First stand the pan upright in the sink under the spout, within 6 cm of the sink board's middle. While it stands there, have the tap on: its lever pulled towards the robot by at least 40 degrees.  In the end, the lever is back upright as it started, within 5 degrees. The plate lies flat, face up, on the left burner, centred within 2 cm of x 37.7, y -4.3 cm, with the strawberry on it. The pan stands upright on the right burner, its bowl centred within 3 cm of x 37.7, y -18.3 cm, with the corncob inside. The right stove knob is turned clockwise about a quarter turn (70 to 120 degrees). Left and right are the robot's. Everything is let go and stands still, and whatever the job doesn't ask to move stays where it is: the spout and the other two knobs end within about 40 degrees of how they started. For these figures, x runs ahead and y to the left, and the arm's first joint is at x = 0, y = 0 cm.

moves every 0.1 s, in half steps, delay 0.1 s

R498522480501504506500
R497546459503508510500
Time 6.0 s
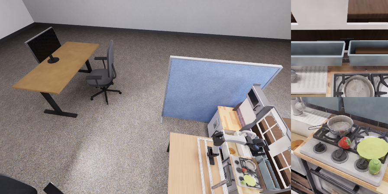C547 R770834372574566487482501402074

R497546461503508510500
R497570459503496510490
R497592461503484512490
R494610451503478512500
R496588465503478508500
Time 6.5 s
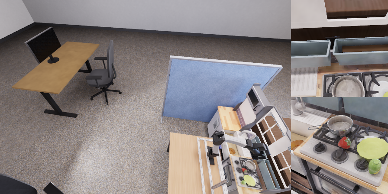C547 R768843360572568486479501402065

R504580470502470504482
R507580471502462498484
R504586464502462498494
R500598462504458502496
R502594468504456502485
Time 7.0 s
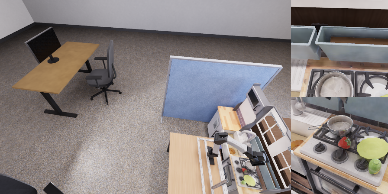C547 R768853352574567496492502400036

R503584472504458500500
R500574482504462500500
R504568496506468501500
R507562505508474503500
R509558507509478505500
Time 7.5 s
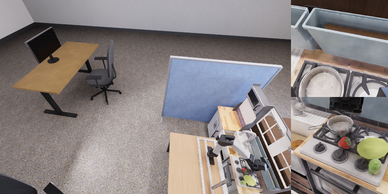C547 R770862346575566510510503401034

R505552505509484507500
R504544500507486505500
R506532497506488503500
R509528495504490502500
R509528495504490502500
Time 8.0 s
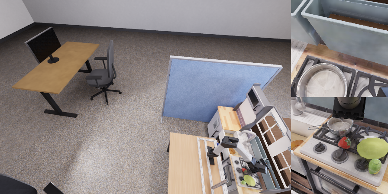C547 R771868346572567517517507402034

R504530498505492505500
R502526498505494505500
R500522500504494502500
R498518502504496502500
R496518502504496502500
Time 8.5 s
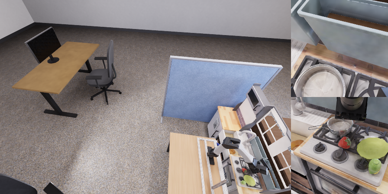C547 R772870346572567519519507402034

R496518502506496503500
R496520502505498505500
R496518502504498504500
R498512502
R498504502
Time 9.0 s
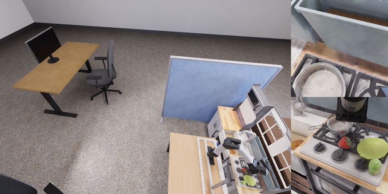C547 R772872346571568520520508402034

R498502502
hold
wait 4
R498502502
R498502502
hold
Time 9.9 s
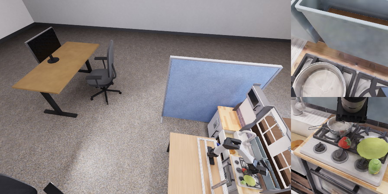C547 R772872346570568521520509403034

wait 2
R506506499502500500500
R512510497502498502500
R525518497504496504500
R530522500504494504500
R524518503
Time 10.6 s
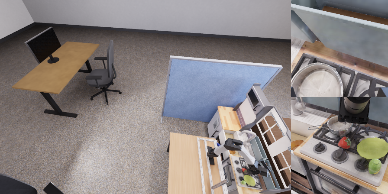C547 R775874344569569522520511403034

R519518508504494502500
R520516514502494502500
R525514513502494502500
R518510514502494500500
R515510512
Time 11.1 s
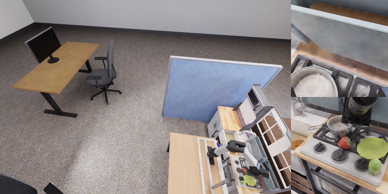C547 R777878344566571525522514403034

R513512512502496500500
R516514514502494502500
R516514514502494502500
R514508516
R508506515
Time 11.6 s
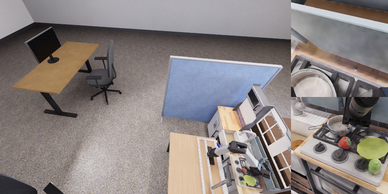C547 R779881345565571527523515404034

R507504513
R507504511
R507504511
R507504511
R507502509500498500466
R504502504500498500466
R502502500500500500480
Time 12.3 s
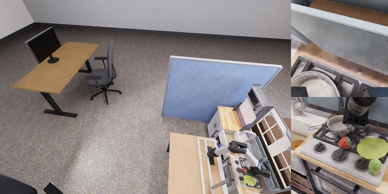C547 R779881347564571528525516404005

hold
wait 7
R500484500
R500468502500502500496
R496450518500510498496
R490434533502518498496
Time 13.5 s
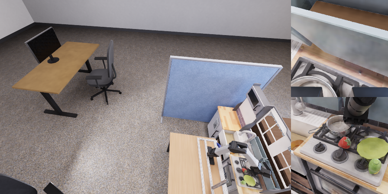C547 R780880346564571528524516404005

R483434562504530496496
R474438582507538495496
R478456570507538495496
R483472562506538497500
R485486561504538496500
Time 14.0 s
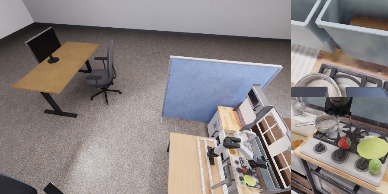C547 R777873360568570520510518402000

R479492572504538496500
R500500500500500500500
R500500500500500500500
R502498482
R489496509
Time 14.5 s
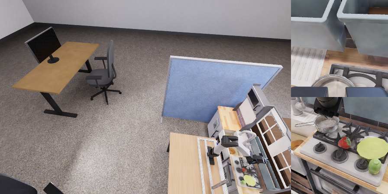C547 R777875366568571516502520402000

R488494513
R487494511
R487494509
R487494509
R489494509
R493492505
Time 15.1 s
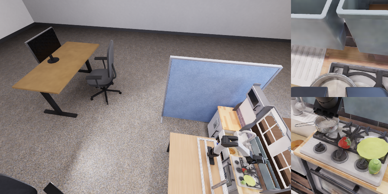C547 R776874367568571516503519402000

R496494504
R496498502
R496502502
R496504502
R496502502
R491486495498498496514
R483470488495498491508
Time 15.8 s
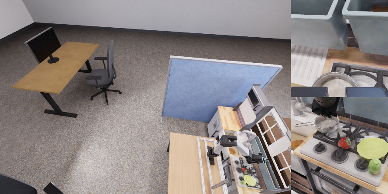C547 R775874367569571516504519402001

R474466479489492487519
R469468472486486484507
R468482466484482486525
R469494472483478488511
R476498483485478490507
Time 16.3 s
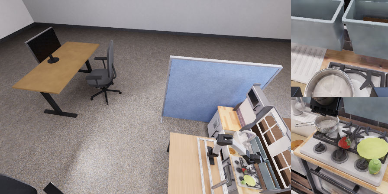C547 R771867362575565514510510401037

R489506491491480495500
R500510496496484500500
R507514495502486504500
R509520493503488506500
R511522491505490509500
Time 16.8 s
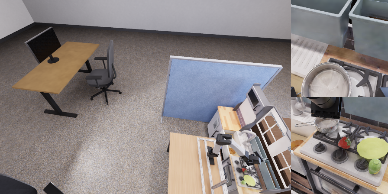C547 R769869362573565518519506402033

R516512488504492504500
R516500486502494500500
R516496486
R514494488
R514494488
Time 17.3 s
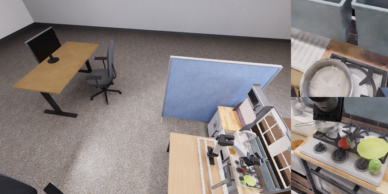C547 R769872362571567521521508403033

R514496488
R512496487
R509496489
R505496495
hold
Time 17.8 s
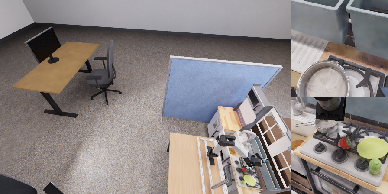C547 R771871361572566522522508403033

hold
hold
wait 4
R512508497502500502500
R523518495503498506500
R531524494503498506500
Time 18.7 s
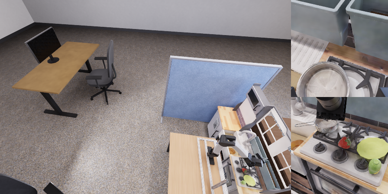C547 R772872360571567523522509403033

R530524498503496506500
R528522501503496506500
R530520502502496504500
R523514507
R516514514502494504500
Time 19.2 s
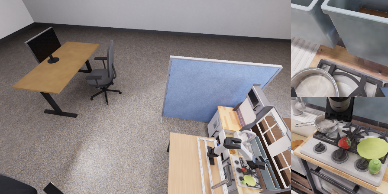C547 R777877358567570525522513403033

R516512514502494502500
R517514512502494502500
R512512514
R510514517502494502500
R512512518502494502500
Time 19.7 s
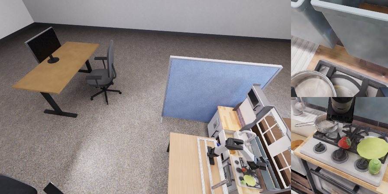C547 R778880358565571527523515404033

R512508516
R510506515
R506504515
R507502513
R505502513
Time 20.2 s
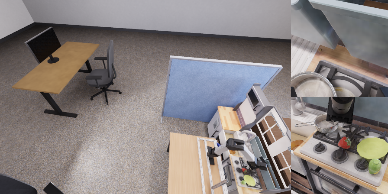C547 R779881359564572528524516404033

R505502511
R505502511
R505502509500498500467
R503502506500498500467
R504502502500500500481
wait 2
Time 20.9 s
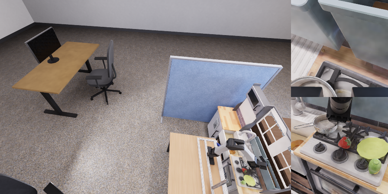C547 R780881361563572529525516405005

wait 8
R500492498498500498496
R500482498496500496496
R500468498495500491496
R500452498491500487496
R500454498493500487496
R500456498493500487496
R498464498495500491496
R496472500495500493496
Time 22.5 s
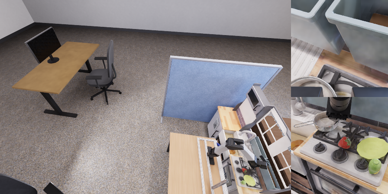C547 R781879360565570528526514404005

R496474500495500493496
R496474500495500493496
R494478499496500496496
R494488501
R492502501
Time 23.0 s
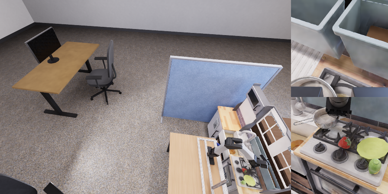C547 R781874360568568527526511404005

R492510501
R492510503
R492508501
R494508501
R496506502
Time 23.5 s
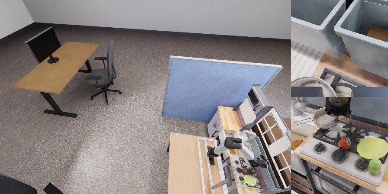C547 R781875360568568527526511404005

R496506502
R496504502
R498504502
hold
hold
hold
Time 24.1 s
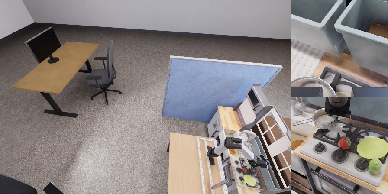C547 R780875361567569527526512404005

R496494516502510500496
R492488533504518500496
R489490559508530501496
R498482572511542495496
R510480548507538491496
R515484544507538489496
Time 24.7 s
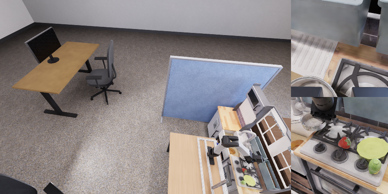C547 R774878374565573522515517403005

R519488545505538489496
R513492558505538489496
R513492574505530489496
R516490572506528487496
R518490569506526487496
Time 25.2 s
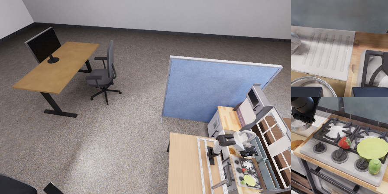C547 R771881390566574514501518402005

R520492569506524485496
R522494571506520485496
R524496573506520483496
R529502576506518483496
R533510576506516485496
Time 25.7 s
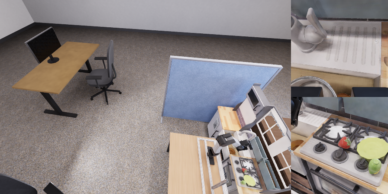C547 R770884405568572511498517402005

R535520575506516487496
R533542558505516491496
R535548546505514491496
R536548532507514491496
R533538526507512491496
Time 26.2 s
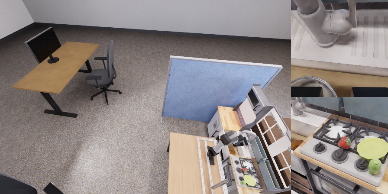C547 R771894416567573508495515401005

R530528522507510491496
R528522517507508491496
R526518515507506491496
R523518513507506493496
R521516513505504493496
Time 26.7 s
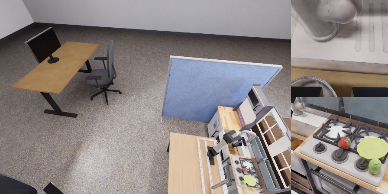C547 R772901418567574506493515401005

R519514512505504493496
R517514512505504493496
R517514512505504495496
R517514510507504495496
R517508510507504495496
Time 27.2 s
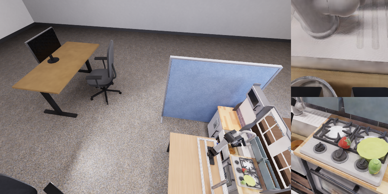C547 R772904418567574506493514401005

R519500510507504493496
R519496510507504493496
R517496510507504493496
R517498510507504493496
R517498510507504493496
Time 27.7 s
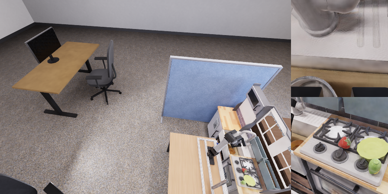C547 R773905419568573506492515401005

R513498508505504495496
R509498505
R505498505
R504498502
hold
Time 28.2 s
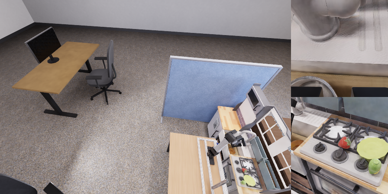C547 R774905419569572506491517402005

hold
R502512500498498504496
R502520498497498506496
R504522498497498506496
R508516501
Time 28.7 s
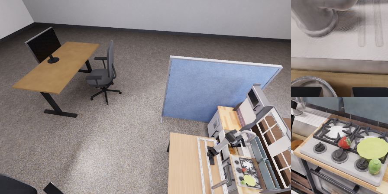C547 R773909419566575505490515402005

R514508504500498502496
R518506504
R517502506
R512504503500498500496
R510506503500498502496
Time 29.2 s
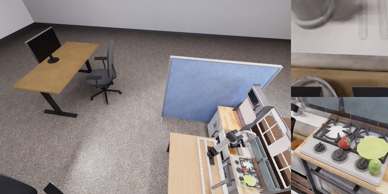C547 R773912419565576504490514401005

R512502503
R514500504
R512496503
R508498501
R508496501
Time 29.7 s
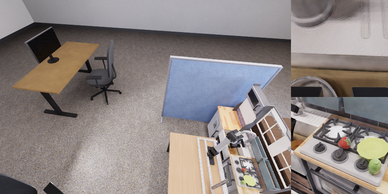C547 R774912419565576504490514401005

R508498501
R508496501
R508496501
R506496503
R504498502
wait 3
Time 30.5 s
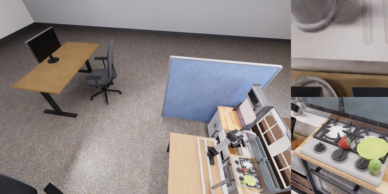C547 R775912419565576505490514402005

R498502500498498502518
R498502500498498502518
R498502500500498502517
R494504499
R492506497
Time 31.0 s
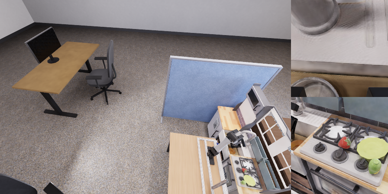C547 R775911420566575505491515401023

R493506495
R493504495
R485474490500500498500
R479442487503500490500
R489398475502500484500
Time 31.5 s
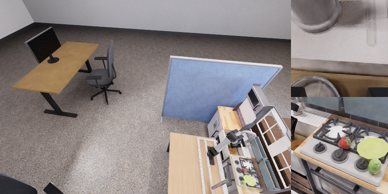C547 R774911419565576506492514401023

R510360463503502476500
R531356459498506464500
R527372457493508459500
R516404466485510458505
R508424463481514455505
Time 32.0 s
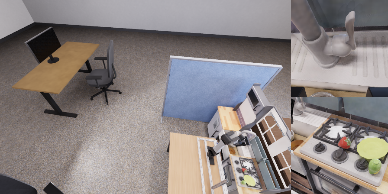C547 R779885414581558504494516401026

R518424466482518448505
R530408471483520442500
R565388475486518446500
R596372473491518453500
R595398477496516465500
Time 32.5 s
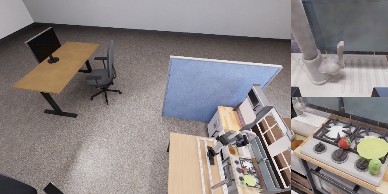C547 R784876410591542495491507401028

R583428480497516475500
R551474480497514490500
R530500481496512498500
R524498483496510498500
R526490483498510496500
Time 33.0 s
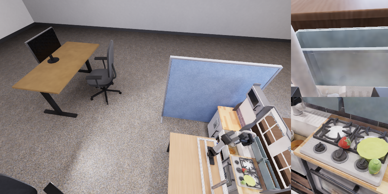C547 R795871409593535491488507401028

R526486485499510494500
R526486485498510496500
R524490487498510496500
R518490486498510496500
R510490485498508496500
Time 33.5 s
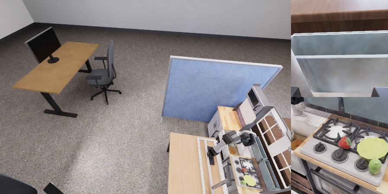C547 R799871409593535490487507401028

R506490485498508496500
R506488485498508496500
R506488487498508496500
R506488487498508496500
R505488489498506496500
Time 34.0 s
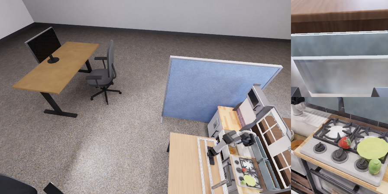C547 R799871408593535488485506401028

R505490493500506496500
R504490496
R504492500
R502494502
R502496502
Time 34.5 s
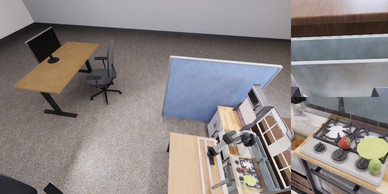C547 R799870407593534486483505402028

R502498504
R500498504
R502498504
R500498502
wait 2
R500498502500498500495
R500500502500498500495
R500500502500498500495
R500500502500498500495
R500500502500498500495
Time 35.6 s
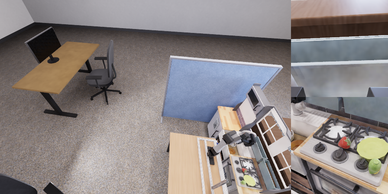C547 R800870407593533486483506402015

R500500502500498500495
R498500500500500500495
R498500500500500500495
R498500498500500500495
R498500498500500500495
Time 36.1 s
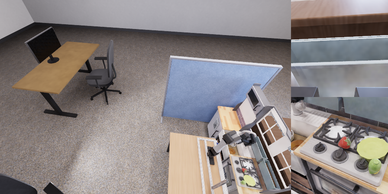C547 R800870407593533487484507402009

R498500498498500502495
R490502499498500502509
R482502502
R467506504
R453510503
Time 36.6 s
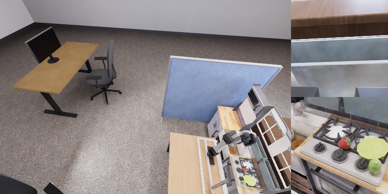C547 R799870407593533487484507402009

R445518502
R449522502
R458524499
R468518498
R472520497
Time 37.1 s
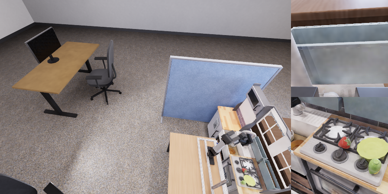C547 R793872408594532488485507401009

R472520497
R470524496
R468528496498504504500
R472524497498504504500
R474524497497504506500
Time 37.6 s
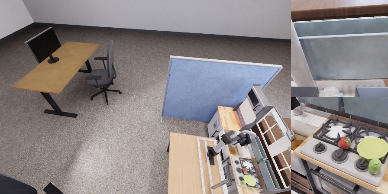C547 R791874409594532488485507401009

R476524495497504506500
R478524495497504506500
R478522495497504506500
R480520496497504506500
R480520496495504505500
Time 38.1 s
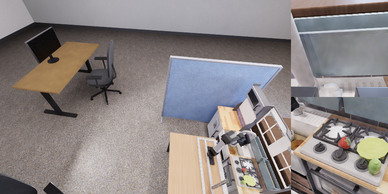C547 R790874409594532488485508401009

R481520494495504505500
R481520494495504505500
R485516494498504504500
R489512495
R491510493
R493508493
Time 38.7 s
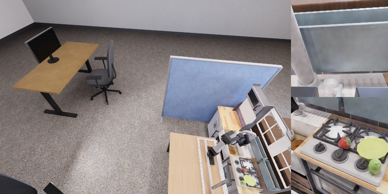C547 R789875409594533488485507401009

R493508493
R499498492
R505488491
R517478490
R528468487
R537464490
R546462489
R539470491
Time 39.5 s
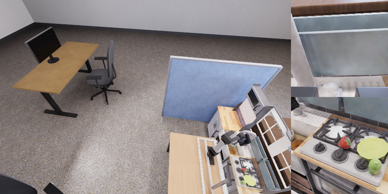C547 R792872409593534486483506402010

R535480492
R535484492
R539484493
R533488494
R531492494
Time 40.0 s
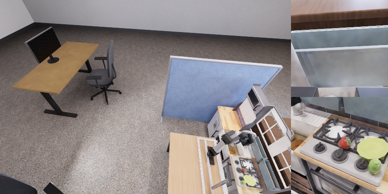C547 R795870408593533486483507402009

R531494494
R529496493
R525498495
R521500496
R519500496
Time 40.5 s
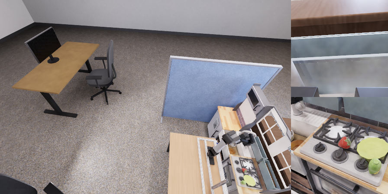C547 R798869408594532485482507402009

R519500496
R517500496
R517502496
R517502496
R512502497
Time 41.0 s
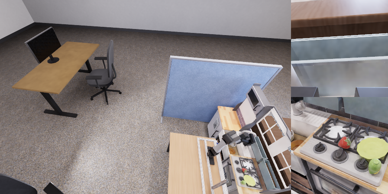C547 R799869407594532486482507402009

R504504498
hold
hold
hold
hold
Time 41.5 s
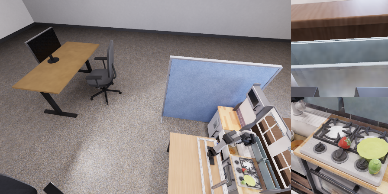C547 R800869407594533486483507402009

R498504500
R498504500
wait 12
R498504500498500502525
R498502500500500502525
R500500500500500500515
R504488502
R506484503505500495500
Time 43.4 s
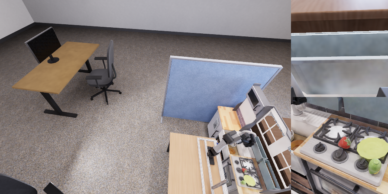C547 R799871407592536486484504401034

R506484503505500495500
R506484503505500495500
R500454500508500487500
R492424497511500479500
R471396472513498475500
R448382448517498476500
R436424428516496488500
R434474428512494501500
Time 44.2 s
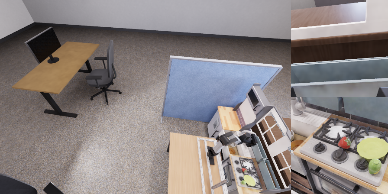C547 R795851398597521485482513403034

R435522438510490515500
R445548467507488523500
R447548470512486522496
R446540465516486520500
R438538448520488520500
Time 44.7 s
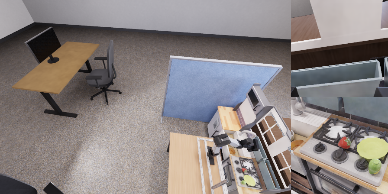C547 R787851382595527486481518403029

R448532466518490516500
R450536476522484517500
R447544474526482519500
R440546459530484522500
R448538476526486517500
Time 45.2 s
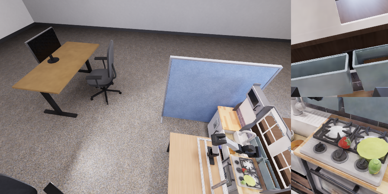C547 R780853368594534489479526406029

R453532486528482515496
R456524483531480514500
R454522462535482514500
R467514474527486511500
R470516480527482511500
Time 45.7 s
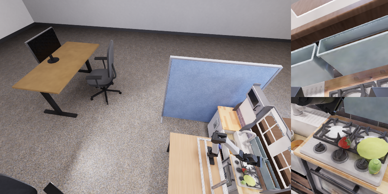C547 R772856355591542495476540412025

R466520478531480512500
R461522457535480512500
R466520468527484509500
R466518480527482509500
R466518480529480509500
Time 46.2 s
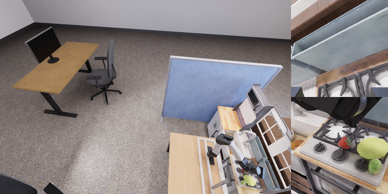C547 R766860343588547507477554419025

R464518462531482510500
R466516468525488509500
R465518476527486509500
R465518476529484507500
R463520457531486508500
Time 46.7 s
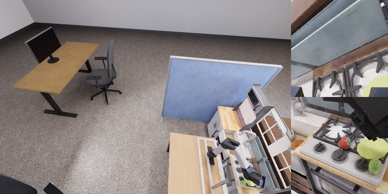C547 R761862332585550516477563426025

R465520470525490507500
R464522478527490507500
R468520482529488507500
R471522470529488507500
R467522472527492507500
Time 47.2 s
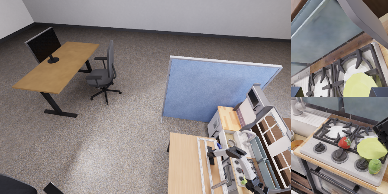C547 R755866319582552525475571434025

R474514495522492505500
R483514510522492505500
R490514513520494502500
R493520505518494502500
R492522501518496502500
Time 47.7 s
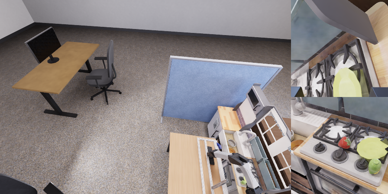C547 R752870315579553533474576441025

R492518499516498502500
R492514499514498502500
R494512499512498501500
R496514500512498501500
R496514502512498499500
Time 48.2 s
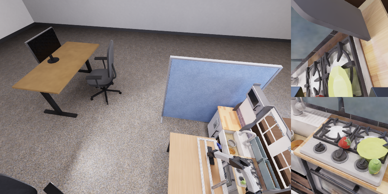C547 R751872313578552535473578444025

R496512504510498499500
R497506506508500499500
R499502506
R501502506
R501502506
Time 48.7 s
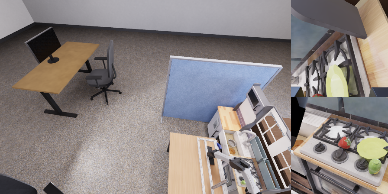C547 R750874313577552537473579446025

R501502506
R501502506
R501502506
R499504506
R500504504
R500506504
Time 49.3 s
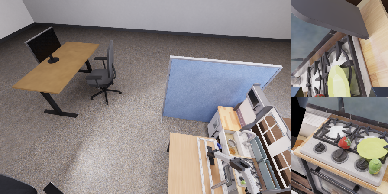C547 R750873313578550537473581447025

R500506504
R500504502
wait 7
R500504504502498500500
R501510508
R503514512506498503500
R502514514506498503500
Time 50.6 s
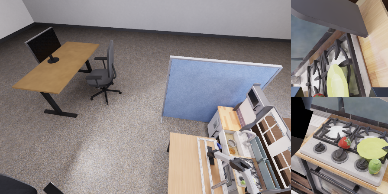C547 R750875314577550539473582449025

R505508509
R504510504504498502500
R504512500
R504512500
R504510500502498502500
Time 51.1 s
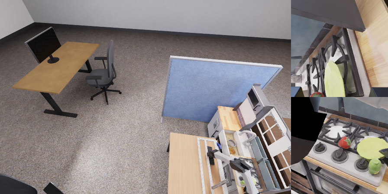C547 R749878315577550541472583452025

R504508498
R504510498502498502500
R504510498
R506504497
R506498497
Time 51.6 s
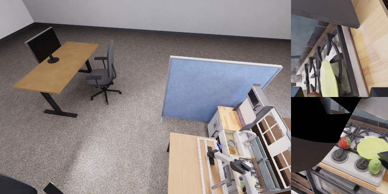C547 R749881316576549542471584455025

R507494495
R507494495
R507494495
R507494495
R507494495
R505494495
R504496498
hold
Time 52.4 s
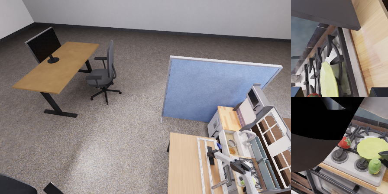C547 R750880315576550542472584453025

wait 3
R502500502
R505500507500498500500
R509500511500496500500
R512500514
R512500514500494500500
R511500513
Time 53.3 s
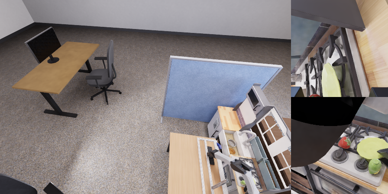C547 R752880317575550544473584452025

R507500509
R502500504
hold
hold
hold
R500500500500500500475
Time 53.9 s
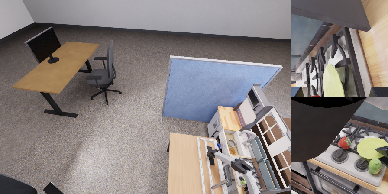C547 R753880318574550545473584452025

R500500500500500500475
R500500500500500500489
hold
hold
hold
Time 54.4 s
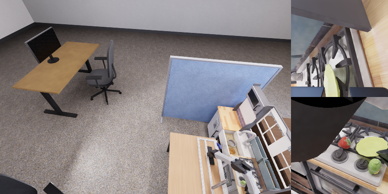C547 R753880318575549545474584452002

R498494500
R498486500496500500498
R498478500492500499498
R498470500490500497498
R498458500488500497498
R498452500484500496498
R498450500484500496499
R498450500485500494500
R500460500489500495500
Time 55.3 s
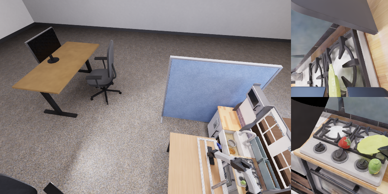C547 R753874317575550542475581447001

R500472502492500497500
R500480502
R500482502
R500480502
R500480502
R500482502
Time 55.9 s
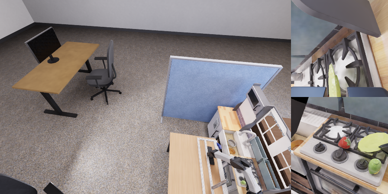C547 R753872317576551541476580445001

R500486502
R500494502
hold
hold
hold
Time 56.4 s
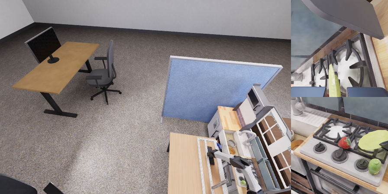C547 R753871317576551540476579444001

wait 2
R507476509502508498500
R514452516504514496500
R529438530507528493500
R545432529507540489500
R552446534510550485500
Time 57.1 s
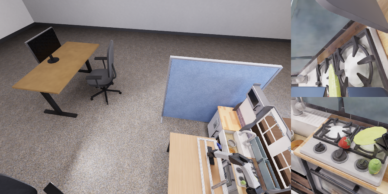C547 R753865325578551535469581450001

R559458525510554483500
R561470515510556481500
R559474509508558481500
R556480505508560483500
R552480504506562483500
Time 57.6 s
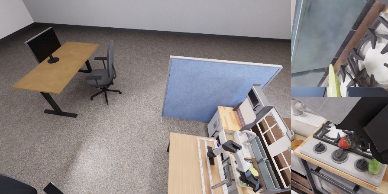C547 R760864338588546514460586469001

R551480508506562483500
R549482512506564483500
R546488522506558483500
R541496527504554484500
R537498525504548484500
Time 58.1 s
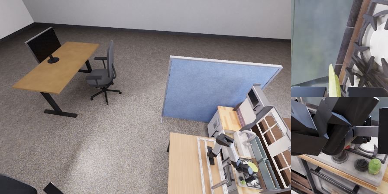C547 R766867351589544490455588486001

R529510524503538490500
R522516519503530492500
R516522516502524496500
R513520512500520496500
R508522501502516500500
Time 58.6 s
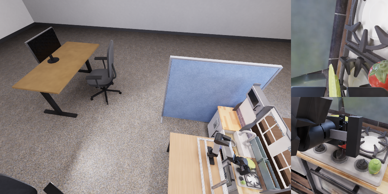C547 R768874362587545480453588493001

R505524493504514502500
R501528488505512505500
R501530494505508505500
R500528498505506505500
R502524498504504504500
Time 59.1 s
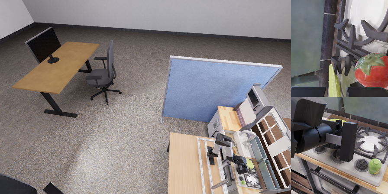C547 R768878362585548477450587497001

R502522498504504502500
R498528500505504505500
R496530502505504507500
R496530502505504509500
R496528502505504509500
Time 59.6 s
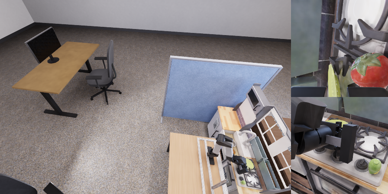C547 R768878361585547476451587497001

R494528501505502509500
R494528501505502509500
R494528501505502509500
R492526501505502509500
R492524501505502509500
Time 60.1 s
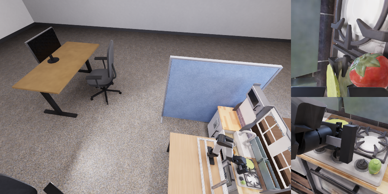C547 R769879361585547476451587498001

R492520501503502508499
R492518503503500508499
R492514501501500506499
R492514501501500506499
R492514503501500506499
R492514501501500506499
R494512503
R494512501
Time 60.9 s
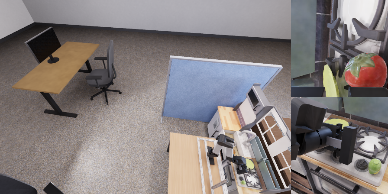C547 R768880361584548476450587500002

R494510501
R496508502
R496506502
R496506502
R498504502
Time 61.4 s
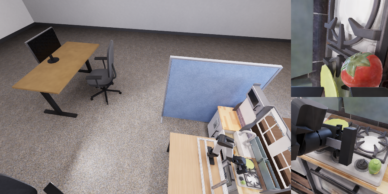C547 R768881361584550476449586500003

R498504502
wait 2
R498502500500500500514
R498502500500500500513
R500500500500500500512
R508486497499500494500
R508484497499500494500
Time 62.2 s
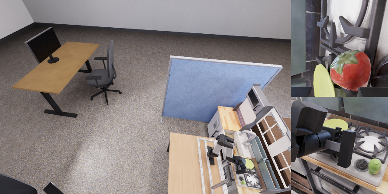C547 R767883362582552477446584500015

R508484497499500494500
R482466496491502487500
R455448493484506482500
R433436490472496485510
R432430482463488492510
R460426477458474497514
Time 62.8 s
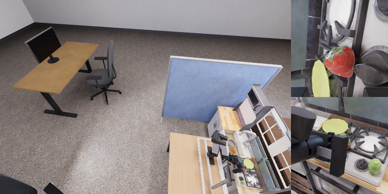C547 R755881360580551469445583494026

R482424486456462501507
R497428488455456505515
R510416481451454502508
R519406474446454498516
R522406470444456495509
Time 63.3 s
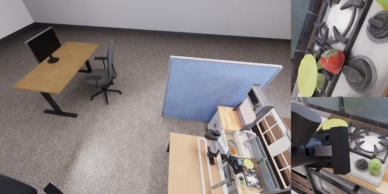C547 R746880359576561477435567464051

R524408467444456495513
R526412465444458495506
R531414461444458495509
R533418462444458495500
R535420462446460496506
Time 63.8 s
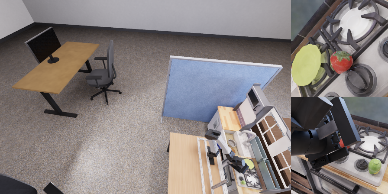C547 R744877357572567481439549437065

R537420460444460495500
R539422460444460497500
R541424459442462497500
R544426455442464497500
R544428453444464497500
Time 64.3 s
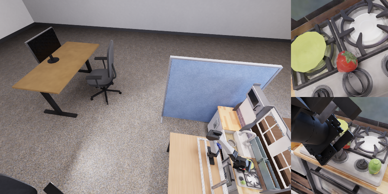C547 R743876356567573486454525415068

R548432451446464500500
R552436450446464500500
R556440452456472495500
R560444455465480490500
R562444455474488485500
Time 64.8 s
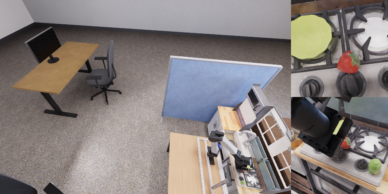C547 R742878354556582488474503403068

R567444458476490481500
R571442458478492479500
R571438460479494473500
R571432462481498470500
R569430464482500468500
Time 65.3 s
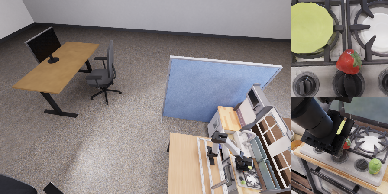C547 R742880353551585489480499402068

R569430464482500466500
R571430464484500466500
R571430464484502466500
R566434468484502466500
R553450474487502472500
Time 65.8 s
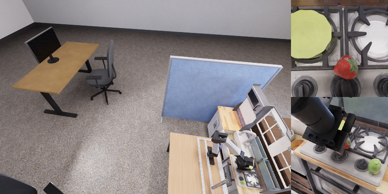C547 R746875350555582486480496402068

R541466481491502477500
R530472483492502481500
R526476487494502485500
R519482492495500489500
R511490495499500494500
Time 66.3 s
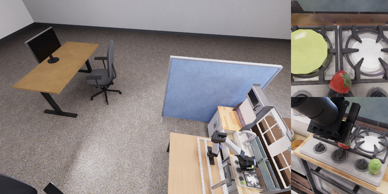C547 R750871348562577482479494403068

R504496500
hold
R500502504
R500502504
hold
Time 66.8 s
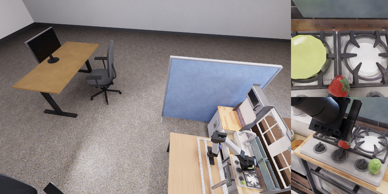C547 R751871348562576482479494402068

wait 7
R504510498505510505500
R513518495509522507500
R521530492513534510500
R520542486512546514500
R516544482509550513500
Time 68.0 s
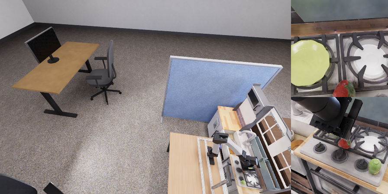C547 R755874350557580481468501405068

R515538476505548511500
R511526473501538506500
R507522473499528506500
R505522476497518508500
R504526480497512510500
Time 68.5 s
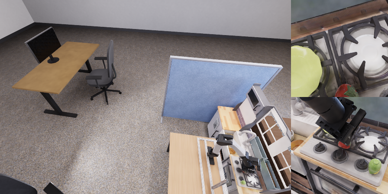C547 R757878348550583476453503412068

R502524482497508508500
R498524486497506508500
R498524486497506508500
R498522486497506508500
R496520485497504508500
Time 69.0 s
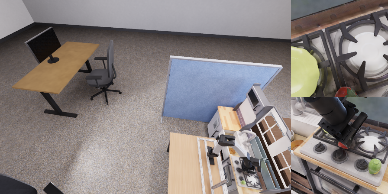C547 R757881348547585477452503412068

R496516485495504505500
R496514485495504505500
R496512485495504505500
R496512485495504505500
R496512485495504505500
R496514485495504505500
R495512487496504504500
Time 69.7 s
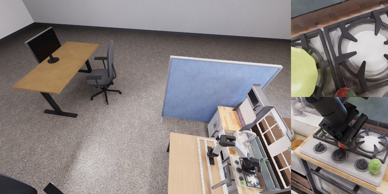C547 R757882348546586476451502413068

R497506490
R499502494
R498502498
R496504502
R496504502
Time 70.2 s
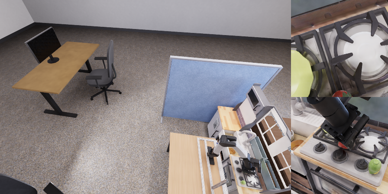C547 R757882346546585474450500413068

R496504504
R496504504
R496504504
R496504504
R496504504
R496504504
R496504504
R496504504
R498504504
hold
R500500502500500500460
R500500502500500500460
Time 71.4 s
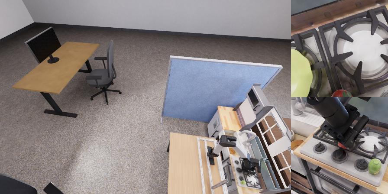C547 R757883347545585474450500413045

R498500500500500500460
R498500500500500502465
R498500500500500500467
R498500500500500502467
R498500500500500500468
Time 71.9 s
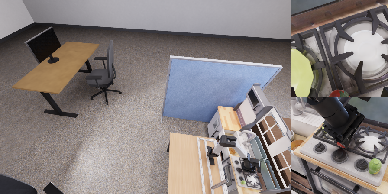C547 R757883347545585474450500413034

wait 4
R505472505495498491490
R513446510490494483490
R533434526490488481490
R556430541490480479490
R567440550492476483490
R577450549493476487490
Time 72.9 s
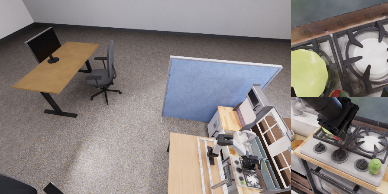C547 R761877353553581476458501409034

R581452544495478487490
R576464539497480492490
R563478532498484496490
R544498521500490500490
R533506512500494504490
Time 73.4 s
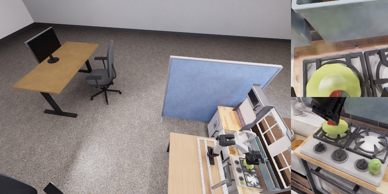C547 R772873361559579482470501405034

R528510505502496504490
R526506503
R526500503500498500490
R528498503500496500490
R528500503
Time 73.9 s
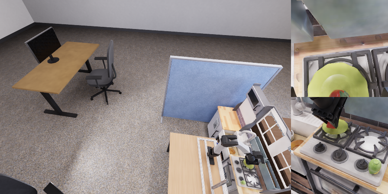C547 R772878362554582484472500404034

R528500503500496500490
R528496503
R526494501
R524492501
R522492501
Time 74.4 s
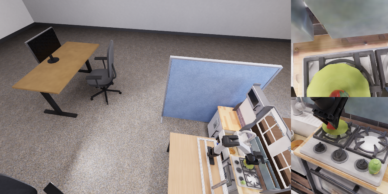C547 R773879362553583485472500404034

R522492503
R522492503
R518492502
R512492501
R508494499
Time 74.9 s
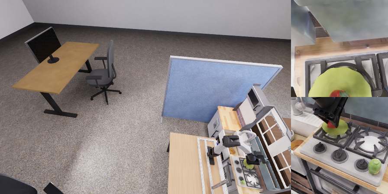C547 R775879363554583485473500404034

R506494499
R506494501
R504496500
R504498500
hold
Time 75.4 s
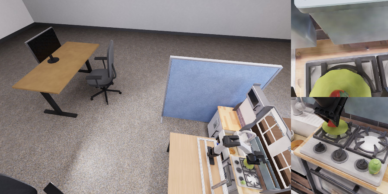C547 R776879363554583485473500404034

hold
R500500500500500500519
R500500500500500500519
R500500500500500502519
hold
hold
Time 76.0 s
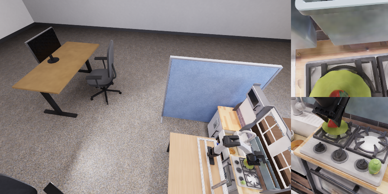C547 R776878362555582485473500404052

R496502502
R494502501
R494502501
R485476506499500492500
R477448511498498484500
R470422529499488474500
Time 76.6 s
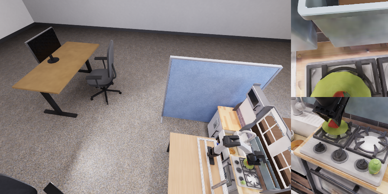C547 R776875363558580484474500404052

R471406545500480466500
R486440567505468472500
R501484581512458483500
R512528590515452492493
R511550592517450494493
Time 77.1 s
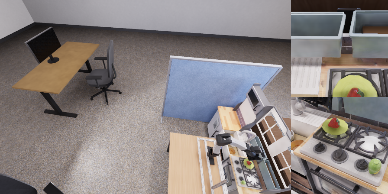C547 R776863373572570497491505401047

R508546569513462495500
R508550567513464493500
R510548568511464489495
R510550570511466489500
R503558573511466489495
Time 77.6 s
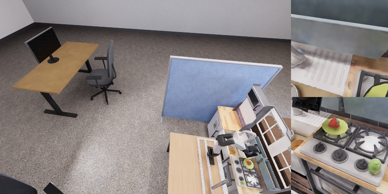C547 R778873386571568519514512402039

R501558575509468489500
R501560575510468487500
R502540555507476489500
R496538552507482489500
R492538553508484487500
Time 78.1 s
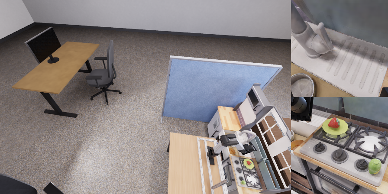C547 R778884399569564534532515407037

R482552566507482489500
R482544550507488495500
R478540548507494495500
R481532544507500493500
R474540547507502495500
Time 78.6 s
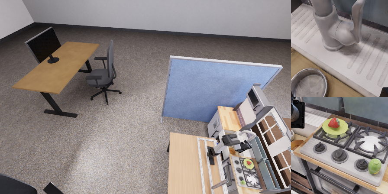C547 R774892409567562542542515411037

R471544537504506500500
R485536522502510500500
R498526514502512500500
R503522508502512500500
R502522504502510500500
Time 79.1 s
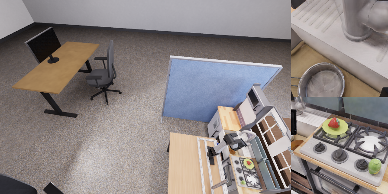C547 R771900417565563544544517412037

R502520504502510500500
R502516504502508500500
R500514504502508502500
R502514504502508502500
R502512502502508500500
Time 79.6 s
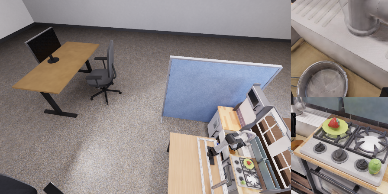C547 R770904419563564543543517411037

R504506500502508500500
R506498499502508498500
R508494497502508498500
R508494497502508498500
R508494497502508498500
R506496497502508498500
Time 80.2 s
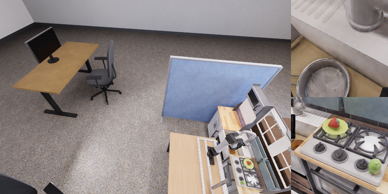C547 R770905419563565543543517411037

R506496497502506496500
R504496498
hold
R496502498
R494504497
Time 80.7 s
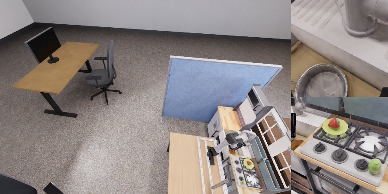C547 R772903419566562542540517410037

R492506497
R492506497
R492506497
R492506499
R494504499
R496502500
hold
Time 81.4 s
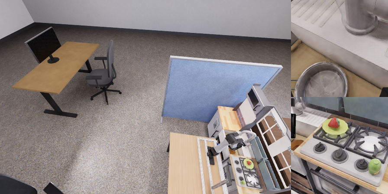C547 R771904419566563541540517410037

hold
R506506503
R513510506500500502500
R525518511
R537516514500498502500
R541504515
R543500515
R535502514500498498500
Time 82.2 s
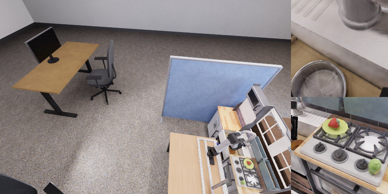C547 R774909420563566541540518410037

R530508516
R529502513
R525504513500498500500
R523506511
R523508511
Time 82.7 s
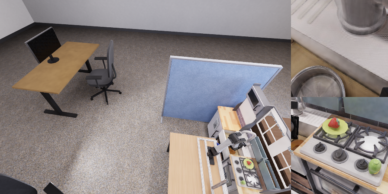C547 R776911421562566541540518410037

R519506510
R517502510
R519498508500500498500
R519496508
R517496508
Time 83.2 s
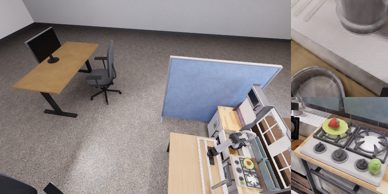C547 R777913421562567541540518410037

R515496506
R513496506
R513496506500500500463
R511496505500500500463
R506500503500500502477
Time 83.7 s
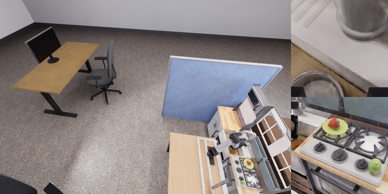C547 R779912422563566541541518410005

R496506500
R492508499
R492506499
R492506499
R492506499
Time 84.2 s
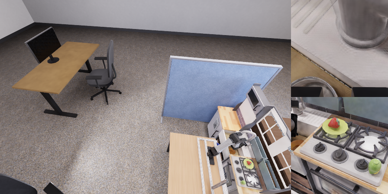C547 R780912422563566541540518410005

R492506499
R494506499
R494506499
R494506499
R494504497
R494504497
R494504497
R494504497
R494504497
R494504497
R496504498
R496504498
R496504498
R496504498
R496504498
R496504500
R496504500
R496504500
R496504500
R496504500
R496504500
R496502500
R496502500
R491472493500506500496
R488442484500510500496
R476408467498526496496
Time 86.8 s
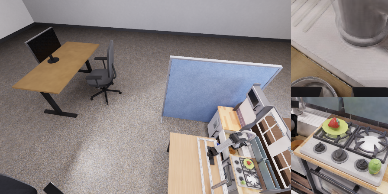C547 R776911420561570537536517408005

R477376457499538488496
R482368452500546480496
R486376452503552478495
R484394450502554480496
R484400444502558480496
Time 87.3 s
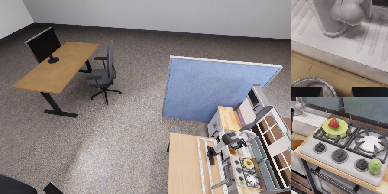C547 R768895411569570519515512402005

R490396434501562476496
R490392430501564474496
R490388416501564472496
R487388404501564474496
R489388388501560474496
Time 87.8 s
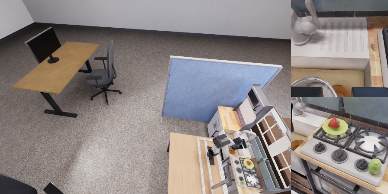C547 R759880396574566488479506402005

R493386372501556476496
R508388382501544474496
R522386400503530472496
R530392417502516470496
R533404445502506470496
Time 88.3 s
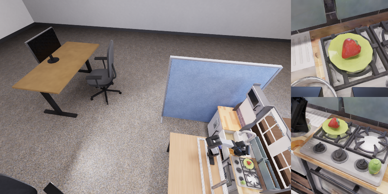C547 R754872374567566467453504412005

R538406448500498470496
R543404443500494470496
R547396423498496468496
R549402439496494467496
R551410444494490467496
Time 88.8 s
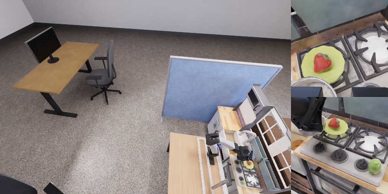C547 R754867360565567464447506415005

R550416435494490469496
R550414415492494469496
R553412428490494467496
R557412428486492464496
R560416420484492462496
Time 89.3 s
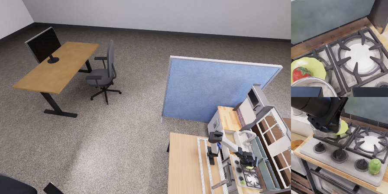C547 R754867350563569466446509417005

R562418399480494461496
R563412411478494461496
R567414409475492459496
R570418404473492459496
R568426385473496459496
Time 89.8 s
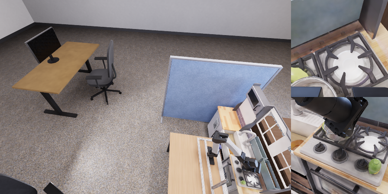C547 R755870336564569466444512418005

R562422401470496462496
R564430405472494462496
R565434407472494464496
R562444401474496467496
R557442408473496469496
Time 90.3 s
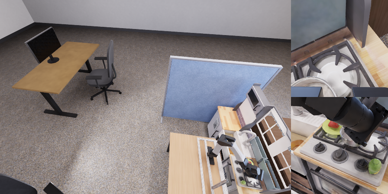C547 R758876325565569467443515419005

R552442422473496471496
R548444431473496475496
R545446439475496477496
R541446440474498479496
R537446440474498479496
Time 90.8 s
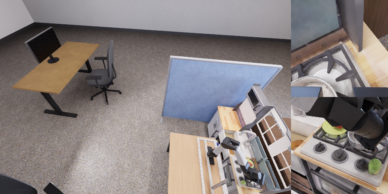C547 R760880323565569469444517419005

R535446440474500479496
R533446439476500481496
R533448439476500481495
R529454439476500483495
R525454443476502483495
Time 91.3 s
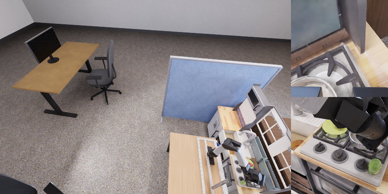C547 R762881322567568471446519418005

R521454442476504485495
R519454442476504485495
R519454442476506485495
R517454442476506485495
R517454442476506485495
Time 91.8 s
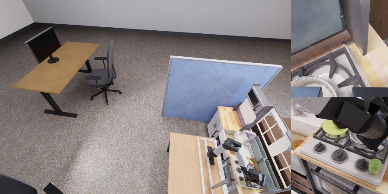C547 R763881322568568472447519418005

R517454446475506487495
R514456447475506487495
R514460451479506489495
R520462470483502488495
R524468487489496491495
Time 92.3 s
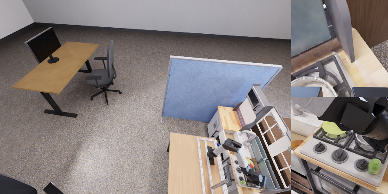C547 R762878314568563463443513419005

R520478500495496491496
R516484504499496494496
R509490507501496494496
R507492507
R505494509
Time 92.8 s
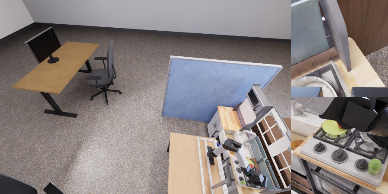C547 R763876313569561461443512418005

R505496509
R505496509
R503496508
R503496506
R501496506
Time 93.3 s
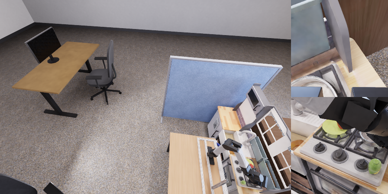C547 R764876314570561462445513418005

R502496504
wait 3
R498504502502502502496
R498510502
R498516502504502504496
R496522500505502505496
R496526500505502505496
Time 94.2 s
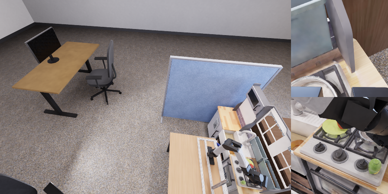C547 R765876314571560463445514418005

R496528500505502507496
R496530500505502507496
R496528500505502507496
R496530500505502507496
R496528500505502507496
R496528498505502507496
R496524498505502505496
R496516498
R498504496
R496502496
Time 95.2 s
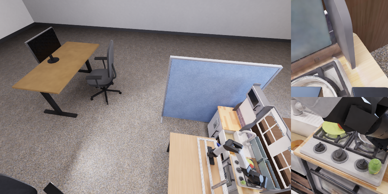C547 R764879315569563465445515418005

R496502496
R496502498
R496502498
R498502498500502502525
R498502498500502502525
R498502500500502502522
hold
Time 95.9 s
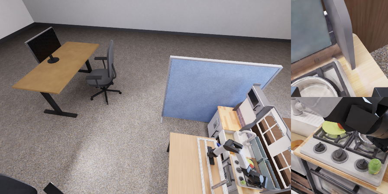C547 R765879314569563464445515418030

hold
hold
hold
R485482508496502498500
R474462515493504495500
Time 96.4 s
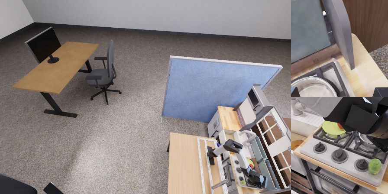C547 R764879314569563464444514418030

R448440532490512499510
R428424548488520503510
R411442552493526511520
R403472551500528520513
R414512546509524525507
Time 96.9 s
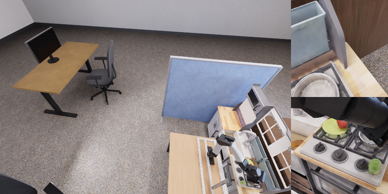C547 R755863318566556450435507424057

R414538544517522528504
R418544543517518528507
R423538541515516526500
R429528536512514522500
R438524531510512517500
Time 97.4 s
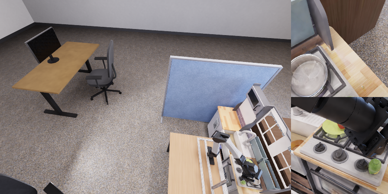C547 R744865323552566446427502432059

R453530525512508516500
R466536518514506516500
R472538513514504514500
R477540507514504514500
R479534504512504514500
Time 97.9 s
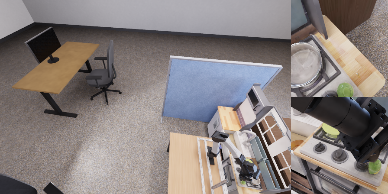C547 R740869324546572448425501434059

R484526502511504511500
R488514501507502507500
R490504499
R492500499
R492498501
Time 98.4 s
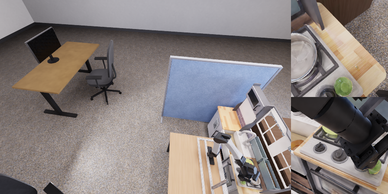C547 R739872325542576451424500435059

R494498501
R494498501
R494498501
R496500502
hold
hold
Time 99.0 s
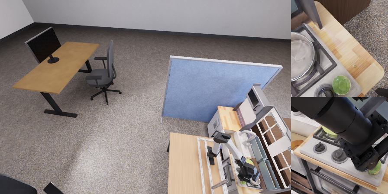C547 R738873325541577451424500436059

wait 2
R509506493502500502500
R514514484505500505500
R523524475509500507500
R523532473509500509500
R514526482507500507500
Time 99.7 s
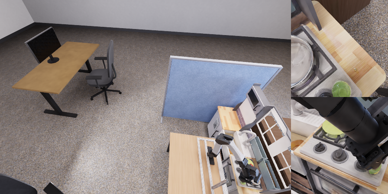C547 R741875321539580454424500436059

R510526487507500505500
R510522487505500505500
R510524487505500505500
R507520493505500505500
R504520496505500505500
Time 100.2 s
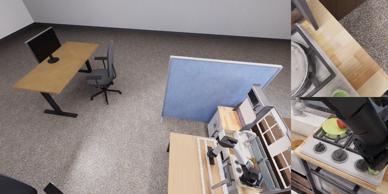C547 R742879319536583457423500436059

R502520498505500505500
R502524500505500505500
R500524502505500505500
R500520504
R500516504
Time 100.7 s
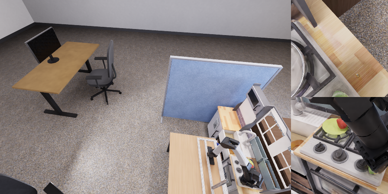C547 R743881319534584459423500436059

R500514502
R500514502
R500514504
R500514504
R500514502
R500514502
R500510502
R500506502
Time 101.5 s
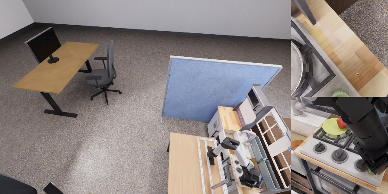C547 R742883319534585460423500436059

hold
hold
R500502502500498500460
R500500502500498500460
R500500500500500500460
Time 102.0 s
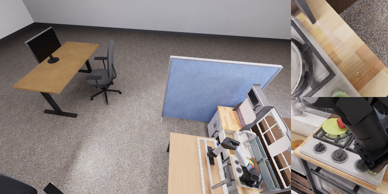C547 R742883319534585460423500436029

R500500500500500500472
R500500500500500500474
R500500500500500500474
R500500500500500500474
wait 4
R504470500493498493490
R508442501485498488490
R530406504478492479490
R554376504471486472490
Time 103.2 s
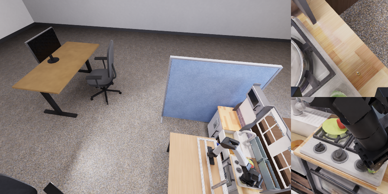C547 R743877319538581456424500435027

R577392513477480477490
R593414515482478482490
R595432511488478486490
R592466509495480493490
R582498508500482500490
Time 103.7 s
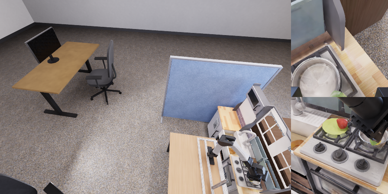C547 R758866323551573455433500425027

R572516508504486504490
R557512509504488504490
R544504503502492502490
R530500498502496500490
R521506496502496502490
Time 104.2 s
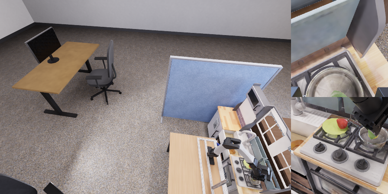C547 R767873325550578462439500421027

R518508498
R518504498502498502490
R521500496
R523498497500496500490
R523498497500496500490
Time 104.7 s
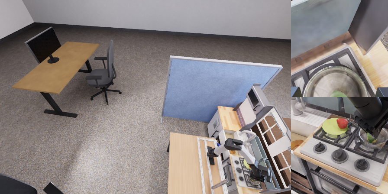C547 R767877325547581464439500421027

R523494497
R521490496
R518490498
R516490498
R516490498
R516490498
R516490498
R514490498
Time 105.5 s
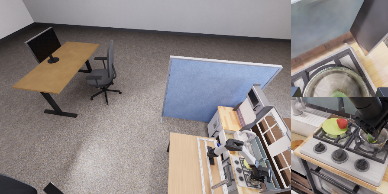C547 R768878325547581464440500420027

R510490497
R506490497
R502494498
hold
R496502502
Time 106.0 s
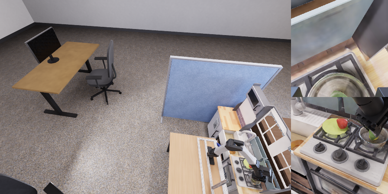C547 R770876324548580464440500420027

R496502502
R496502502
R496502502
R496502502
R496502502
R496502502
R496502502
R496502502
R496502502
R498502502
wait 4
R500500500502500500519
R500502500502502500519
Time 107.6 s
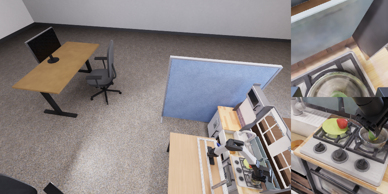C547 R769876324548580464440500420036

R500500500500502500518
hold
hold
hold
hold
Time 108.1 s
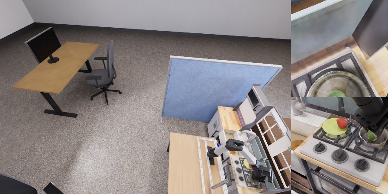C547 R769877325547581465440500420044

hold
R491474507498498500500
R480448516496494500500
R469436523501486510500
R467422524504478519500
R469434521507474529500
R465456524512470536500
R452488531519470547496
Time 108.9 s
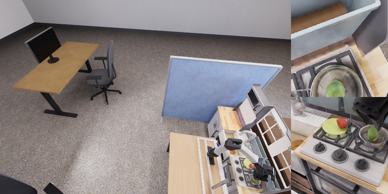C547 R766863325542586469448494415044

R441514535524468553500
R417534535526470553491
R400536528524470551500
R409528521520476539500
R420542509518480534500
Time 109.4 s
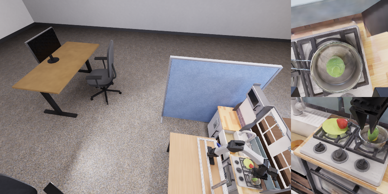C547 R754867330519597485464493407034

R434554500517484528500
R442564499517484528500
R447562502517488524500
R459556503516490520500
R470548502512492516500
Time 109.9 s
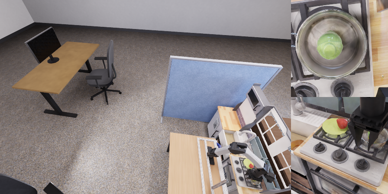C547 R747875329508599493470496405033

R475544503511494513500
R477540505511496513500
R479536504509498511500
R481532504509498511500
R482530502509498509500
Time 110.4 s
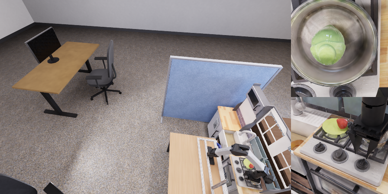C547 R746880329502600497472498404033

R482530502509498509500
R484524502507498507500
R484516500505498507500
R486510498
R486510498
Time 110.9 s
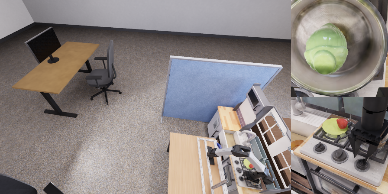C547 R746883330499600500472500404033

R488508499
R488508499
R490506499
R492506501
R494504503
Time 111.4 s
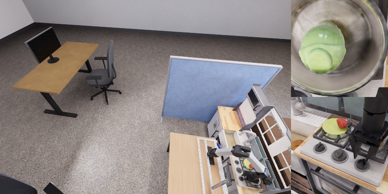C547 R745884329498600501473500404033

R496504504
R496504504
R496502504
hold
hold
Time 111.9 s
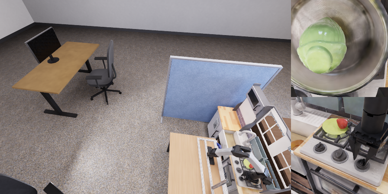C547 R744884329498600501473501404033

R500500500500500498467
R500500500500500498467
R502500500500500498481
R505500509502500498494
R505500511502500498494
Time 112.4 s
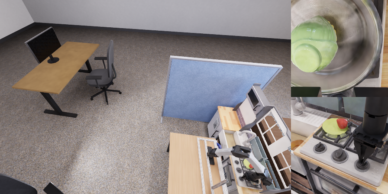C547 R743884328497600500473499404006

R503500510502500498494
R503500508502528498494
R503500508502556498494
R503500508502598498495
R507500509502628498495
R507500509502648498495
R505500509504658498495
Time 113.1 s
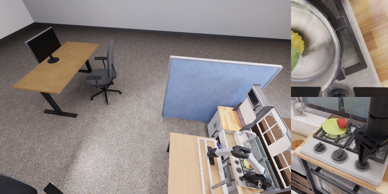C547 R744884328499600499423499436006

R505500509504660500495
R503500506504660500495
R503500506502642502495
R501500506504624502495
R501500508504584504495
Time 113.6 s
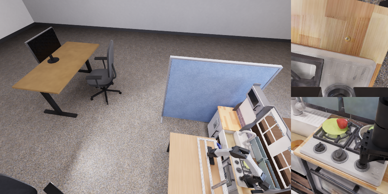C547 R744884328500600500401500515006

R499500508504552504495
R497500508502528504495
R495500505502516502495
R495500505502510502495
R495500505502506502495
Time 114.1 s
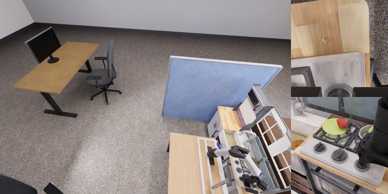C547 R744884328500600501405500530006

R495500505502506502495
R495500505502506502495
R495500505502506502528
R495500505502506502528
R497500506502504502525
R512500497
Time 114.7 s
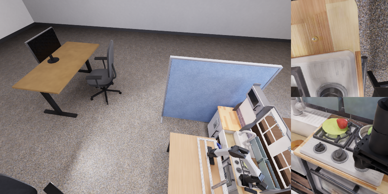C547 R741884330496600504405495532034

R519502496495502495500
R517502496495500495500
R515502496496500496500
R515502496496498496500
R515500496496498496500
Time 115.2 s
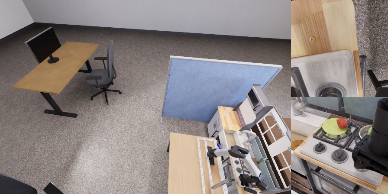C547 R742884330496600504406495533033

R514482498489492491500
R516462498484486486500
R516450502478472483500
R514438498472460481500
R511440489470450480500
R507448489470446482500
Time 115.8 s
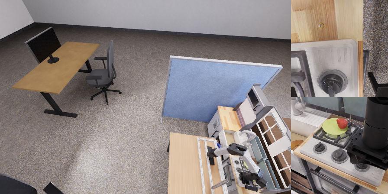C547 R743879333503600497402503520033

R507460491471442487500
R505464495473440489500
R507464495473440489500
R507460495471440489500
R506456499471440487500
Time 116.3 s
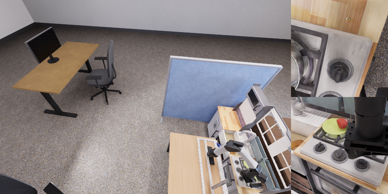C547 R743875337512599490402510484033

R506452503471440487500
R506444517473440489500
R505436529473440489500
R505438529473440491500
R497446524475440493500
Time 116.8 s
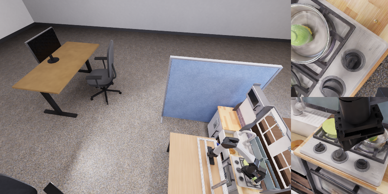C547 R745867343523596485414513450033

R492460515478442495500
R488470513480442498500
R488472513478442497500
R491470511476440497500
R493464509474440495500
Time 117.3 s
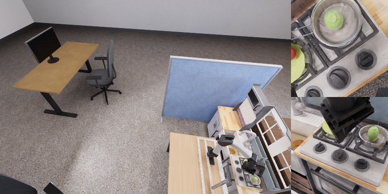C547 R744864348530594486436509424033

R493462505475440493500
R490456503473448489500
R486452502473454487500
R488458499477468489500
R495468495483478494500
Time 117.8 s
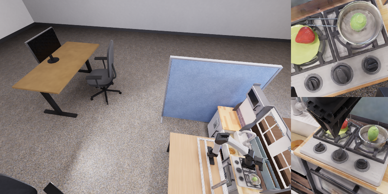C547 R742858350540591485457504410033

R497482492488488499500
R497488492492492499500
R497488492492494499500
R497488492492494499500
R497488492492496499500
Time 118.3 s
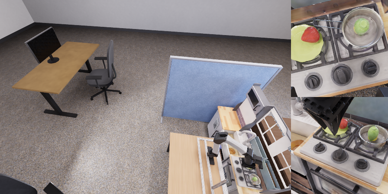C547 R742858350541590485461502408033

R497488494494498499500
R497490494
R499492494
R499494494
R498494496
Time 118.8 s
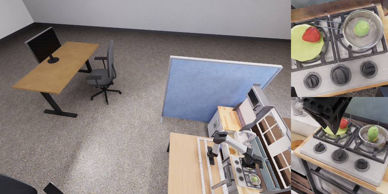C547 R742857350541590485463501407033

R500494496
R500494496
R500494496
R502494496
R500498496
hold
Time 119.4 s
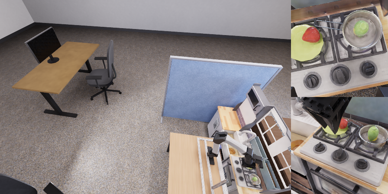C547 R742856350542590484463501407033

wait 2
R527510513502492502500
R551522526505482505500
R550522524505484505500
R561530525502486496493
R571530527498488484493
R587534530495486475500
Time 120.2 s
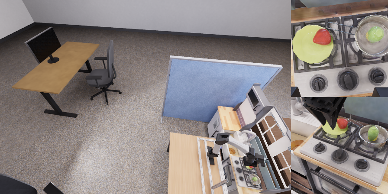C547 R751858355544589488474500403025

R593544533497492477488
R593546533498498482483
R597542530498502482500
R595546533500504486496
R587550534501506490489
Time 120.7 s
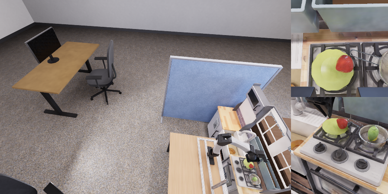C547 R766862362554584489481500402000

R577550533501508494500
R565542526501508494500
R549540514502508496500
R538538504502508498500
R528538501502506502500
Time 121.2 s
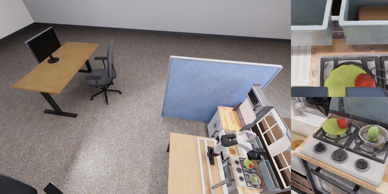C547 R775870367553584489480499402000

R524536503502504502500
R524530505504504502500
R524528505
R523526507502504500500
R519528506502502500500
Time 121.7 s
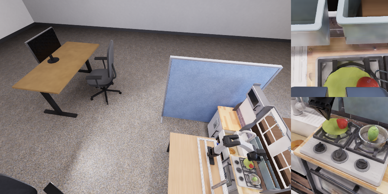C547 R776874367550586488478499402000

R519530508504502502500
R518524504
R518518504
R515514506
R516512504
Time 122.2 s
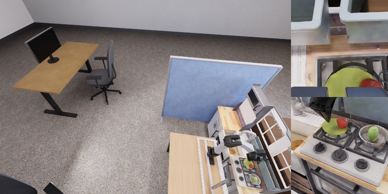C547 R776877367548587489478499402000

R516512504
R515512506
R513510506
R509506505
R508502503
hold
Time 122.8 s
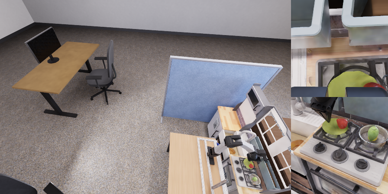C547 R778878368548587489477500403000

hold
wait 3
R498506502
R498512502500500504500
R498514502
R496518502501500506500
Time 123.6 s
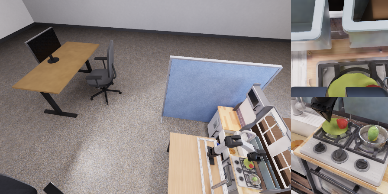C547 R778879368548587489477500403000

R496516500
R498514498502500504500
R498514498
R498512498500500504500
R496512498
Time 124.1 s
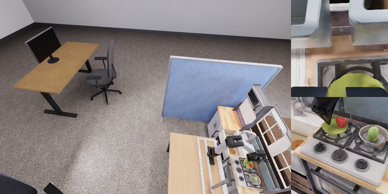C547 R778881368546588489477500403000

R496512498
R494514499501500506500
R494514499
R492514499
R488514499
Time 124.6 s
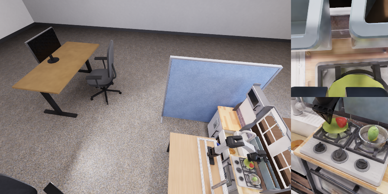C547 R780881368546588489477500403000

R488514501
R488514501
R488514501
R488512501
R488512501
R486512496
R487512494501502506500
R487512492
R487512492499502506500
R485512490
R485512488501504506500
R485512490501504506500
R485512490501504506500
R485512490499504506500
R485512490499504506500
R485512490501504506500
R485512490499504506500
R485512490499504506500
R485512490501504506500
R484512484501504506500
R484512480499506506500
R482512478499506506500
R481512474499508506500
R481512474499508506500
R483512476497508506500
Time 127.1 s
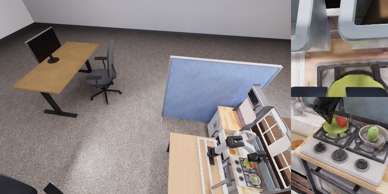C547 R779881367547588490476502403000

R482512482497506506500
R482512484497504508500
R482512484497504508500
R482512484497504508500
R484512486497504506500
R484512486497504506500
R487510494499502506500
R492506503502500504500
R494492503500500500500
R496478502498500496500
R488450501497500490514
R480424498496502483506
R455410491496504485509
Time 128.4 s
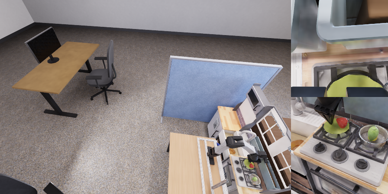C547 R778878366548587490476502403007

R435408484497506490500
R420420478498506496508
R406444475502506504513
R398460474503504510516
R396466474505502513506
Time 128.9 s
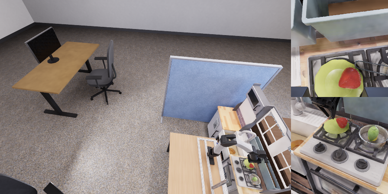C547 R766866359548586484467501406026

R425474489503496510500
R427474489503496508510
R429472488505494509509
R428468481505496507500
R434464480504498504500
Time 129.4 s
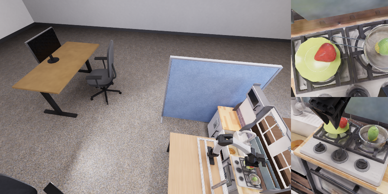C547 R753865353540590485463501407032

R435448484498498498500
R432432482495498491500
R451434488493496489500
R474446499493494489500
R495464509495490491500
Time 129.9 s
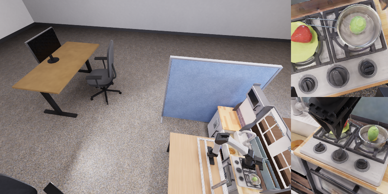C547 R742860348537591483458500409032

R501470510497490492500
R503470508497490490500
R505470509497492490500
R505472507495494489500
R506476503495496491500
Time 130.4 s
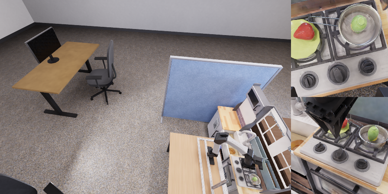C547 R742857349540590483461500408032

R504488502
hold
R502504502
R502504502
R500504500
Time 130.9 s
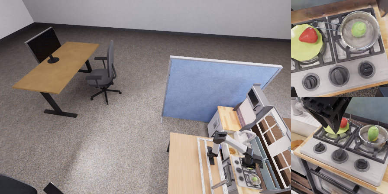C547 R742856349542589483462500407032

hold
hold
R500504500
hold
hold
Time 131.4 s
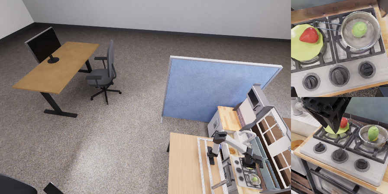C547 R742856349542589483462500407032

hold
hold
hold
R498504498
hold
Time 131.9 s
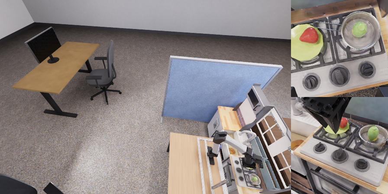C547 R742856350542589483462500407032

hold
hold
hold
hold
hold
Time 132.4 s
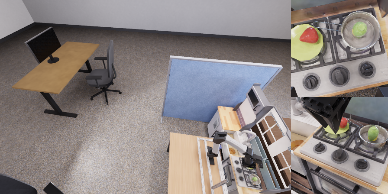C547 R742856350542589483462500407032

done
